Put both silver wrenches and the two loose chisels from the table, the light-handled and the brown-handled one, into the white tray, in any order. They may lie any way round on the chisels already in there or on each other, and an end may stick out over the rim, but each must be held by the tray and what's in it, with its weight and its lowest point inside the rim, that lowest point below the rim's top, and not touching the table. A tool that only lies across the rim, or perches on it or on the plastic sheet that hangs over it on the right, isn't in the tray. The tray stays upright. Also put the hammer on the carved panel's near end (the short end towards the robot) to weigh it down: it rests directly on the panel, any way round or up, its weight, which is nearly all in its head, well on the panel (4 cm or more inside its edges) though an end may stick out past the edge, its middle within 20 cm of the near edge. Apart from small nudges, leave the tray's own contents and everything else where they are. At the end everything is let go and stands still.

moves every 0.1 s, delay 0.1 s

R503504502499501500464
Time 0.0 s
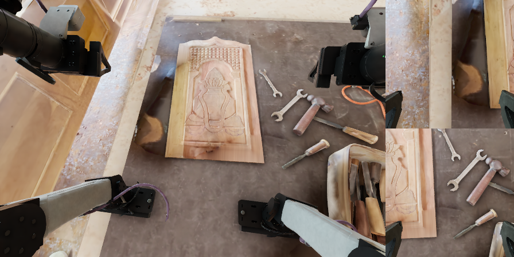C566 R577575308507587549599499489090 L441576323506588548599499490090

R505508503498502501464
R511516506496505502481
R516522509494507503500
R521529512493509503500
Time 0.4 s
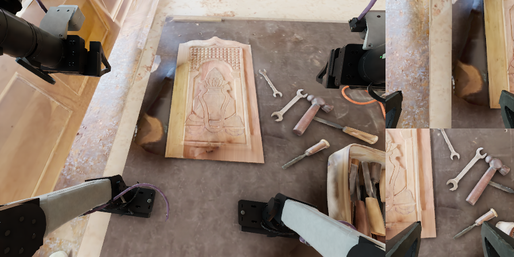C566 R579578309507588547599499487054 L441576323505588548599499490090

R524532514493511504500
R525534514492512504500
R526533515493512504500
R526533515493512504500
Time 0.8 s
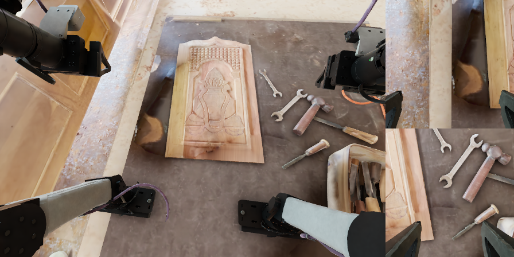C566 R586588312507592538598502478054 L441576323505588548599499490090

R526534514492512504500
R526534514492512504500
R526534514492513504500
R526532514492513503500
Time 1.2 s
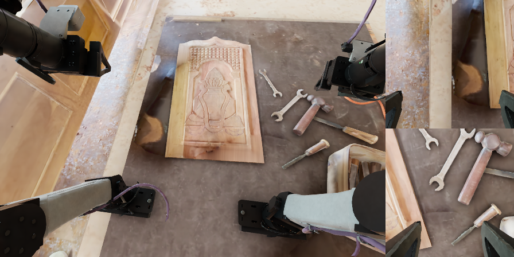C566 R593598316506595530595504469054 L441576323505588548599499490090

R527530515493513503500
R527528516493513502500
R528528515493513503500
R527529514492513503500
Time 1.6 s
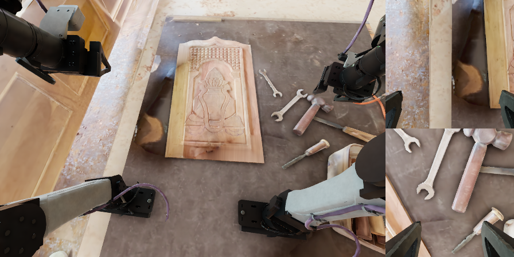C566 R601612321504598519590505456054 L441576323505588548599499490090

R526530513492513503500
R523533511491513503500
R521534509491513504500
R518533506491512503500
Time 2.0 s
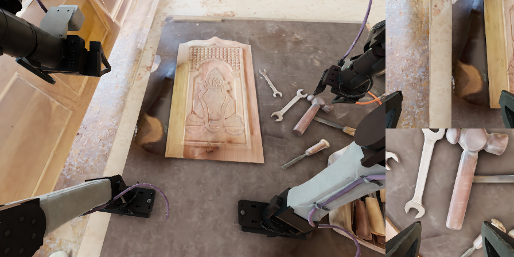C566 R609623326502599511584504446054 L441576323505588548599499490090

R515530503492511503500
R512525501493510503500
R508515500495507502500
R507512500496505501500
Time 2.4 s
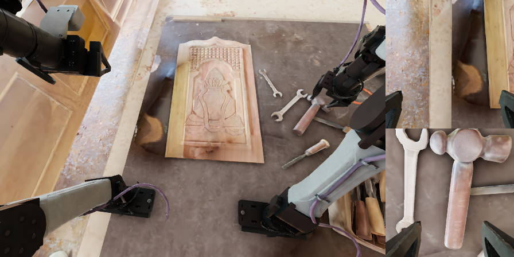C566 R613633329500600505579503438054 L441576323505588548599499490090

R506510499497504500500
R506512499497503500500
R506513498497503501500
R505513498497503501500
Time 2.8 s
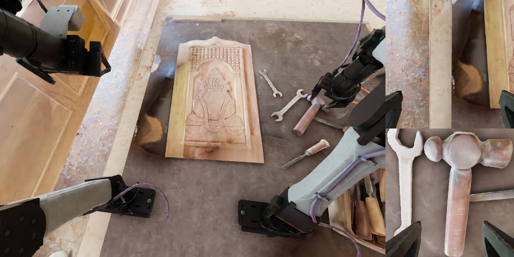C566 R614635329500600504577503437054 L441576323505588548599499490090

R505512498497503501500
R505511498497502501500
R504511498497502501500
R504509497497502501500
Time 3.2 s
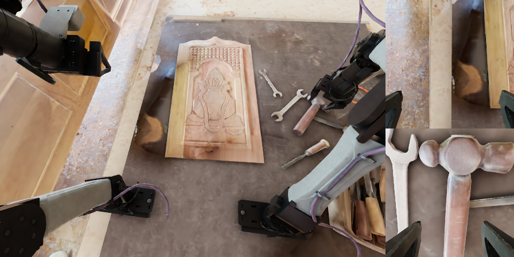C566 R615639330500600503577502436054 L441576323505588548599499490090

R503505497497502501500
R502503497497502501500
R502502497497502501500
R502503496497502501500
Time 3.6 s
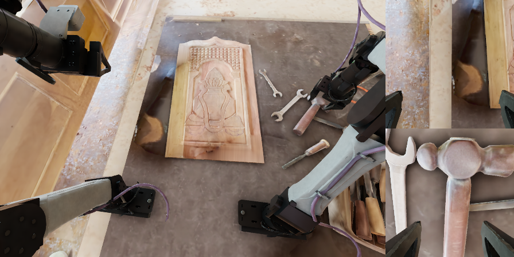C566 R616640330500600503577502436054 L441576323505588548599499490090

R501503495497502501500
R500503494497501501500
R500502495
R500500497
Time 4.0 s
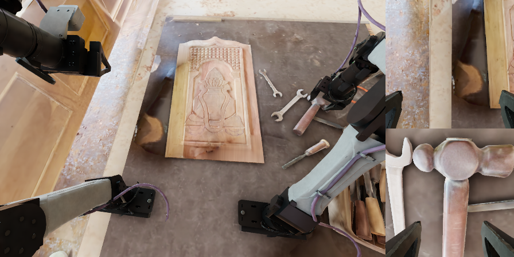C566 R616641330499600502576502435054 L441576323505588548599499490090

hold
hold
hold
hold
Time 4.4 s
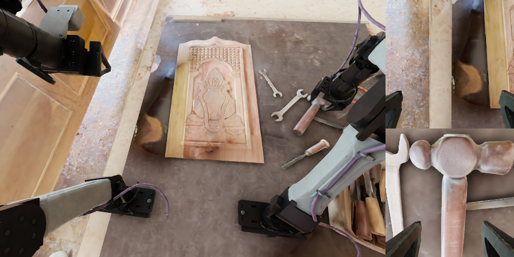C566 R616641329499600501576501435054 L441576323505588548599499490090

hold
R501503501
R502506501
R502506502
R503508502500501500500
R504509503
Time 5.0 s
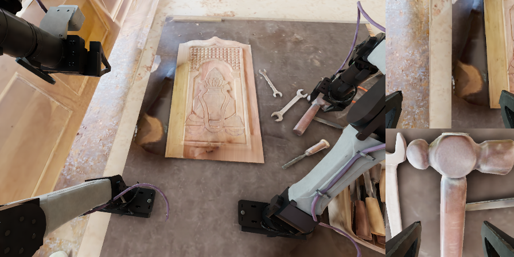C566 R616642329498600500576501434054 L441576323505588548599499490090

R505509505
R506509506
R505506506
R504506505
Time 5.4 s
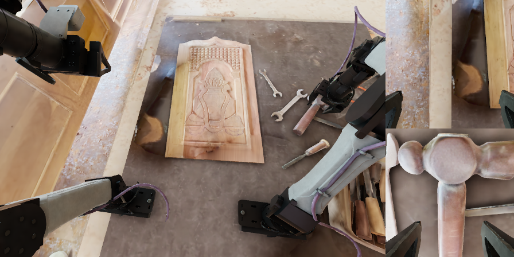C566 R617645329497600499575501434054 L441576323505588548599499490090

R503507505
R503509504502501499500
R503511503
R502510501
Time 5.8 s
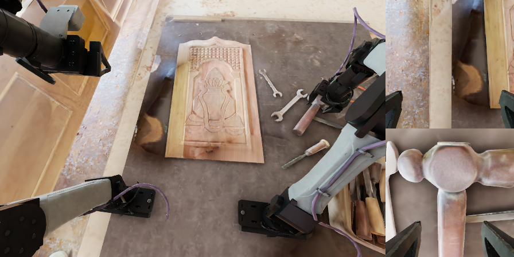C566 R618646330498600500575501434054 L441576323505588548599499490090

R500512500
R499513499
R498515499
R498516499
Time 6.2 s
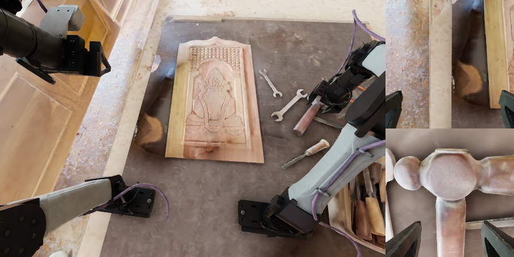C566 R618648330499600501575501433054 L441576323505588548599499490090

R498514499
R498513499
R499513499
R498513499
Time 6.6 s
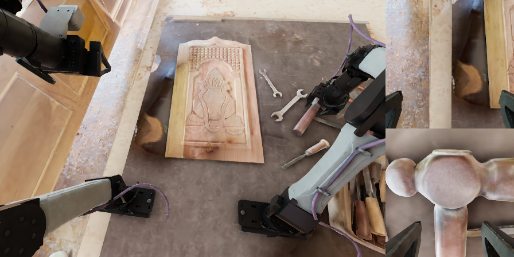C566 R618650330499600501575501433054 L441576323505588548599499490090

R498515499
R498515498
R498515498
R498514499
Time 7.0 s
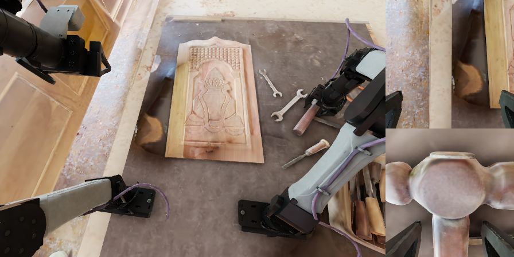C566 R618653330499600501574501433054 L441576323505588548599499490090

R498514499
R500500500
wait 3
R500501500500500500460
R500501500500500500460
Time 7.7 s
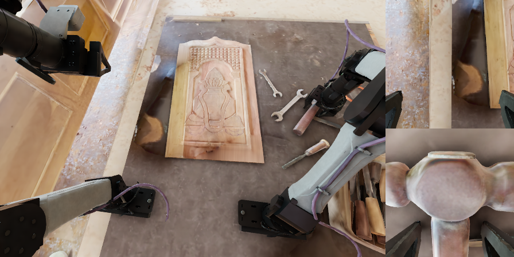C566 R618653330499600501574501433045 L441576323505588548599499490090

R500501500500500500464
R500501500500500500472
R500501500500500500471
R500500500500500500471
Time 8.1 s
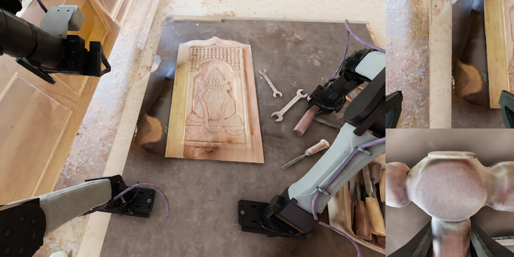C566 R618653330499600501574501433029 L441576323505588548599499490090

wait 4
R500496500
R500491500
R500481500
R500472500
R495459501
R491448504503500498490
R479448505505499497490
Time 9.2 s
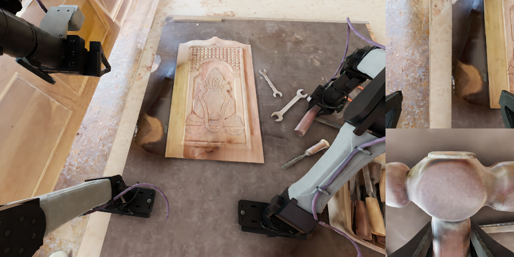C566 R617651328495600496574501433029 L441576323505588548599499490090

R469448505506499496490
R468450507507498495490
R465456507508498496490
R465464505508499496490
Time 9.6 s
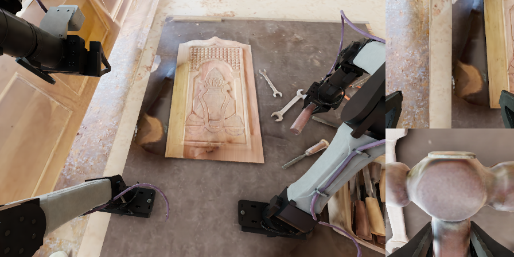C566 R608645327495600494575500434029 L441576323505588548599499490090

R462470502508500496490
R461471504508500496490
R461470508510500496490
R461470511511500496490
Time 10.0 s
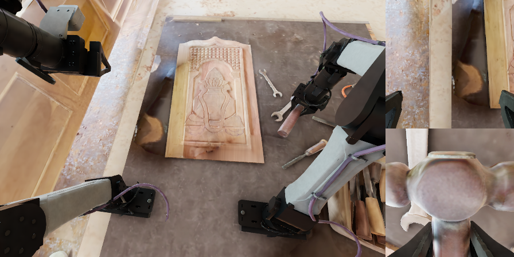C566 R595644325495599491577498436029 L441576323505588548599499490090

R461471510511500496490
R461472508510501496490
R460474507510501497490
R460474506510501497490
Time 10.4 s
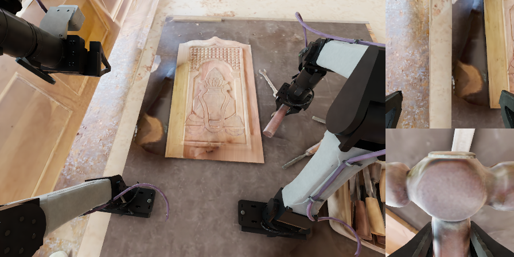C566 R581643325496600492578498438029 L441576323505588548599499490090

R460475506510501498490
R459475506510501498490
R459475507510501498490
R458476506510501499490
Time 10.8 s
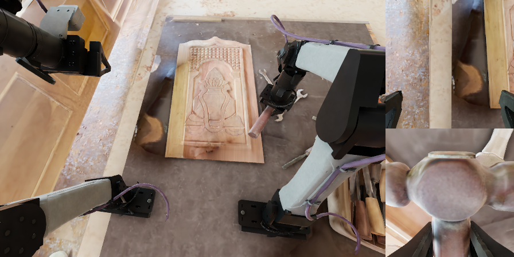C566 R570642324498600492579497439029 L441576323505588548599499490090

R458476505509501499490
R459477504509501499490
R458477503509501500490
R458477502509502500490
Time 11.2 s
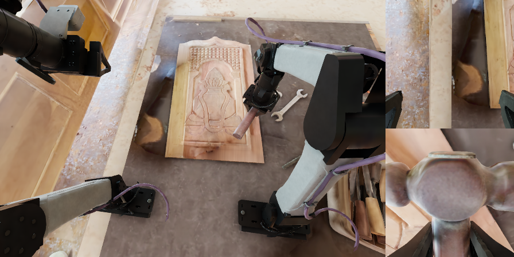C566 R554642324499600492581496441029 L441576323505588548599499490090

R458478502509502500490
R458479503509502500490
R461485504509502501490
R467490505509502501490
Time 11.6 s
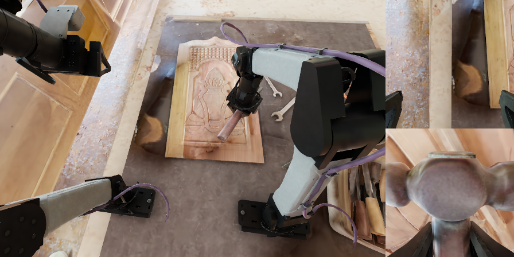C566 R541642322500600493582496442029 L441576323505588548599499490090

R475493506508502501490
R484499506507502501490
R491503505506502501490
R495506504505502500490
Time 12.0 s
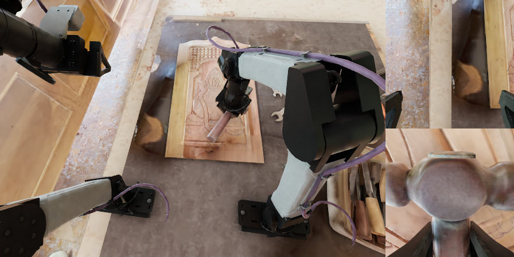C566 R533642323499600496582498442029 L441576323505588548599499490090

R496505504504501500490
R495502506505500500490
R495500506505500500490
R494500505505499500490
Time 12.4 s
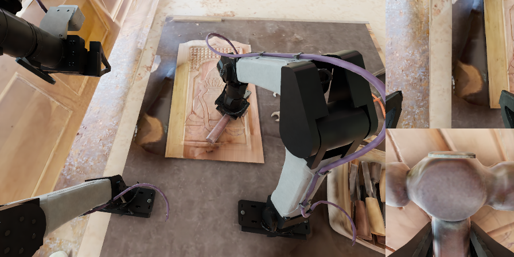C566 R533647322500600496580498440029 L441576323505588548599499490090

R495500505505499500490
R496501504505499500490
R496501504504499501490
R496501503504499501490
R497501503504499500490
R496501503504499500490
R497501503504499500490
R497501503504499500490
R497501503504499500490
R497501503504499500490
R497500503504499500522
R497501503504499500522
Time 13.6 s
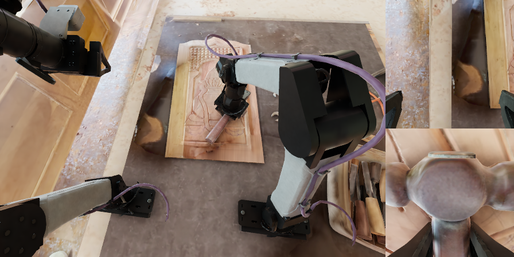C566 R533648322500600496580498440030 L441576323505588548599500490090

R497500503504499500520
R497499500
R497499499
R497499499
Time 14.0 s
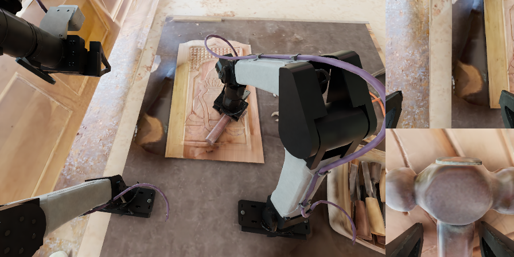C566 R532648323500600499580499440050 L441576323505588548599500490090

R497495499
R497490499
R497481499
R497471500
R499458502501498501500
R502448504502497502500
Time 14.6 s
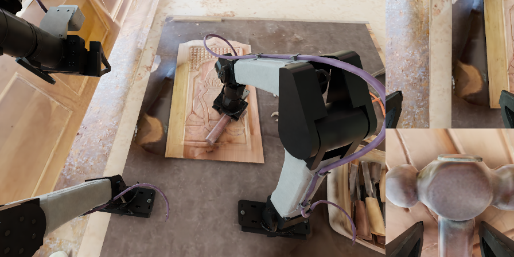C566 R532646324501600499581499441050 L441576323505588548599500490090

R512450510502491501492
R521458511501486500492
R530473515499482500495
R535483517499479499500
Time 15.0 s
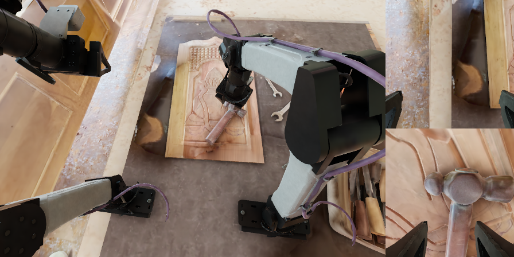C566 R535634329499600504584503446043 L441576323505588548599500490090

R534493518499477499500
R533502519498476499500
R532505520498475499500
R531504522499475499500
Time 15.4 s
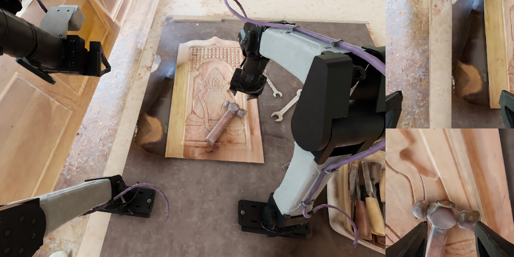C566 R546632337499600505592503462043 L441576323505588548599500490090

R531502523500475499500
R530502523500475500500
R531502524500475500500
R531503523500475500500
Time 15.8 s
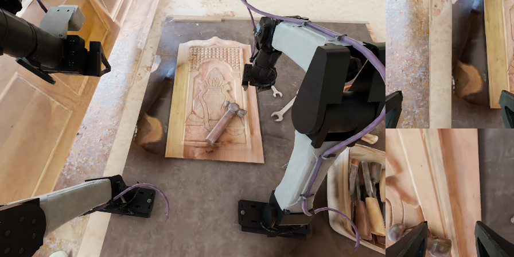C566 R557634346500600507598502482043 L441576323505588548599500490090

R530503522500475500500
R529503522500475500500
R529504522500475501500
R529505521499475501500
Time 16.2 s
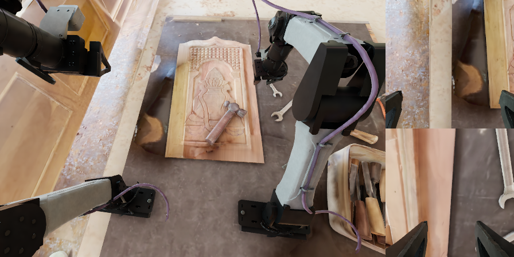C566 R568636355500600510600500502043 L441576323505588548599500490090

R518504511498481502500
R515504509500483501500
R512504507502484501500
R513503512504485501500
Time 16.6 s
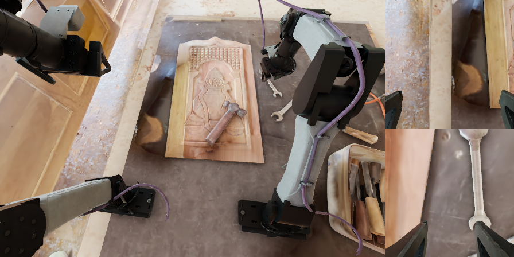C566 R576638360500599510598498519043 L441576323505588548599500490090

R510502511504488502500
R510503512504492502500
R508503511504494502500
R506503511505495502500
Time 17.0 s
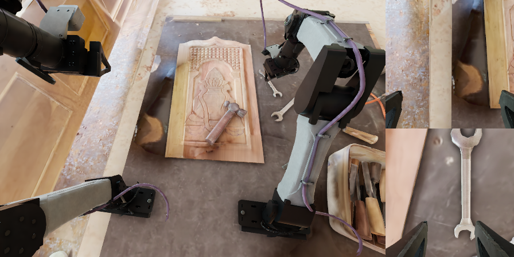C566 R580640363500599513596496528043 L441576323505588548599500490090

R506503510505496502500
R506503509504496502500
R505504507503497502500
R505506506502497502500
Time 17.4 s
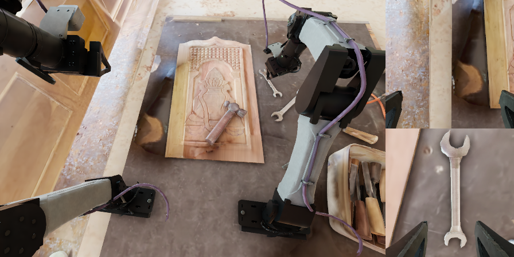C566 R583640366501598518595493530043 L441576323505588548599500490090

R504506505502497502500
R502505504501498502500
R501503503501498503500
R499503501500498503500
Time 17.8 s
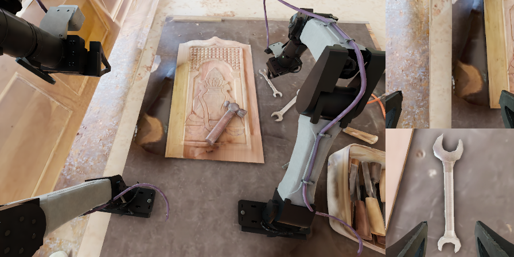C566 R584641367502598519595492531043 L441576323505588548599500490090

R499503501500498503500
R499502501500498503500
R499502501500499503500
hold
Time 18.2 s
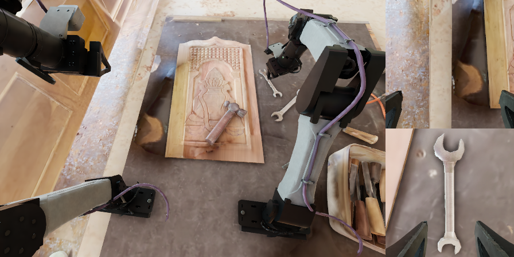C566 R584642367501598519595493532043 L441576323505588548599500490090

hold
R499498501
R499498500
hold
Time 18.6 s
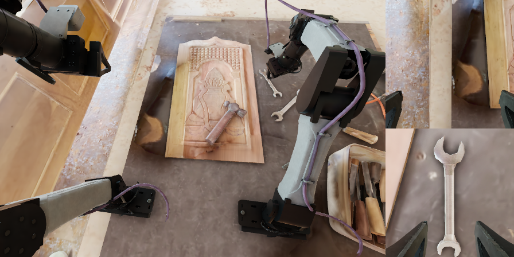C566 R584642368499598520595494532043 L441576323505588548599500490090

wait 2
R500503499
R500505498498500500500
R500506497
R500509497496500501500
R500510496496501501500
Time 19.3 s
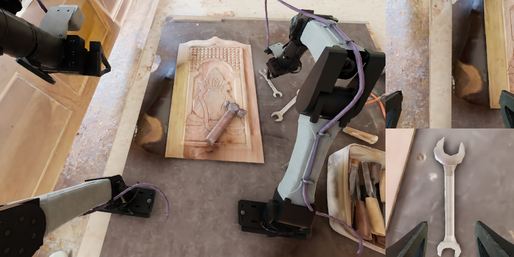C566 R584642368499598520594495532043 L441576323505588548599500490090

R501511496495501501500
R501511494495501501500
R501510495495501501500
R500511495495501501500
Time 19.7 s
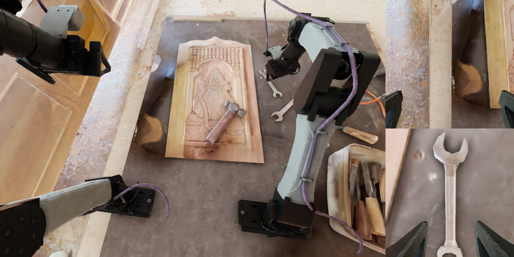C566 R584646367498599516595497532043 L441576323505588548599500490090

R500510496494501501500
R500511496494501501500
R499509495495501501500
R499509492495502501500
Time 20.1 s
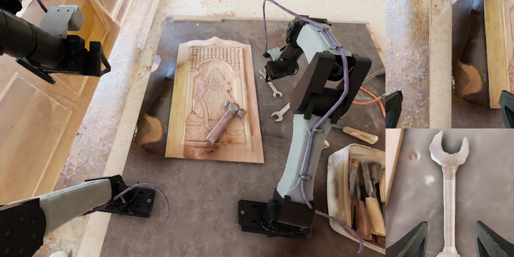C566 R585648368497599513595498532043 L441576323505588548599500490090

R499508493496502501500
R500510495497501501500
R500512496497501501500
R500510496
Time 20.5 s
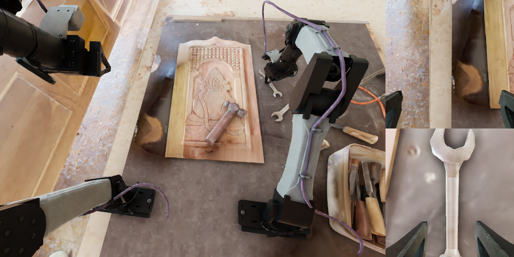C566 R584650367497599511595500532043 L441576323505588548599500490090

R500510497
R500510498
R500511498
R500514497
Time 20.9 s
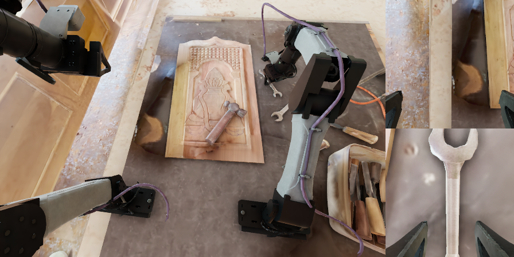C566 R584652367496599511595500532043 L441576323505588548599500490090

R500517495
R500517495
R499517495
R499519495
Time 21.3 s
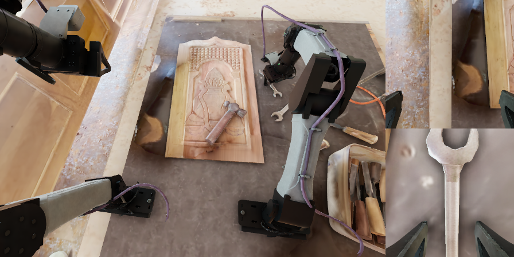C566 R584653367496599511595500532043 L441576323505588548599500490090

R500500500500500500500
hold
hold
hold
R500502501501500500460
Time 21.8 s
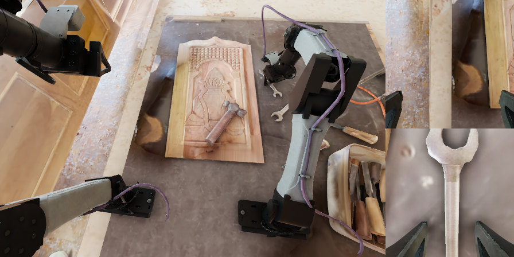C566 R584653367496599511595501532043 L441576323505588548599500490090

R500503501501500500460
R500503500500500500479
R500503498499500500481
R500503498499500500481
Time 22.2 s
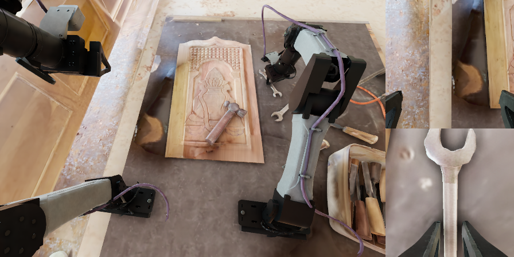C566 R585653368496599512595500532019 L441576323505588548599500490090

R500503498499500500481
R500503499
R499503499
R500503499
R500502499
R500502499
R500502499
R500502499
R500502499
R500502499
R500502499
R500502499
R500502499
R500502499
R500502499
R500502499
R500502499
R500502499
R500502499
R500502499
R500502499
hold
R500497499
R500492499
R500482499
R500471498501500500490
R503459489504501499490
R507447482507501498490
R511441471504503499490
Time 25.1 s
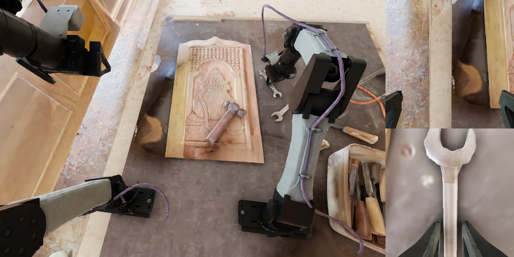C566 R584653367495599511595501532019 L441576323505588548599500490090

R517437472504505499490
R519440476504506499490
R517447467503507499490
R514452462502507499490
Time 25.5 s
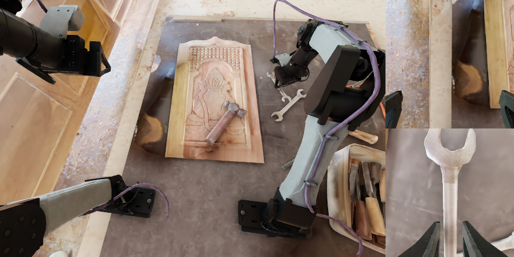C566 R589644355495600507596503527010 L441576323505588548599500490090

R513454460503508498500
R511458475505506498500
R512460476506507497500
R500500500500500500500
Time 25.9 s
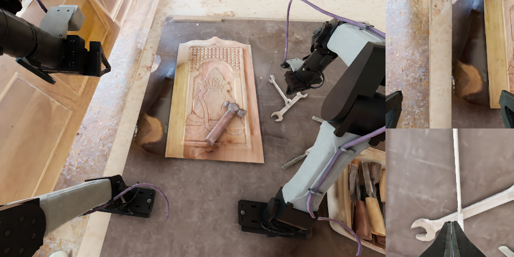C566 R592638342495600504598504521000 L441576323505588548599500490090

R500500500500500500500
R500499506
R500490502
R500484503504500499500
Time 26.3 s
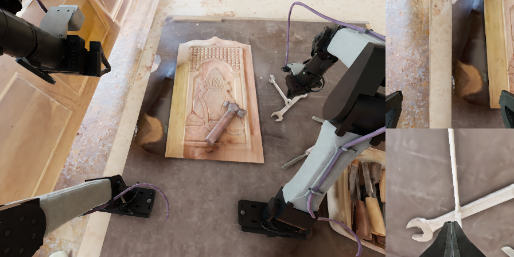C566 R593641341494600502598506520000 L441576323505588548599500490090

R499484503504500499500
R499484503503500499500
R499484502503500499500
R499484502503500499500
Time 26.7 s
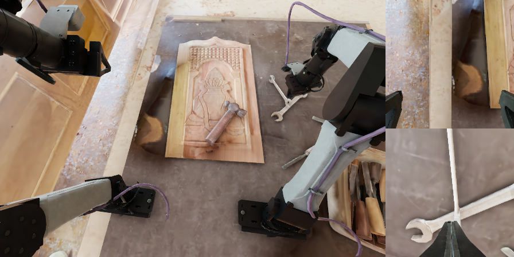C566 R593641341494600502598505520000 L441576323505588548599500490090

R499483505503499499500
R498483509502499498500
R497485516502497498536
R495490521501496497536
R494500521498495497524
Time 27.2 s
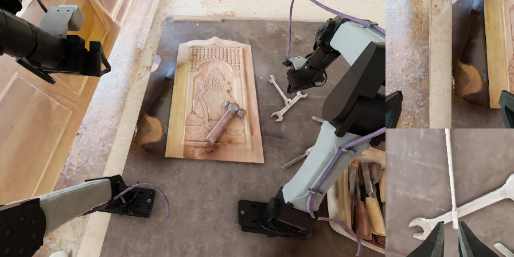C566 R593635345496600507598502521023 L441576323505588548599500490090

R494513518495495498500
R495524513493495498500
R496528509493495498500
R498528505495496498500
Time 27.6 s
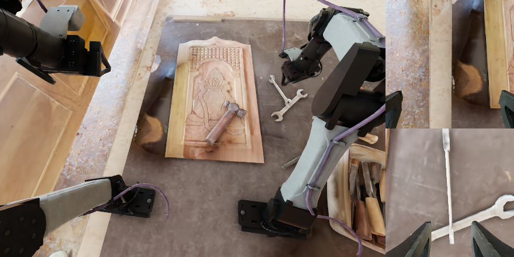C566 R591635352499600507597500526035 L441576323505588548599500490090

R499526502496497499500
R501524501
R501522501
R500525499
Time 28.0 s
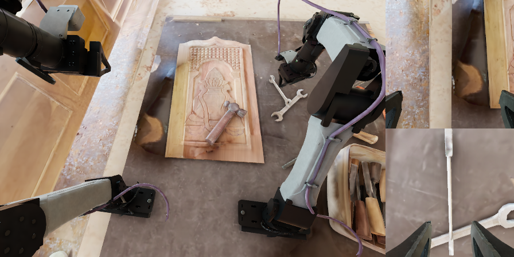C566 R591639353499600505596499528035 L441576323505588548599500490090

R500526499
R500527498
R500526499
R500526499
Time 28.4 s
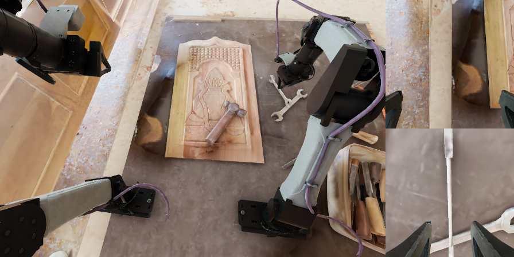C566 R591642353499600505596499528035 L441576323505588548599500490090

R500523499
R500521499
R500518499
R500517498
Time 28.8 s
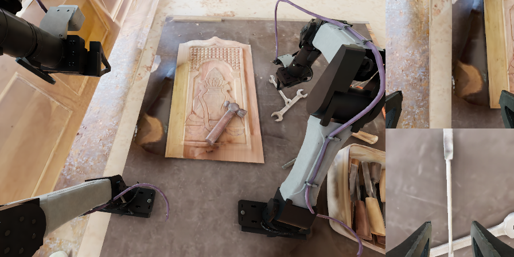C566 R591643353499600505596499528035 L441576323505588548599500490090

R500517498
R500517498
R500515498
R499509498
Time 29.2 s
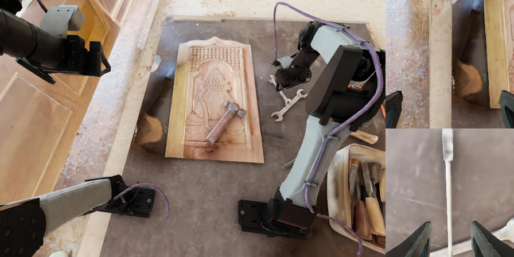C566 R591646353499600504596500528035 L441576323505588548599500490090

R500503499
R499499500
R499498501
R499498501
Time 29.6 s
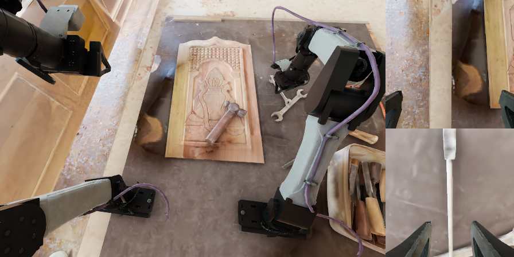C566 R591648353499600502596500529035 L441576323505588548599500490090

R500498501
R500498500
R500498500
R500498500
R500498500
R500498500
R500498500
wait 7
R500501500
R500504499
R501506499
R501507500
R502507502
R502507502
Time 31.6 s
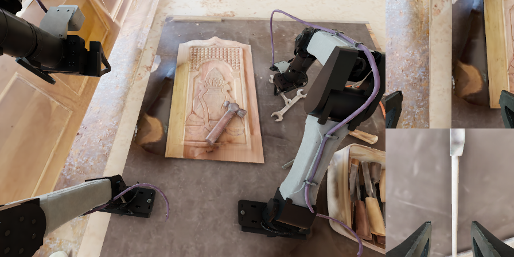C566 R590650352499600501596501529035 L441576323505588548599500490090

R502508502
R502508503
R502508503
R502510503
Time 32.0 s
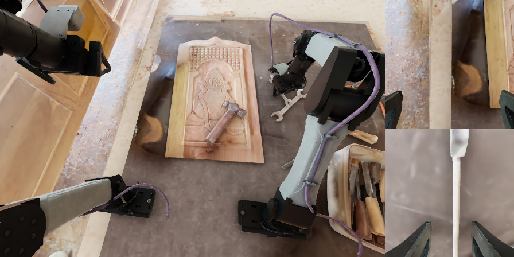C566 R590652352499600501596500529035 L441576323505588548599500490090

R502512502
R501513501
R501514501
R500500500
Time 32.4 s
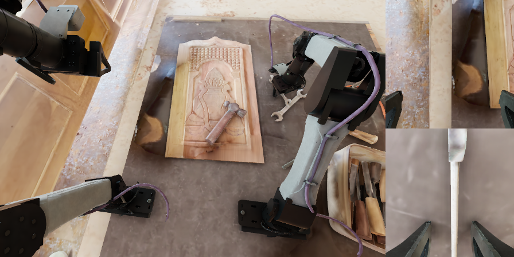C566 R591653352500600503596500529035 L441576323505588548599500490090

R500500500
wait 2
R500500501500500500464
R500500501500500500464
R500500501500500500485
hold
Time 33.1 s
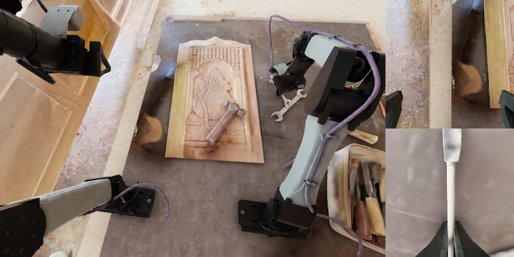C566 R591653352500600503596500529003 L441576323505588548599500490090

hold
hold
hold
hold
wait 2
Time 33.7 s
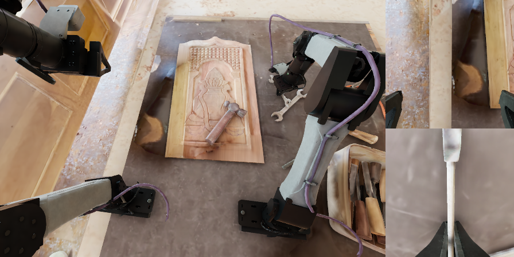C566 R591653352500600503596499529004 L441576323505588548599500490090

hold
R500502499
R500502499
R500502500
R500502499
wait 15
R500495500
R500490500
R500480500
R500470499
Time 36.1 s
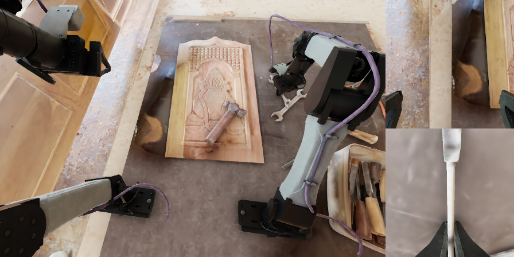C566 R590653352499600502596500529004 L441576323505588548599500490090

R503457493
R506448486502501500497
R510441470502504501497
R515436458503508502497
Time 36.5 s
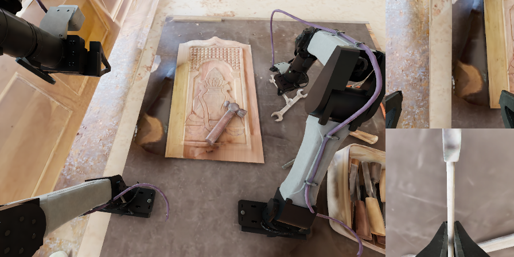C566 R590648349498600500596502529004 L441576323505588548599500490090

R518442452503510502497
R517452455503511502497
R512463462502509502497
R509468464502508503497
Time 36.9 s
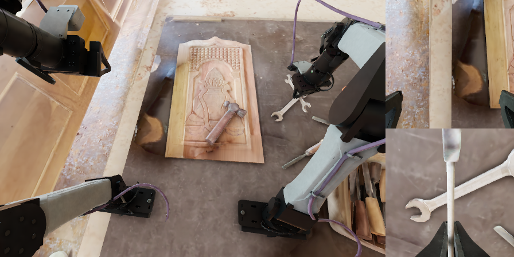C566 R596634335496600501598504519004 L441576323505588548599500490090

R509468463502509503497
R507471471502507502497
R508469470502507501497
R508469469502507502497
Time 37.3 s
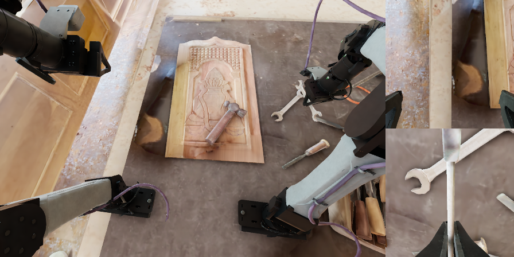C566 R599629324493600501599507511004 L441576323505588548599500490090

R508471460502508503497
R511471456502509502497
R510475455502509502497
R509479457501508502497
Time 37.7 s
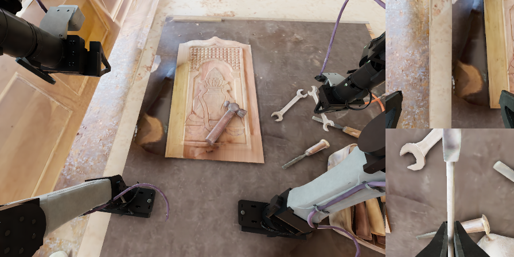C566 R602625313490600501600510501004 L441576323505588548599500490090

R508483457501507503497
R509486457501507503497
R508486456502507503497
R508486457502507502497
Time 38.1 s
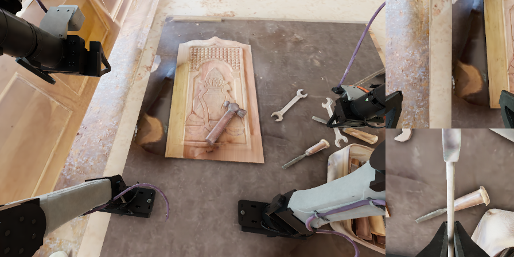C566 R607623299487599502599513491004 L441576323505588548599500490090

R507487457502506502497
R507487458502506502497
R507489457501506502497
R507489457501506503497
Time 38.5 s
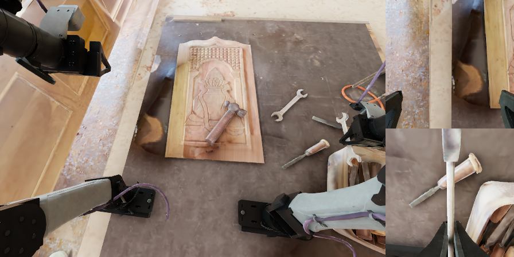C566 R611622285484599504597516481004 L441576323505588548599500490090

R506489457501505503497
R505489457501505503497
R504489457501505503497
R503489458501505503497
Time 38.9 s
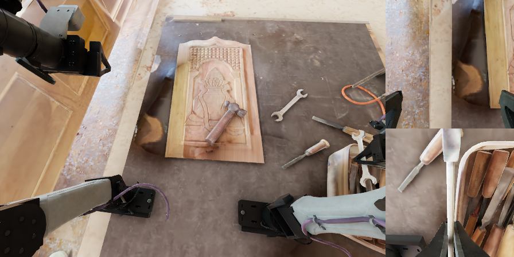C566 R615622272482598505594519471004 L441576323505588548599500490090

R503494458501504502497
R502499459500503502497
R500510467
R501520475
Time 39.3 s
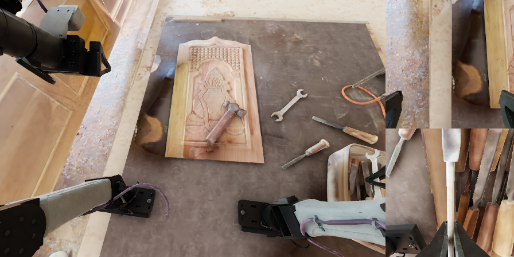C566 R618624258479597508590522463004 L441576323505588548599500490090

R501528486500497499497
R502530492500497498497
R504526496500497498497
R505520498500498497497
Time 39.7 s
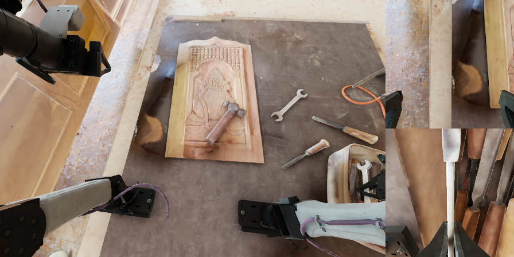C566 R617633254477597508590524465004 L441576323505588548599500490090

R506516498500499497497
R504513497
R503511497
R501508497
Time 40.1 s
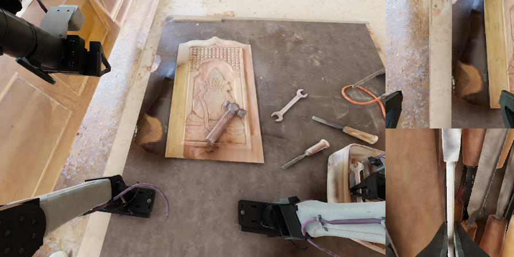C566 R618639254478597508591523466004 L441576323505588548599500490090

R501507497
R500507497
R500504497
R499503497
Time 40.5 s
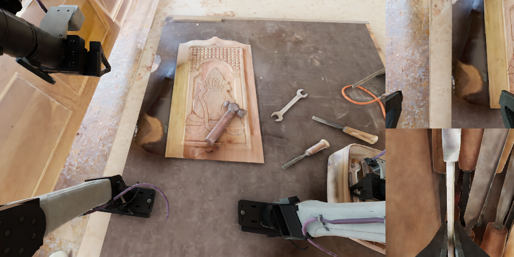C566 R618642254479597508591522466004 L441576323505588548599500490090

R499503497
R498502496
R498500496
R498498496
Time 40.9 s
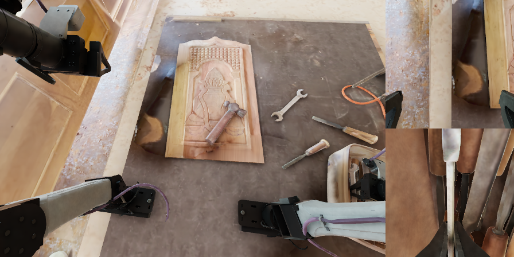C566 R618644254480598508591522466004 L441576323505588548599500490090

R498498496
R498498496
R498497496
R497498497
R497498498
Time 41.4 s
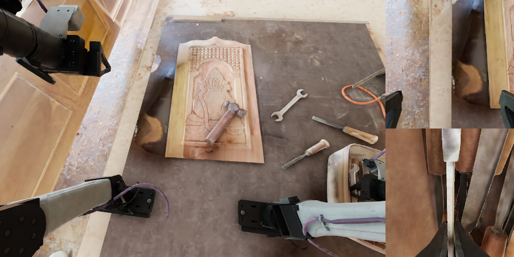C566 R619644254480598508591522466004 L441576323505588548599500490090

R497497499
R497497499
R498498499
R499498500
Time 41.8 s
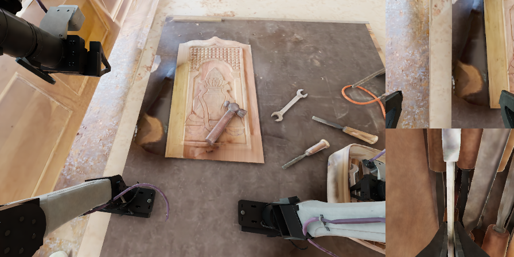C566 R618644253479598507591522466004 L441576323505588548599500490090

hold
hold
hold
hold
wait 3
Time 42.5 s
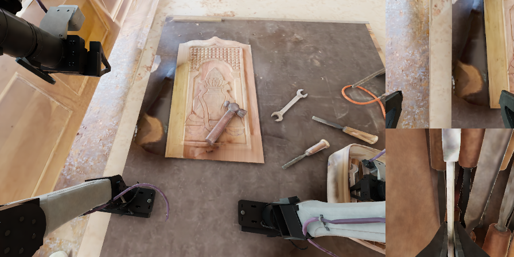C566 R618644253479597507591522466004 L441576323505588548599500490090

hold
hold
hold
R500500500500500500519
R500500500500500500519
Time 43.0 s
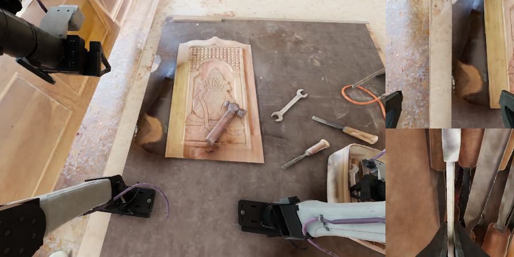C566 R618643253479597507591522466005 L441576323505588548599500490090

R500500500500500500515
hold
hold
hold
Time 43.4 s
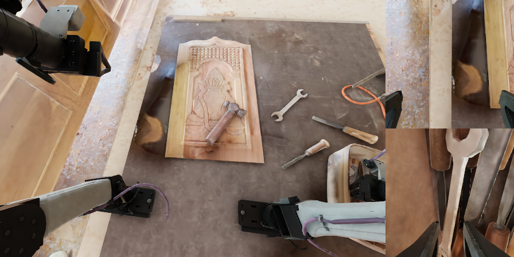C566 R618643253479598507591522466022 L441576323505588548599500490090

R500496500
R500491500
R501480500
R503471501
R504459501
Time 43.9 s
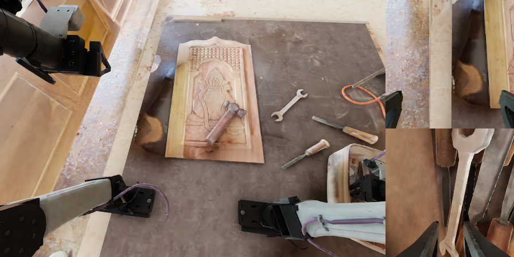C566 R617642253478597507591523466022 L441576323505588548599500490090

R501452500
R495447509499502500524
R490446518498503501524
R485460530498506502513
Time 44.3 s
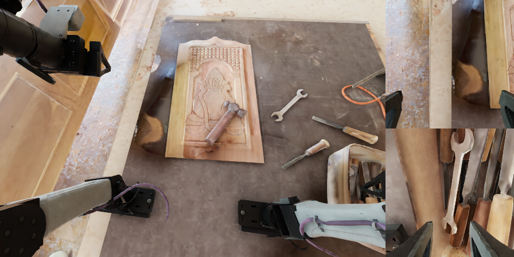C566 R620626255483598508592519466039 L441576323505588548599500490090

R482474537498507502500
R484488531498509503500
R487494534499510501500
R492495538500511498500
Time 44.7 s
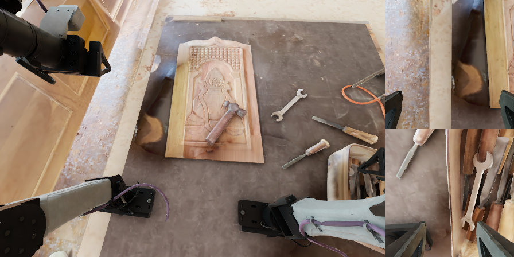C566 R614618265482598505591519464045 L441576323505588548599500490090

R493496544500512497500
R494497548501512496500
R497498549501513496500
R498500549501513496500
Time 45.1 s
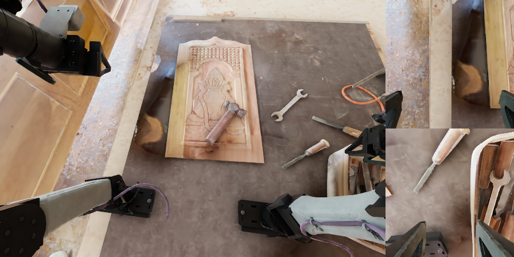C566 R610616277483599504589517458045 L441576323505588548599500490090

R498502549501513497500
R497504550500513497500
R497504550500513497500
R497503551501512496500
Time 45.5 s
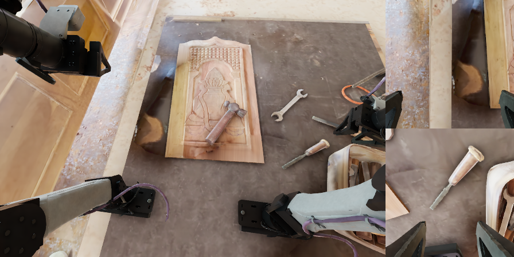C566 R607616289486599504587514453045 L441576323505588548599500490090

R498503550501512496500
R498504550500512496500
R498504550500512496500
R497505550499512496500
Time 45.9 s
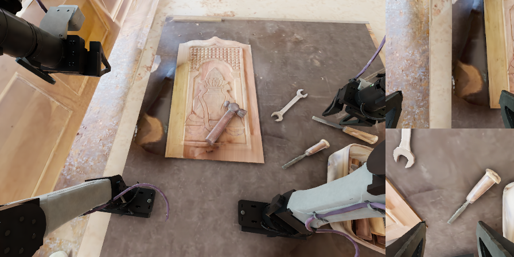C566 R603616305488599504583512446045 L441576323505588548599500490090

R496505548499512496500
R496505548499511496500
R495506546498511496500
R494506545498511496500
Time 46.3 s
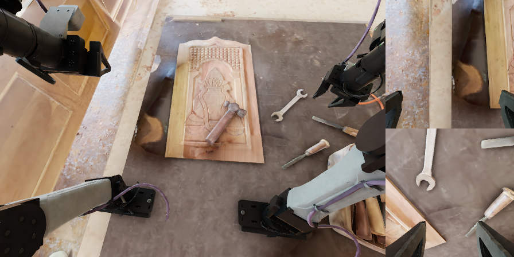C566 R600616320491599505579510440045 L441576323505588548599500490090

R493507545497511497500
R493509544497511497500
R494517541497511496500
R495525536498511496500
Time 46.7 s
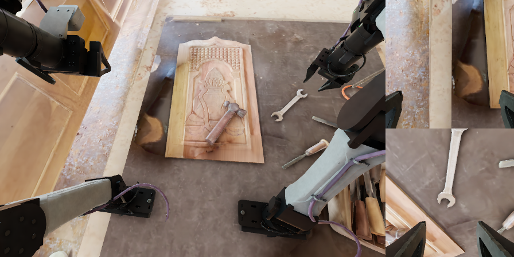C566 R597616335494600505575508435045 L441576323505588548599500490090

R499536522497510496500
R505544512496510497500
R509546504498509496500
R510546501499507496500
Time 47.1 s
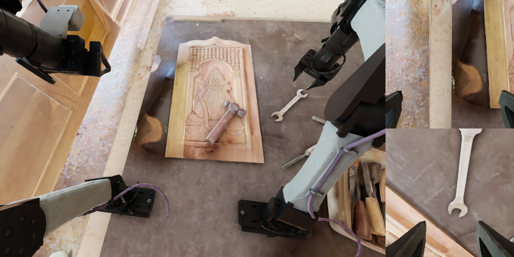C566 R594624340495600501570504429045 L441576323505588548599500490090

R511540502501506496500
R513524508504505495500
R514516511505504495500
R513514509505503495500
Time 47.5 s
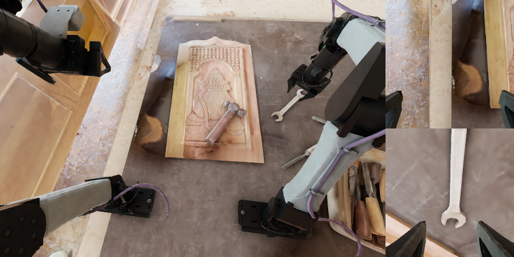C566 R594635337495600497568501426045 L441576323505588548599500490090

R511516506504503496500
R510515504503502496500
R511511506504502496500
R511509506504502496500
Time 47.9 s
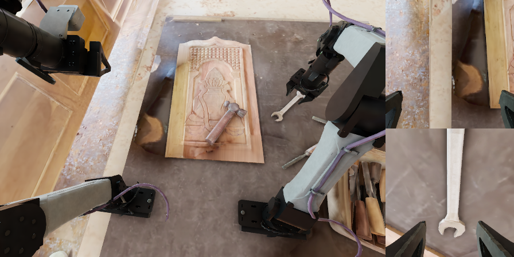C566 R595639336496600497567501426045 L441576323505588548599500490090

R510509505504502496500
R510509505503502496500
R509505506504502496500
R509502508504501496500
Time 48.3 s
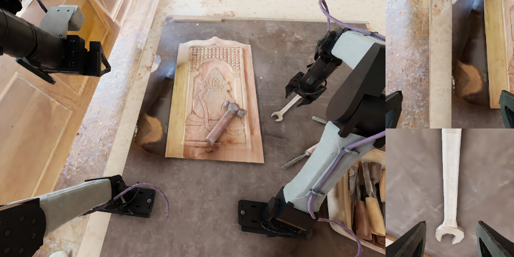C566 R595642335496600497567500425045 L441576323505588548599500490090

R509501507503501497500
R509499507503502497500
R509499507503502497500
R508499507503501497500
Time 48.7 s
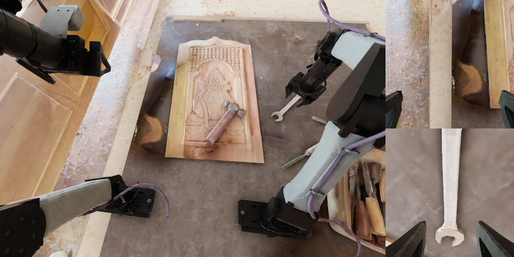C566 R596642336496600498566501425045 L441576323505588548599500490090

R507499507503501497500
R505499506503501498500
R503499504
R502499502
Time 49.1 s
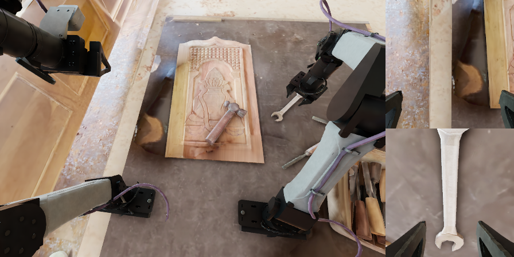C566 R597643337498600500566501425045 L441576323505588548599500490090

hold
hold
hold
hold
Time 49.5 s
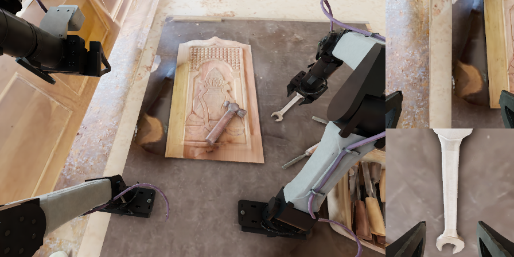C566 R598643337499600501566501425045 L441576323505588548599500490090

R500502499
R500505500
R500508500
R499511499499501500500
R498513497
R498515497
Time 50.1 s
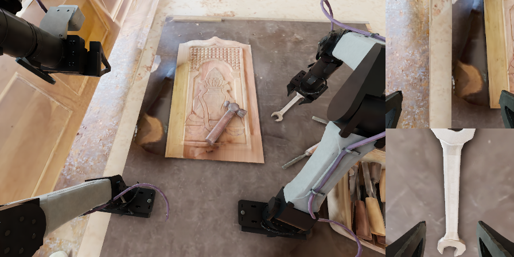C566 R598643338500600502565502424045 L441576323505588548599500490090

R498517497
R498517497
R498519496
R498521496497501501500
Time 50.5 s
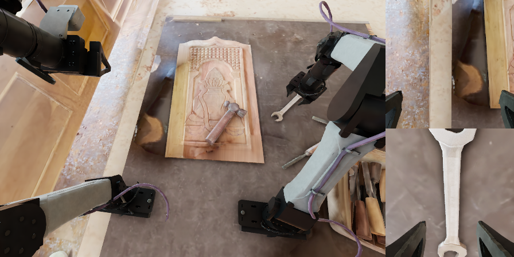C566 R598644338500600503565502424045 L441576323505588548599500490090

R498522496497501501500
R498524496496501501500
R497524495496500501500
R497526494496500502500
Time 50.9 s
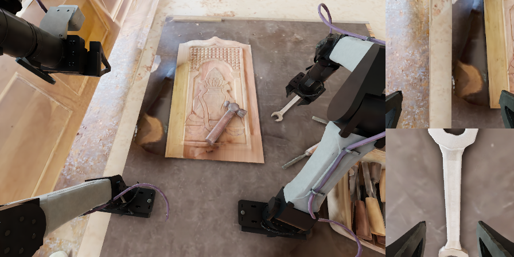C566 R599646339501600504564503423045 L441576323505588548599500490090

R496528493495500502500
R497527494495500502500
R497528494495500502500
R496528493495499502500
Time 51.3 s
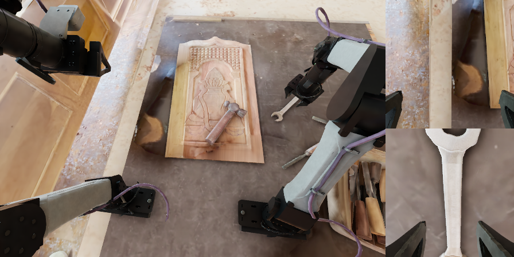C566 R599648339501600505564503423045 L441576323505588548599500490090

R496527493495499502500
R496527493495499502500
R496527493496499502500
R496527493496499502500
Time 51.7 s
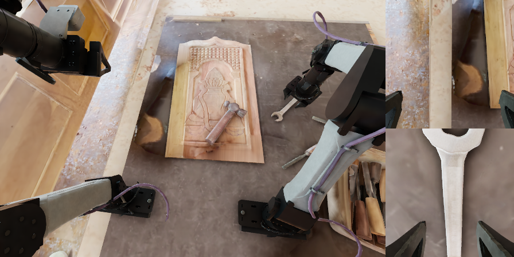C566 R599650339501600504564503423045 L441576323505588548599500490090

R496528493495499502500
R496528494496499502500
R496527493495499502500
R500500500500500500500
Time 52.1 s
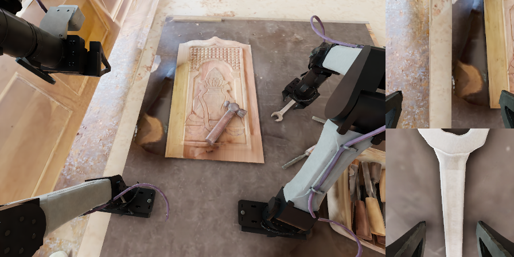C566 R599653339501600504564503423045 L441576323505588548599500490090

R500500500
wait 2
R500502501500500500460
R500503501500500500460
R500503501500500500475
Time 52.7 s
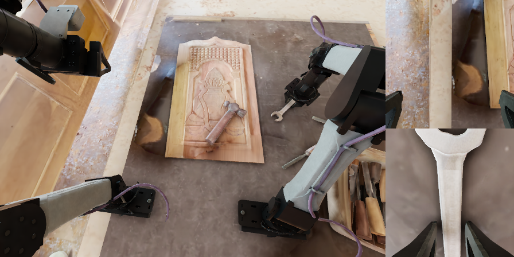C566 R599653339501600504564502423025 L441576323505588548599500490090

R500503501500500500476
R499503501500500500476
R499503501500500500476
R499503501
R499503501
R500503501
R499503501
R499502501
R499503500
R500503500
R500502500
R499502499
R499502499
R500502499
R500502499
R500502499
R500502500
R500502500
R500502500
R500502500
R500502500
R500502500
R499502500
R499497499
R499493499
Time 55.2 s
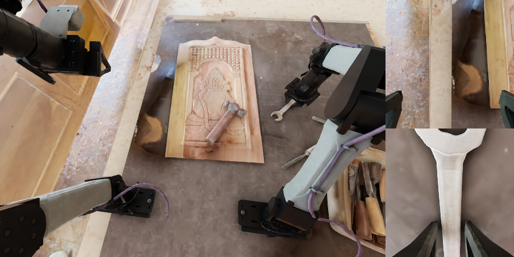C566 R599653339501600504563502423025 L441576323505588548599500490090

R500482499
R500472499
R501458493
R502448486501499500490
R505439474501496501490
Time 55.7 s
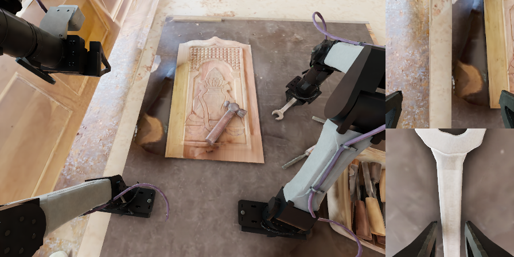C566 R599651339501600503563501423025 L441576323505588548599500490090

R510430466502493500490
R511431461502491500490
R508441456500489501490
R503452454498488502490
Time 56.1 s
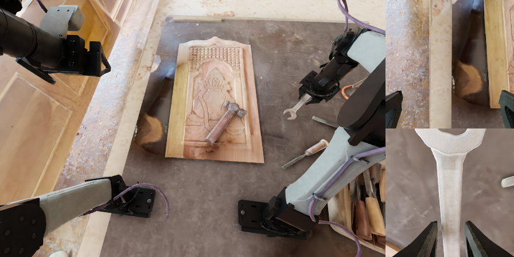C566 R603638333501600504565502424025 L441576323505588548599500490090

R502458454497487503490
R502462452498488503490
R503463452499488502490
R503468450500488502490
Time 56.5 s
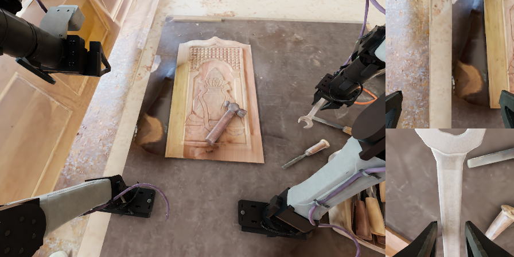C566 R607628320500600501572501431025 L441576323505588548599500490090

R503472450500487502490
R503478450500487502490
R503481451500487502490
R503483452501487501490
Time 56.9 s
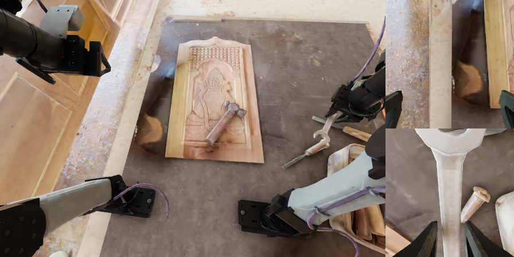C566 R610624306498600499578501437025 L441576323505588548599500490090

R503483452501487501490
R503484452501487501490
R504484454501486500490
R503486453500486501490
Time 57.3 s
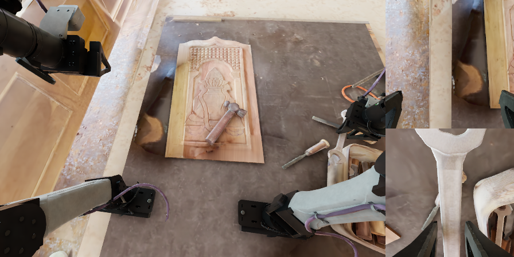C566 R613624294496600498582502443025 L441576323505588548599500490090

R503486453500486501490
R503487453500486501490
R502487452500486501490
R500487452499486501490
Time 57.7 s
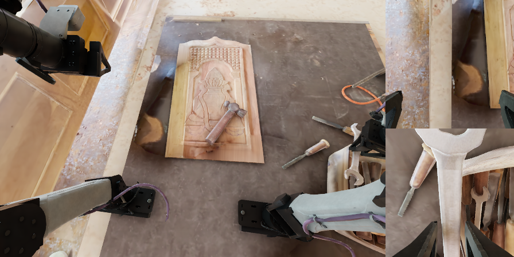C566 R618623278495600497587503450025 L441576323505588548599500490090

R500487453499485501490
R499491454499486501490
R498495454499486501490
R497505460500489501490
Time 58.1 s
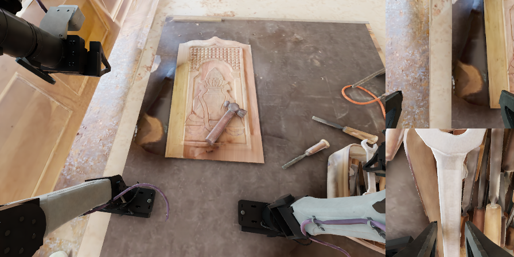C566 R622623264494600495591504458025 L441576323505588548599500490090

R498513467501490500490
R497521481501492498490
R497522492502494497490
R498519498502495497490
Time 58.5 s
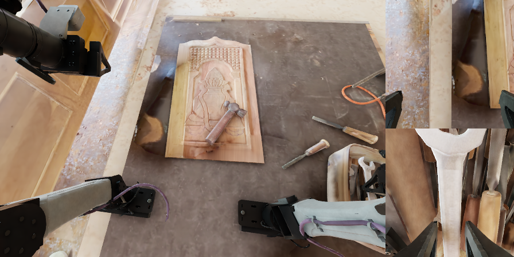C566 R622629254492599494592505462025 L441576323505588548599500490090

R500515500502497497490
R500513501502497498490
R497512500
R496509500
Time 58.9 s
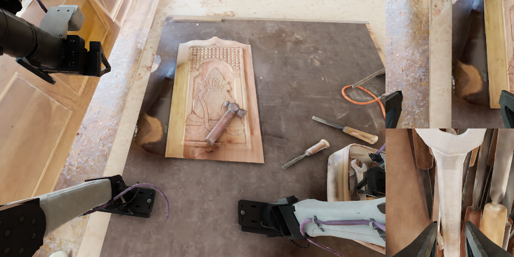C566 R622637254494600494594503465025 L441576323505588548599500490090

R495507500
R495505500
R494505499
R493503499
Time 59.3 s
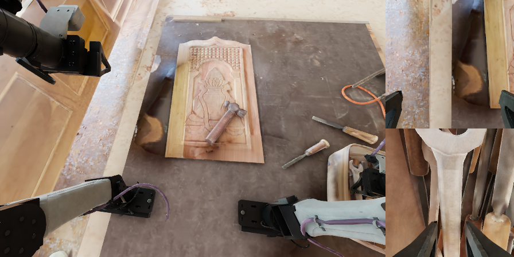C566 R623640254495600494594502465025 L441576323505588548599500490090

R493502499
R492502499
R491502498
R489501498
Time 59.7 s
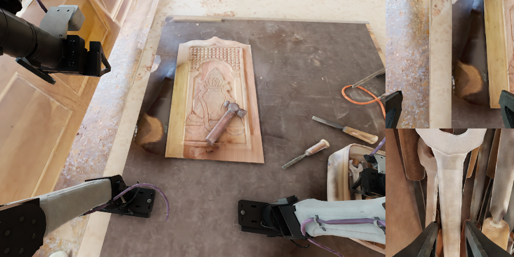C566 R624642254497600495594501465025 L441576323505588548599500490090

R488500497499499503490
R488500497499499503490
R488500496499499504490
R488500496499499504490
R488500496499499504490
R488499497499499503490
R488499497499499504490
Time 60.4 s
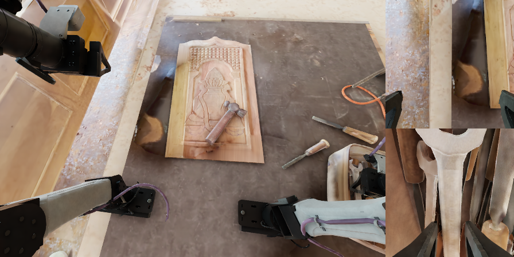C566 R624642255498600496594501465025 L441576323505588548599500490090

R490499497499499503490
R493499497499499503490
R494499497
R495499498
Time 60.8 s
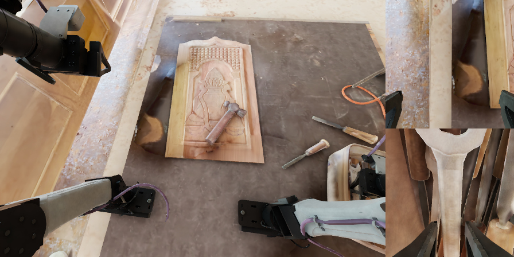C566 R623642255496600496594502466025 L441576323505588548599500490090

R497499498
hold
R502500501
R503500501
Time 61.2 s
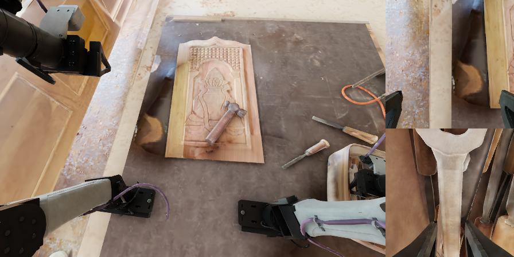C566 R620642254493600495594505467025 L441576323505588548599500490090

R503500501
R503500501
R503500501
R503500501
R503500501
R503500501
R503500501
R503500501
R503500501500501498514
R503500501500501498513
R503500501500501498512
R505499502
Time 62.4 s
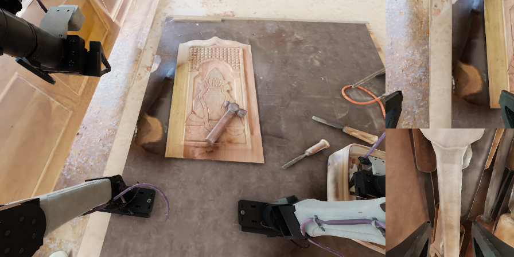C566 R620642253493600493594504467036 L441576323505588548599500490090

R505498503
R505498503
R504493503
R503488502
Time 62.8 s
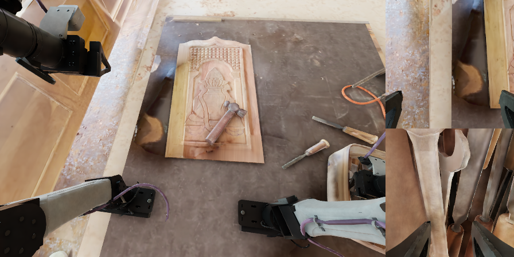C566 R620642253494600493594504466036 L441576323505588548599500490090

R503478502
R503468502
R500459505
R495455508501501501500
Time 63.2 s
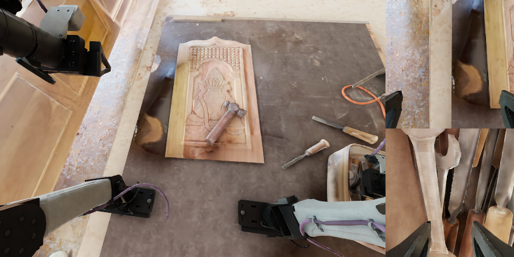C566 R622637254496600494594502466037 L441576323505588548599500490090

R485460517502507501525
R478467526504513500525
R472479534505519500514
R472486537506523499500
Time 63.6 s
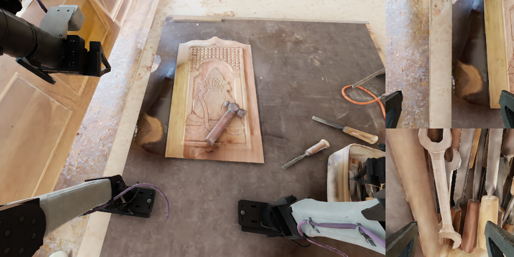C566 R621627258499600495593499463061 L441576323505588548599500490090

R475492539506525498500
R475497539507527498500
R476502538507528497500
R479504539507529496500
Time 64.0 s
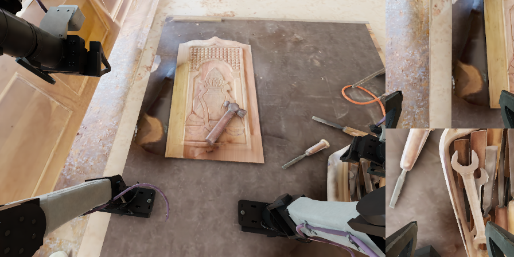C566 R613623271502600500585499447061 L441576323505588548599500490090

R483512537508529495500
R487519535508530494500
R492526527508528494500
R498526523508526493500
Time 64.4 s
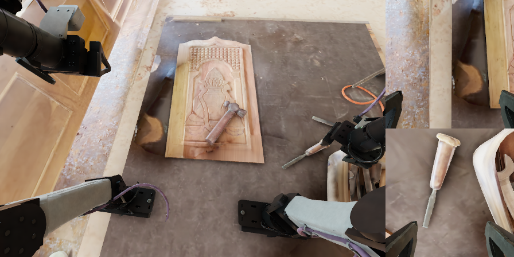C566 R604628282505600504568499427061 L441576323505588548599500490090

R504523519507522493500
R508515514506516493500
R508513513505511494500
R506513510503507496500
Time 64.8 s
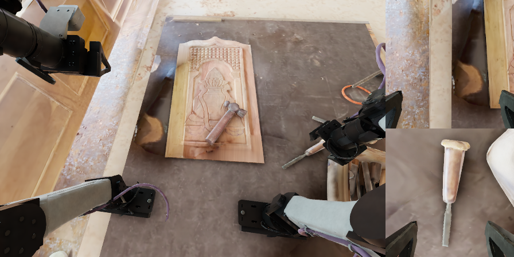C566 R602635287510599508553501415061 L441576323505588548599500490090

R504514510502505497500
R503513508501504497500
R503512507501503497500
R503511506500503497500
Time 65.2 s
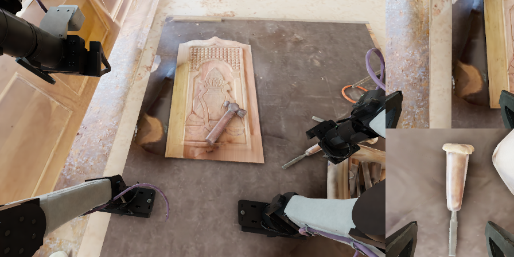C566 R602638288512599508548502413061 L441576323505588548599500490090

R503512506500503498500
R502512506500502498500
R502509504
R503506503
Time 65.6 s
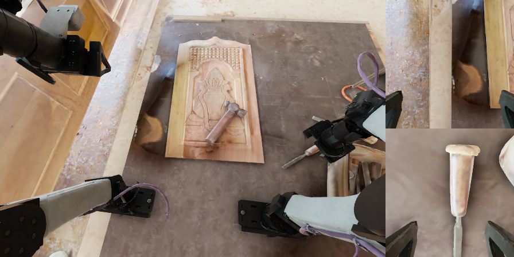C566 R601641290512599509547502412061 L441576323505588548599500490090

R503504502
R503504501
R502504500
R502504500
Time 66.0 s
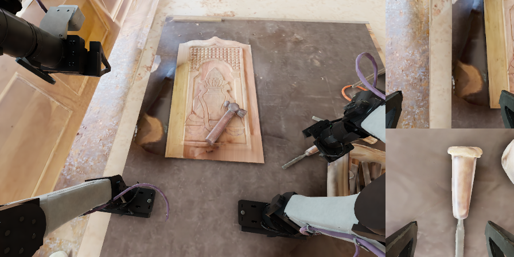C566 R601641290513599509546502411061 L441576323505588548599500490090

R502503500
R501502500
hold
hold
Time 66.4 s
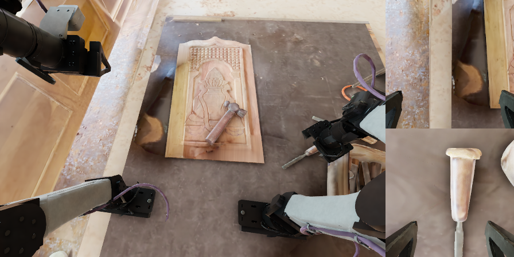C566 R602642290514599508546501411061 L441576323505588548599500490090

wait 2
R499503500
R498506500
R498506500
R499507501
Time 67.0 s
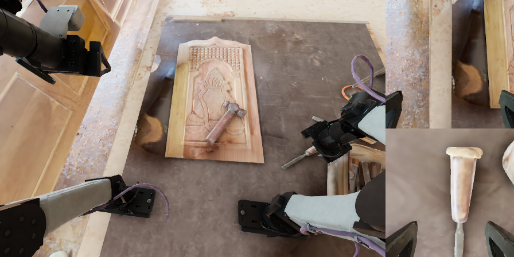C566 R601643290514599508546501411061 L441576323505588548599500490090

R499507502
R499508501500501500500
R498509501
R500508501
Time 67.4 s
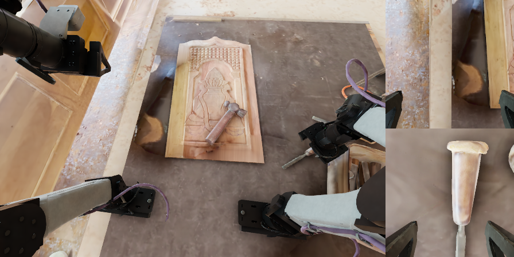C566 R601646290514599508546500411061 L441576323505588548599500490090

R500509501
R501509502
R501509502501501499500
R501506502
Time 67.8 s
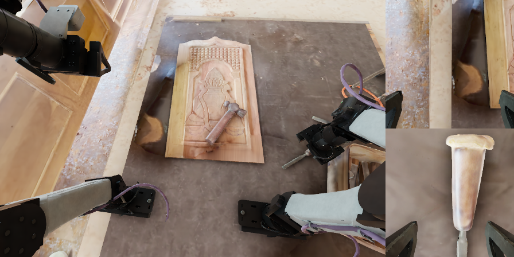C566 R600649290514599507546500411061 L441576323505588548599500490090

R501505502
R501506502
R501508501
R501510501
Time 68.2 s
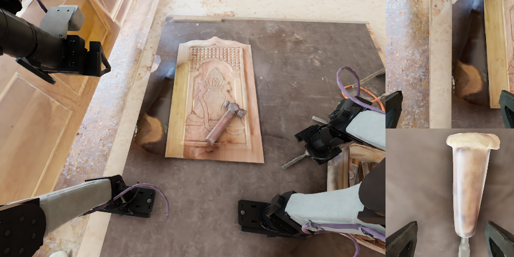C566 R600651290514599508545500411061 L441576323505588548599500490090

R501507501
R501506502
R501506502
R501507501
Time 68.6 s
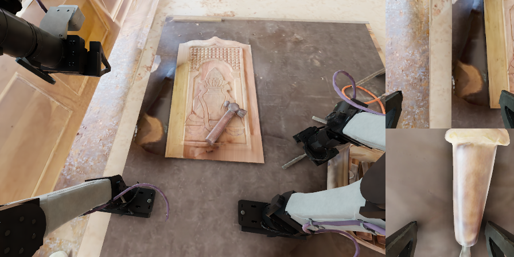C566 R600653290514599508545500411061 L441576323505588548599500490090

R500500500
hold
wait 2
R500500500500500500460
R500500500500500500460
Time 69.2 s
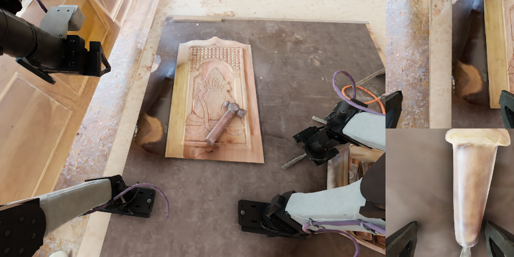C566 R600653290515599508545501411052 L441576323505588548599500490090

R500500500500500500460
R499500499500500500477
R499500500500500500482
R499500499500500500482
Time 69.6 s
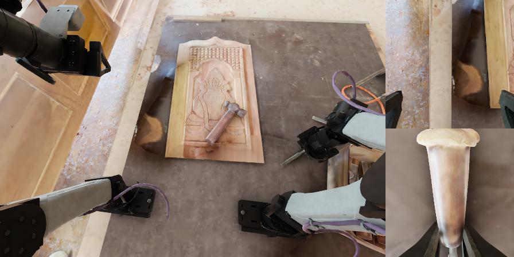C566 R600653290515599508545501411019 L441576323505588548599500490090

R499500499500500500482
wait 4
R500495500
R500490500
R500480501
R501469502
R503457504501499500490
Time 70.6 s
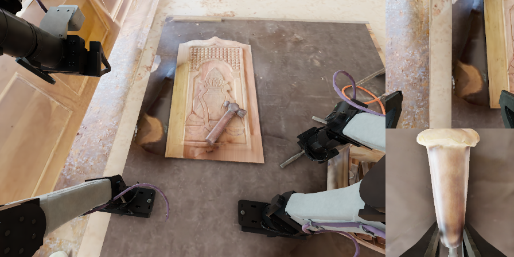C566 R599652289514599507545500411018 L441576323505588548599500490090

R505450507501497500490
R504447505500492501490
R501449501498487502490
R499450497497483504490
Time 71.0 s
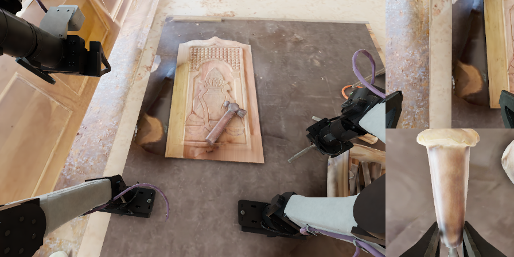C566 R601638291515598509548500412018 L441576323505588548599500490090

R499449494496481504490
R507455485496480504490
R513461477496479504490
R519473469496479505490
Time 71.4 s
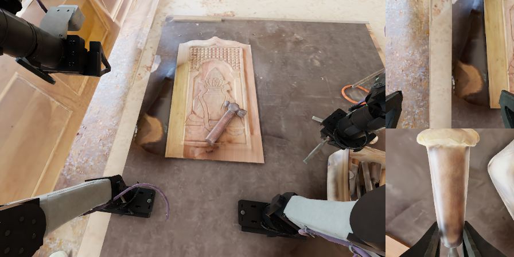C566 R603625290512599507561499421018 L441576323505588548599500490090

R522480467497477505490
R523485468498476504490
R525489470499475504490
R526491472499474504490
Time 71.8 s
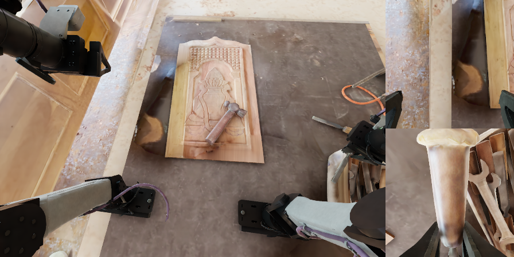C566 R611621277507600503572497431018 L441576323505588548599500490090

R527493472499474504490
R528494473499474504490
R528494472499474504490
R528497472500475503490
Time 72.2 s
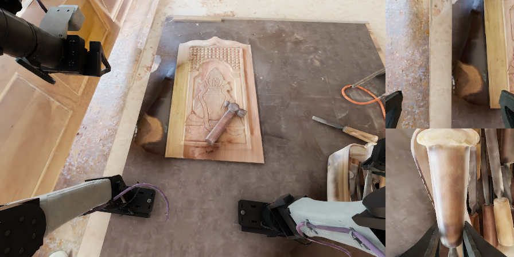C566 R620621266503600501584498445018 L441576323505588548599500490090

R527501472500475503490
R522512477500480503490
R520521482501485502490
R515529491501489500490
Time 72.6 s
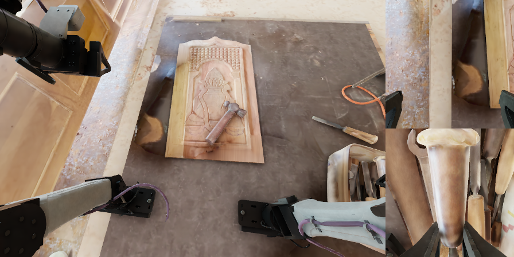C566 R627624257499600499592501461018 L441576323505588548599500490090

R510531496502493499490
R507528501502495499490
R508522502502497498490
R509518502502498498490
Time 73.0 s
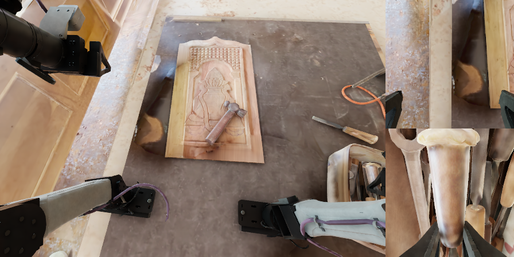C566 R628634254497600499594502466018 L441576323505588548599500490090

R508515502
R507513501
R505511501
R504510501
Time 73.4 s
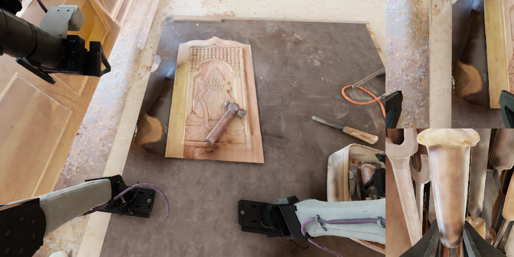C566 R629639255499600499594501467018 L441576323505588548599500490090

R503510500
R503507500
R503507500
R503506500
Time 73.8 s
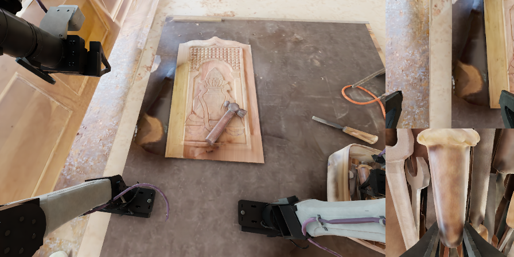C566 R629641255499600499594500467018 L441576323505588548599500490090

R502505500
R501503500
R501502500
hold
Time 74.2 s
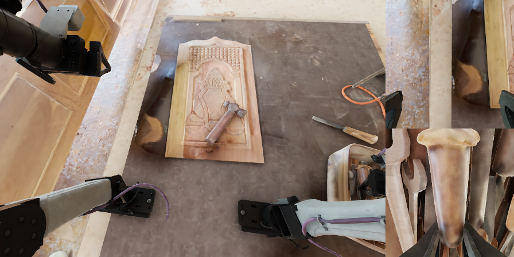C566 R629642255500600499594500467018 L441576323505588548599500490090

hold
hold
hold
hold
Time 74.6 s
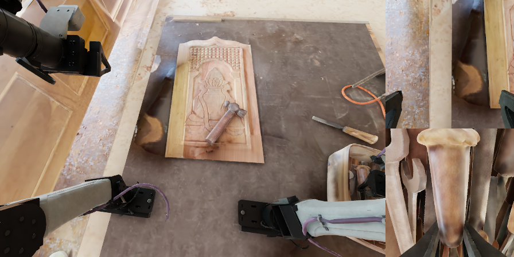C566 R629643255499600500595501468018 L441576323505588548599500490090

hold
hold
hold
hold
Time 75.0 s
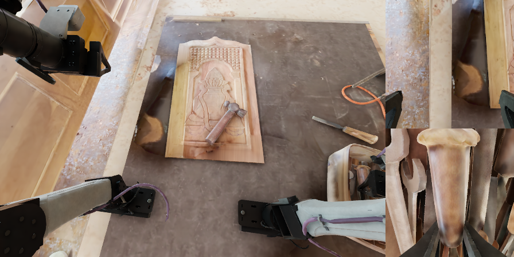C566 R629643255499600500595501468018 L441576323505588548599500490090

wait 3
R501499500500500500514
R501499500500500500513
R501499500500500500512
hold
hold
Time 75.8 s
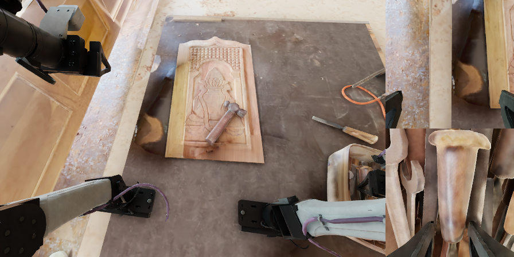C566 R630642255499600500595501468030 L441576323505588548599500490090

hold
R499496500
R499491500
R500480500
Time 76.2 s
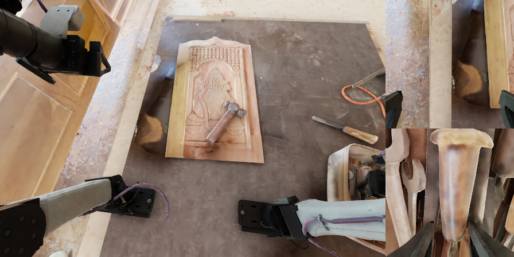C566 R630642255498600500595502468030 L441576323505588548599500490090

R500472500
R500461502
R499454504
R500456512500508499519
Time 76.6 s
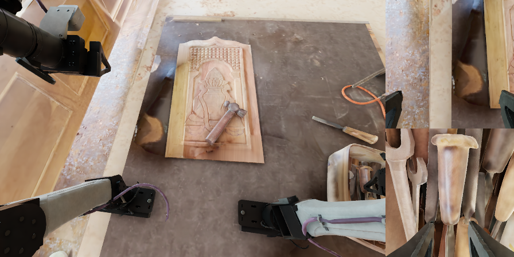C566 R631635255498600500595502468030 L441576323505588548599500490090

R500463519500515500519
R500475524500522501510
R500485525500527502500
R501494525500530502500
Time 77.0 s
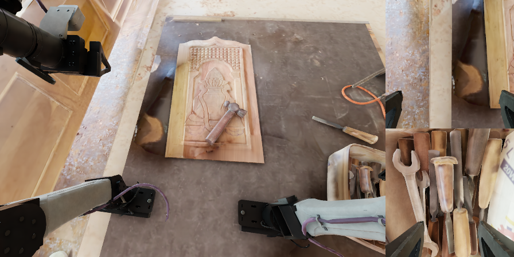C566 R634624261501600501590500457049 L441576323505588548599500490090

R503499525499531503500
R505499527499532501500
R507499527500532500500
R507499527500533500500
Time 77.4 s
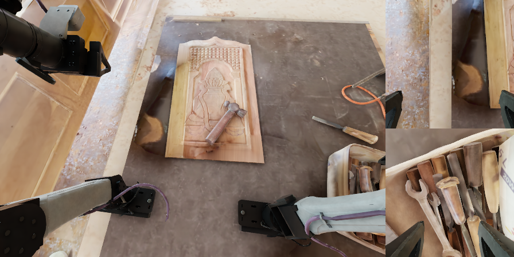C566 R636623269499600501576501435049 L441576323505588548599500490090

R508499526500533500500
R509499527500533500500
R508500527499532500500
R507500527499532500500
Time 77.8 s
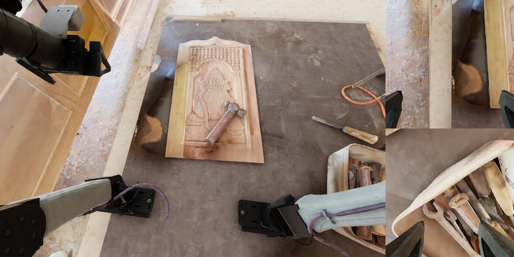C566 R639623277499600501554502416049 L441576323505588548599500490090

R507500527499532500500
R507502527499532500500
R508504527499532500500
R508507526499532500500
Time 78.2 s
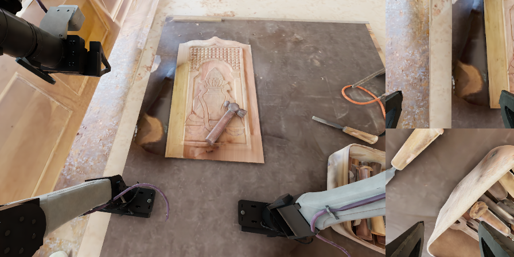C566 R642623286499600501529502404049 L441576323505588548599500490090

R507510525499532500500
R507513523499532499500
R506516522499532499500
R507519521499532499500
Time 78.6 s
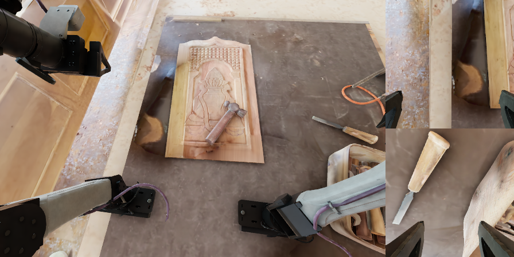C566 R644627294498600501501501400049 L441576323505588548599500490090

R509520521499532498500
R511521521500532496500
R511520520501530495500
R510514516501523495500
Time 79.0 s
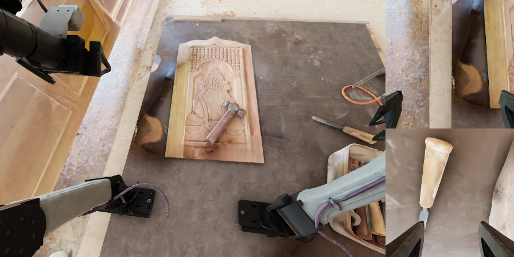C566 R645633299497600500472499404049 L441576323505588548599500490090

R509513514501517495500
R509512513501512495500
R508512513501509496500
R507512512501506496500
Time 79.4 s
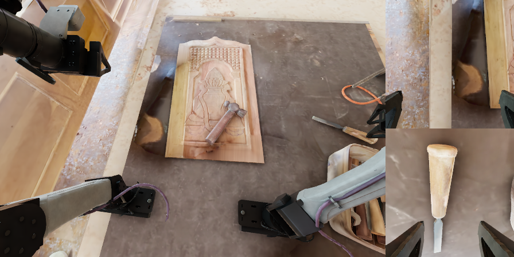C566 R647637303499600502457501410049 L441576323505588548599500490090

R507511511501505496500
R507509511501505496500
R506509510500504496500
R505510510500504497500
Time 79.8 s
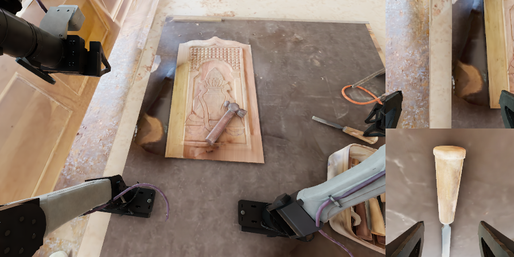C566 R648639305500600503453502412049 L441576323505588548599500490090

R505507508500503496500
R506504507500502496500
R505502505500502496500
R504502504500501497500
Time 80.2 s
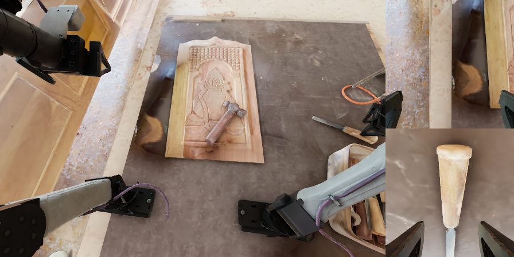C566 R648641306500600503452503412049 L441576323505588548599500490090

R504502504499501497500
R503502503499501497500
R503502503
R503501501
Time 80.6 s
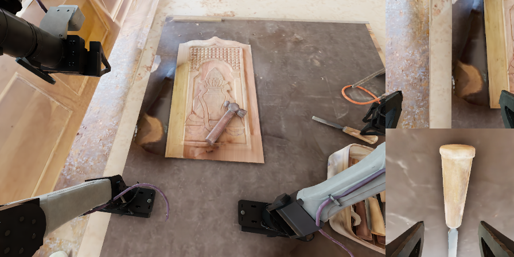C566 R648641307501600503451504413049 L441576323505588548599500490090

R503501499
R502501498
hold
hold
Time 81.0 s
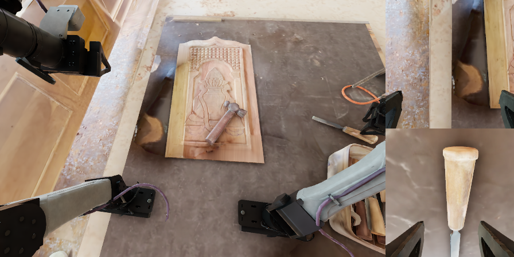C566 R649642307503600503451504413049 L441576323505588548599500490090

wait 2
R498502500
R496504500
R495505500500500501500
R492506499
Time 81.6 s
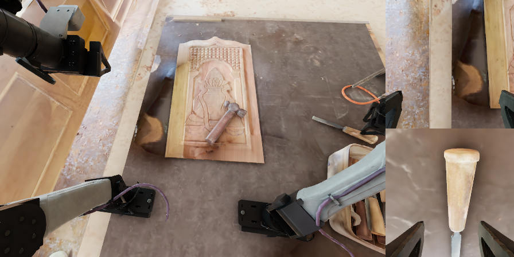C566 R649642307504600503451504413049 L441576323505588548599500490090

R490506500499501502500
R489508500
R489507500
R491506499
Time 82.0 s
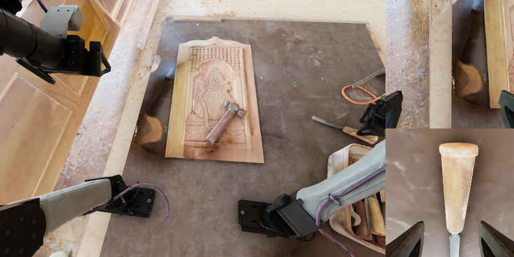C566 R648644307503600502450503413049 L441576323505588548599500490090

R492506499500500502500
R494505500
R494506500500501502500
R493509500
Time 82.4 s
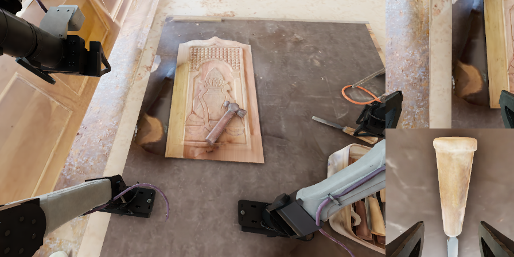C566 R647646307502600501450502414049 L441576323505588548599500490090

R493509500
R493512499
R493514499
R493515498
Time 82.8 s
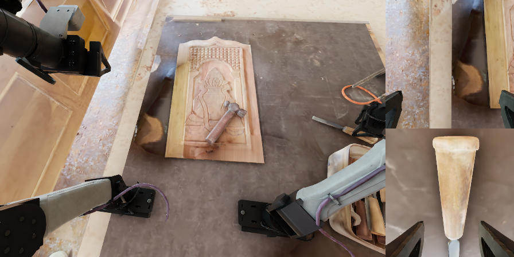C566 R647647308502600501449502414049 L441576323505588548599500490090

R493514499
R493512499
R494512500
R494513500
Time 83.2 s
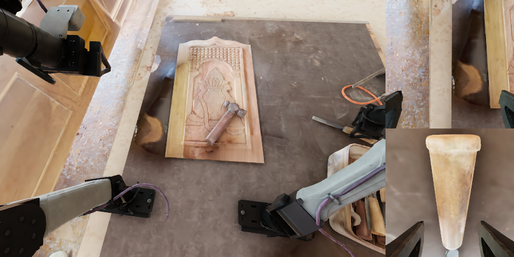C566 R646650307502600501449502414049 L441576323505588548599500490090

R494513499
R493514499
R493514499
R494513499
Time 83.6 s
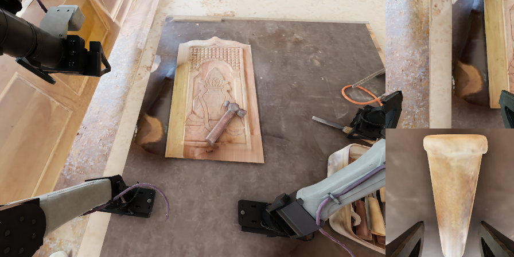C566 R646652307502600501449502414049 L441576323505588548599500490090

R493513499
R500500500500500500500
hold
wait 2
R500501500500500500460
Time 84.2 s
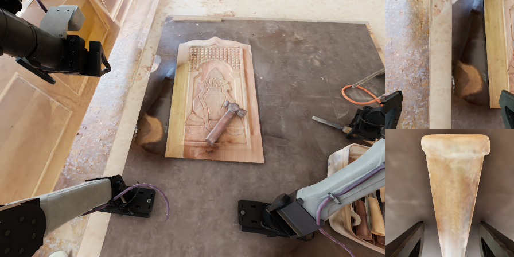C566 R646653307502600501449502414049 L441576323505588548599500490090

R500501500500500500460
R500500500500500500470
R500500500500500500476
R500500500500500500476
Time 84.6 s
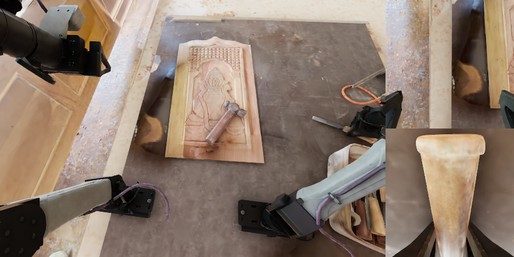C566 R646653307502600501449502414024 L441576323505588548599500490090

R500500500500500500476
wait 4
R500495500
R500491500
R499480500
R499470500
R498459499500498500490
R498450499500495500490
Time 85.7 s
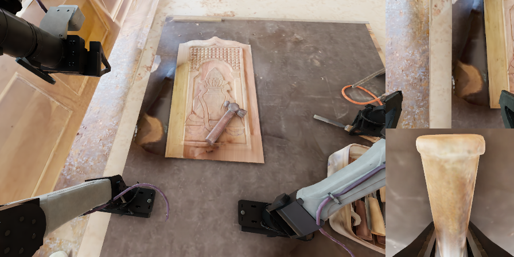C566 R647652308502600501449502414024 L441576323505588548599500490090

R497445498501487498490
R496443497503480496490
R495443496503475495490
R496444497504472493490
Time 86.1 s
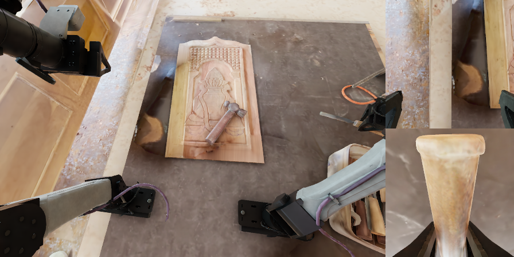C566 R647641308502600502458503409024 L441576323505588548599500490090

R496447495503471494490
R494449491502470495490
R491454484499470498490
R488459479498470501490
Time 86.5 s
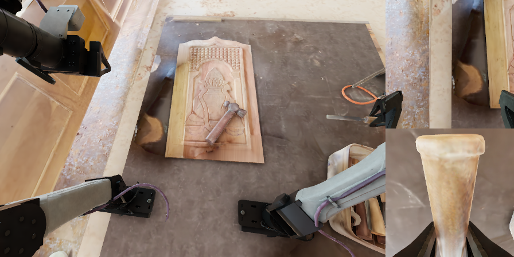C566 R646630307505600504483505402024 L441576323505588548599500490090

R486465473497471504490
R485471469496471506490
R482475467497471506490
R481476467498470505490
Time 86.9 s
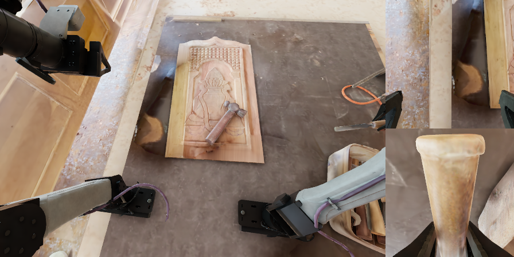C566 R643626300499600500509500400024 L441576323505588548599500490090

R479478467499469504490
R479480466499469504490
R479484465500469503490
R480486465501469502490
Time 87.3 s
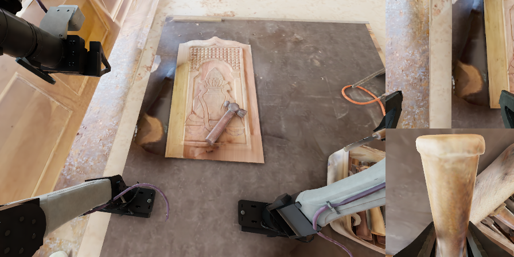C566 R639624291494600496535499406024 L441576323505588548599500490090

R481486466501469501490
R485485469503469500490
R486486471503468500490
R485488470503468500490
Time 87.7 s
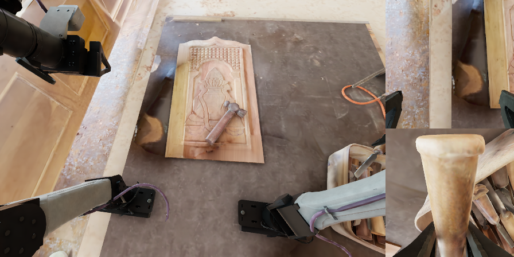C566 R633623282491599493557499418024 L441576323505588548599500490090

R484489469502468501490
R484490469502468501490
R484491470502468501490
R484494470502468501490
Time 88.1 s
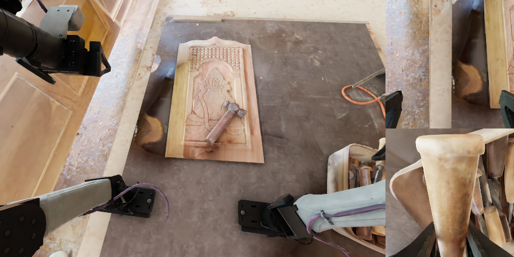C566 R629622271491599491579502439024 L441576323505588548599500490090

R483502469502472500490
R483510469503477500490
R488519478503484499490
R495522489503489498490
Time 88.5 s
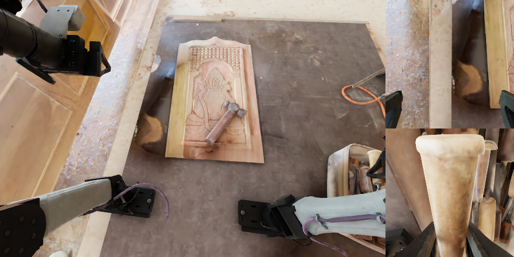C566 R623625261490599488591504459024 L441576323505588548599500490090

R500521498503493497490
R501518501503495497490
R501515501503497498490
R499514500502498499490
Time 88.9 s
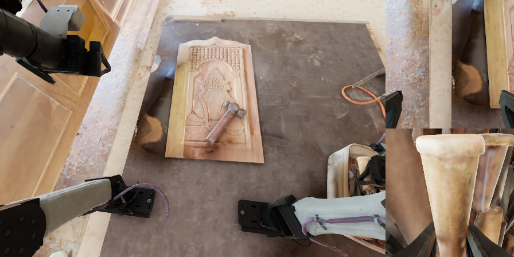C566 R623633259492599489594503465024 L441576323505588548599500490090

R498513500
R497512499
R496511499
R495510499
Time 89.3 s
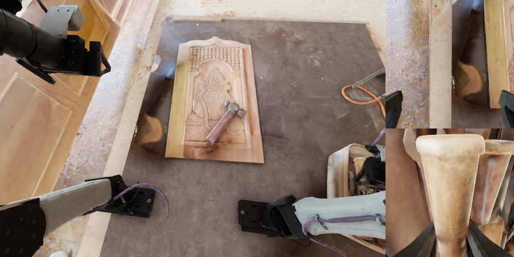C566 R623637259494599489594502465024 L441576323505588548599500490090

R495507499
R495506499
R495506499
R493505498
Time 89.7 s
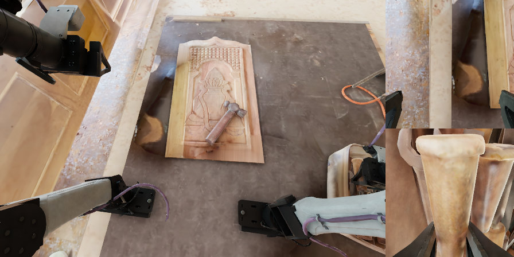C566 R624639260495599489594501465024 L441576323505588548599500490090

R493504498
R493502498
R493501498
R493501498501499503490
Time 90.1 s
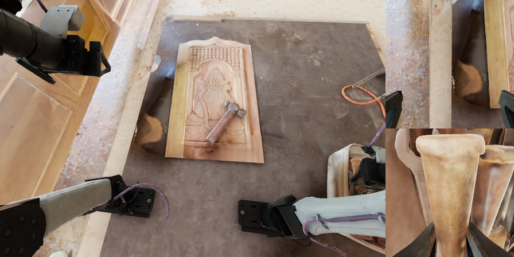C566 R624639260495599489594501465024 L441576323505588548599500490090

R493501498501499503490
R494500498
R494500499
R496499500
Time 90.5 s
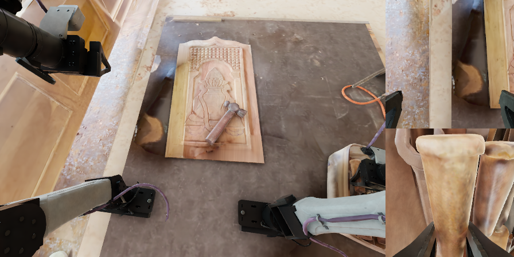C566 R623640259494599489594502466024 L441576323505588548599500490090

R496499501
R498498501
R499498501
hold
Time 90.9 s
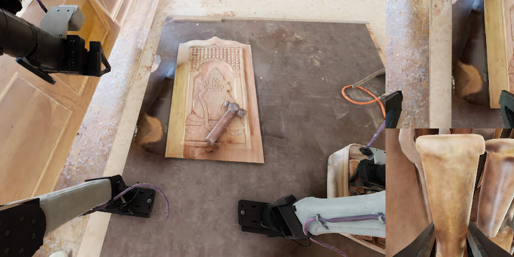C566 R622640259493599489594503466024 L441576323505588548599500490090

hold
hold
R501498500
R501498500
R501498500
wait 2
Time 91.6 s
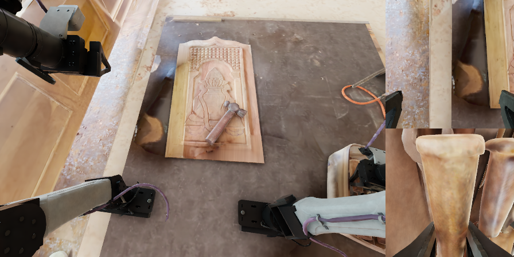C566 R622640259492599490594504466024 L441576323505588548599500490090

hold
hold
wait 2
R500500500500500500514
R500500500500500500513
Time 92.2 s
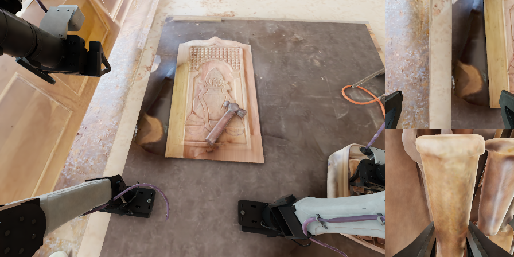C566 R622640259493599490594503466024 L441576323505588548599500490090

R500500500500500500512
hold
hold
hold
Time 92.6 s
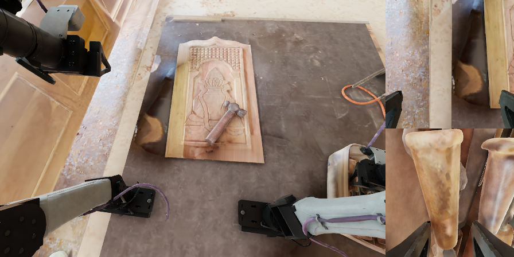C566 R622640259493599490594503466036 L441576323505588548599500490090

R501496500
R501491500
R501479500
R502468501
R502456501
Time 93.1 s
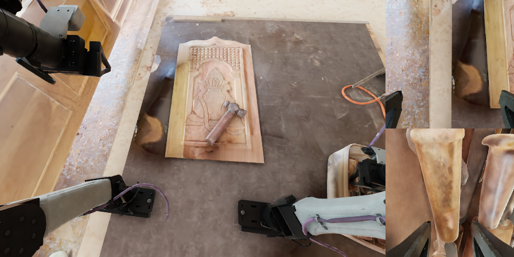C566 R622637259492599490594504466036 L441576323505588548599500490090

R499450500
R496454499
R494460498
R492476497498500504500
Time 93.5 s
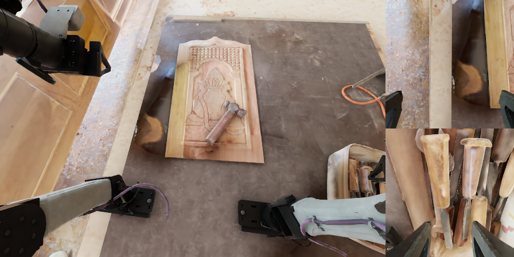C566 R625623260496600491594501466036 L441576323505588548599500490090

R493488497498500503500
R494496498
R497498499
hold
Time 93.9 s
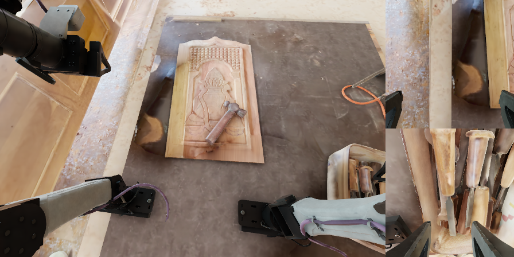C566 R623618259493599490594503466036 L441576323505588548599500490090

hold
hold
hold
hold
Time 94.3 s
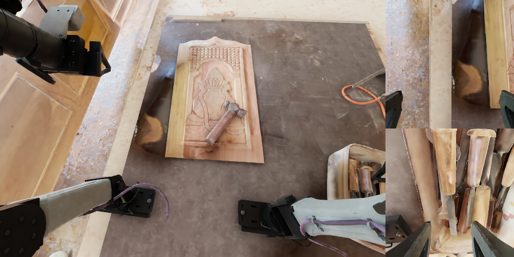C566 R622618259493599490594503466036 L441576323505588548599500490090

hold
hold
hold
hold
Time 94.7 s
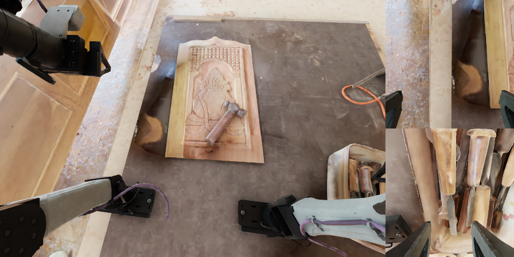C566 R622618259493599490594503466036 L441576323505588548599500490090

hold
hold
hold
hold
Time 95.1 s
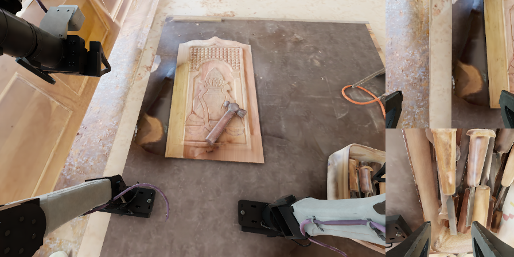C566 R622617259493599490594503466036 L441576323505588548599500490090

done
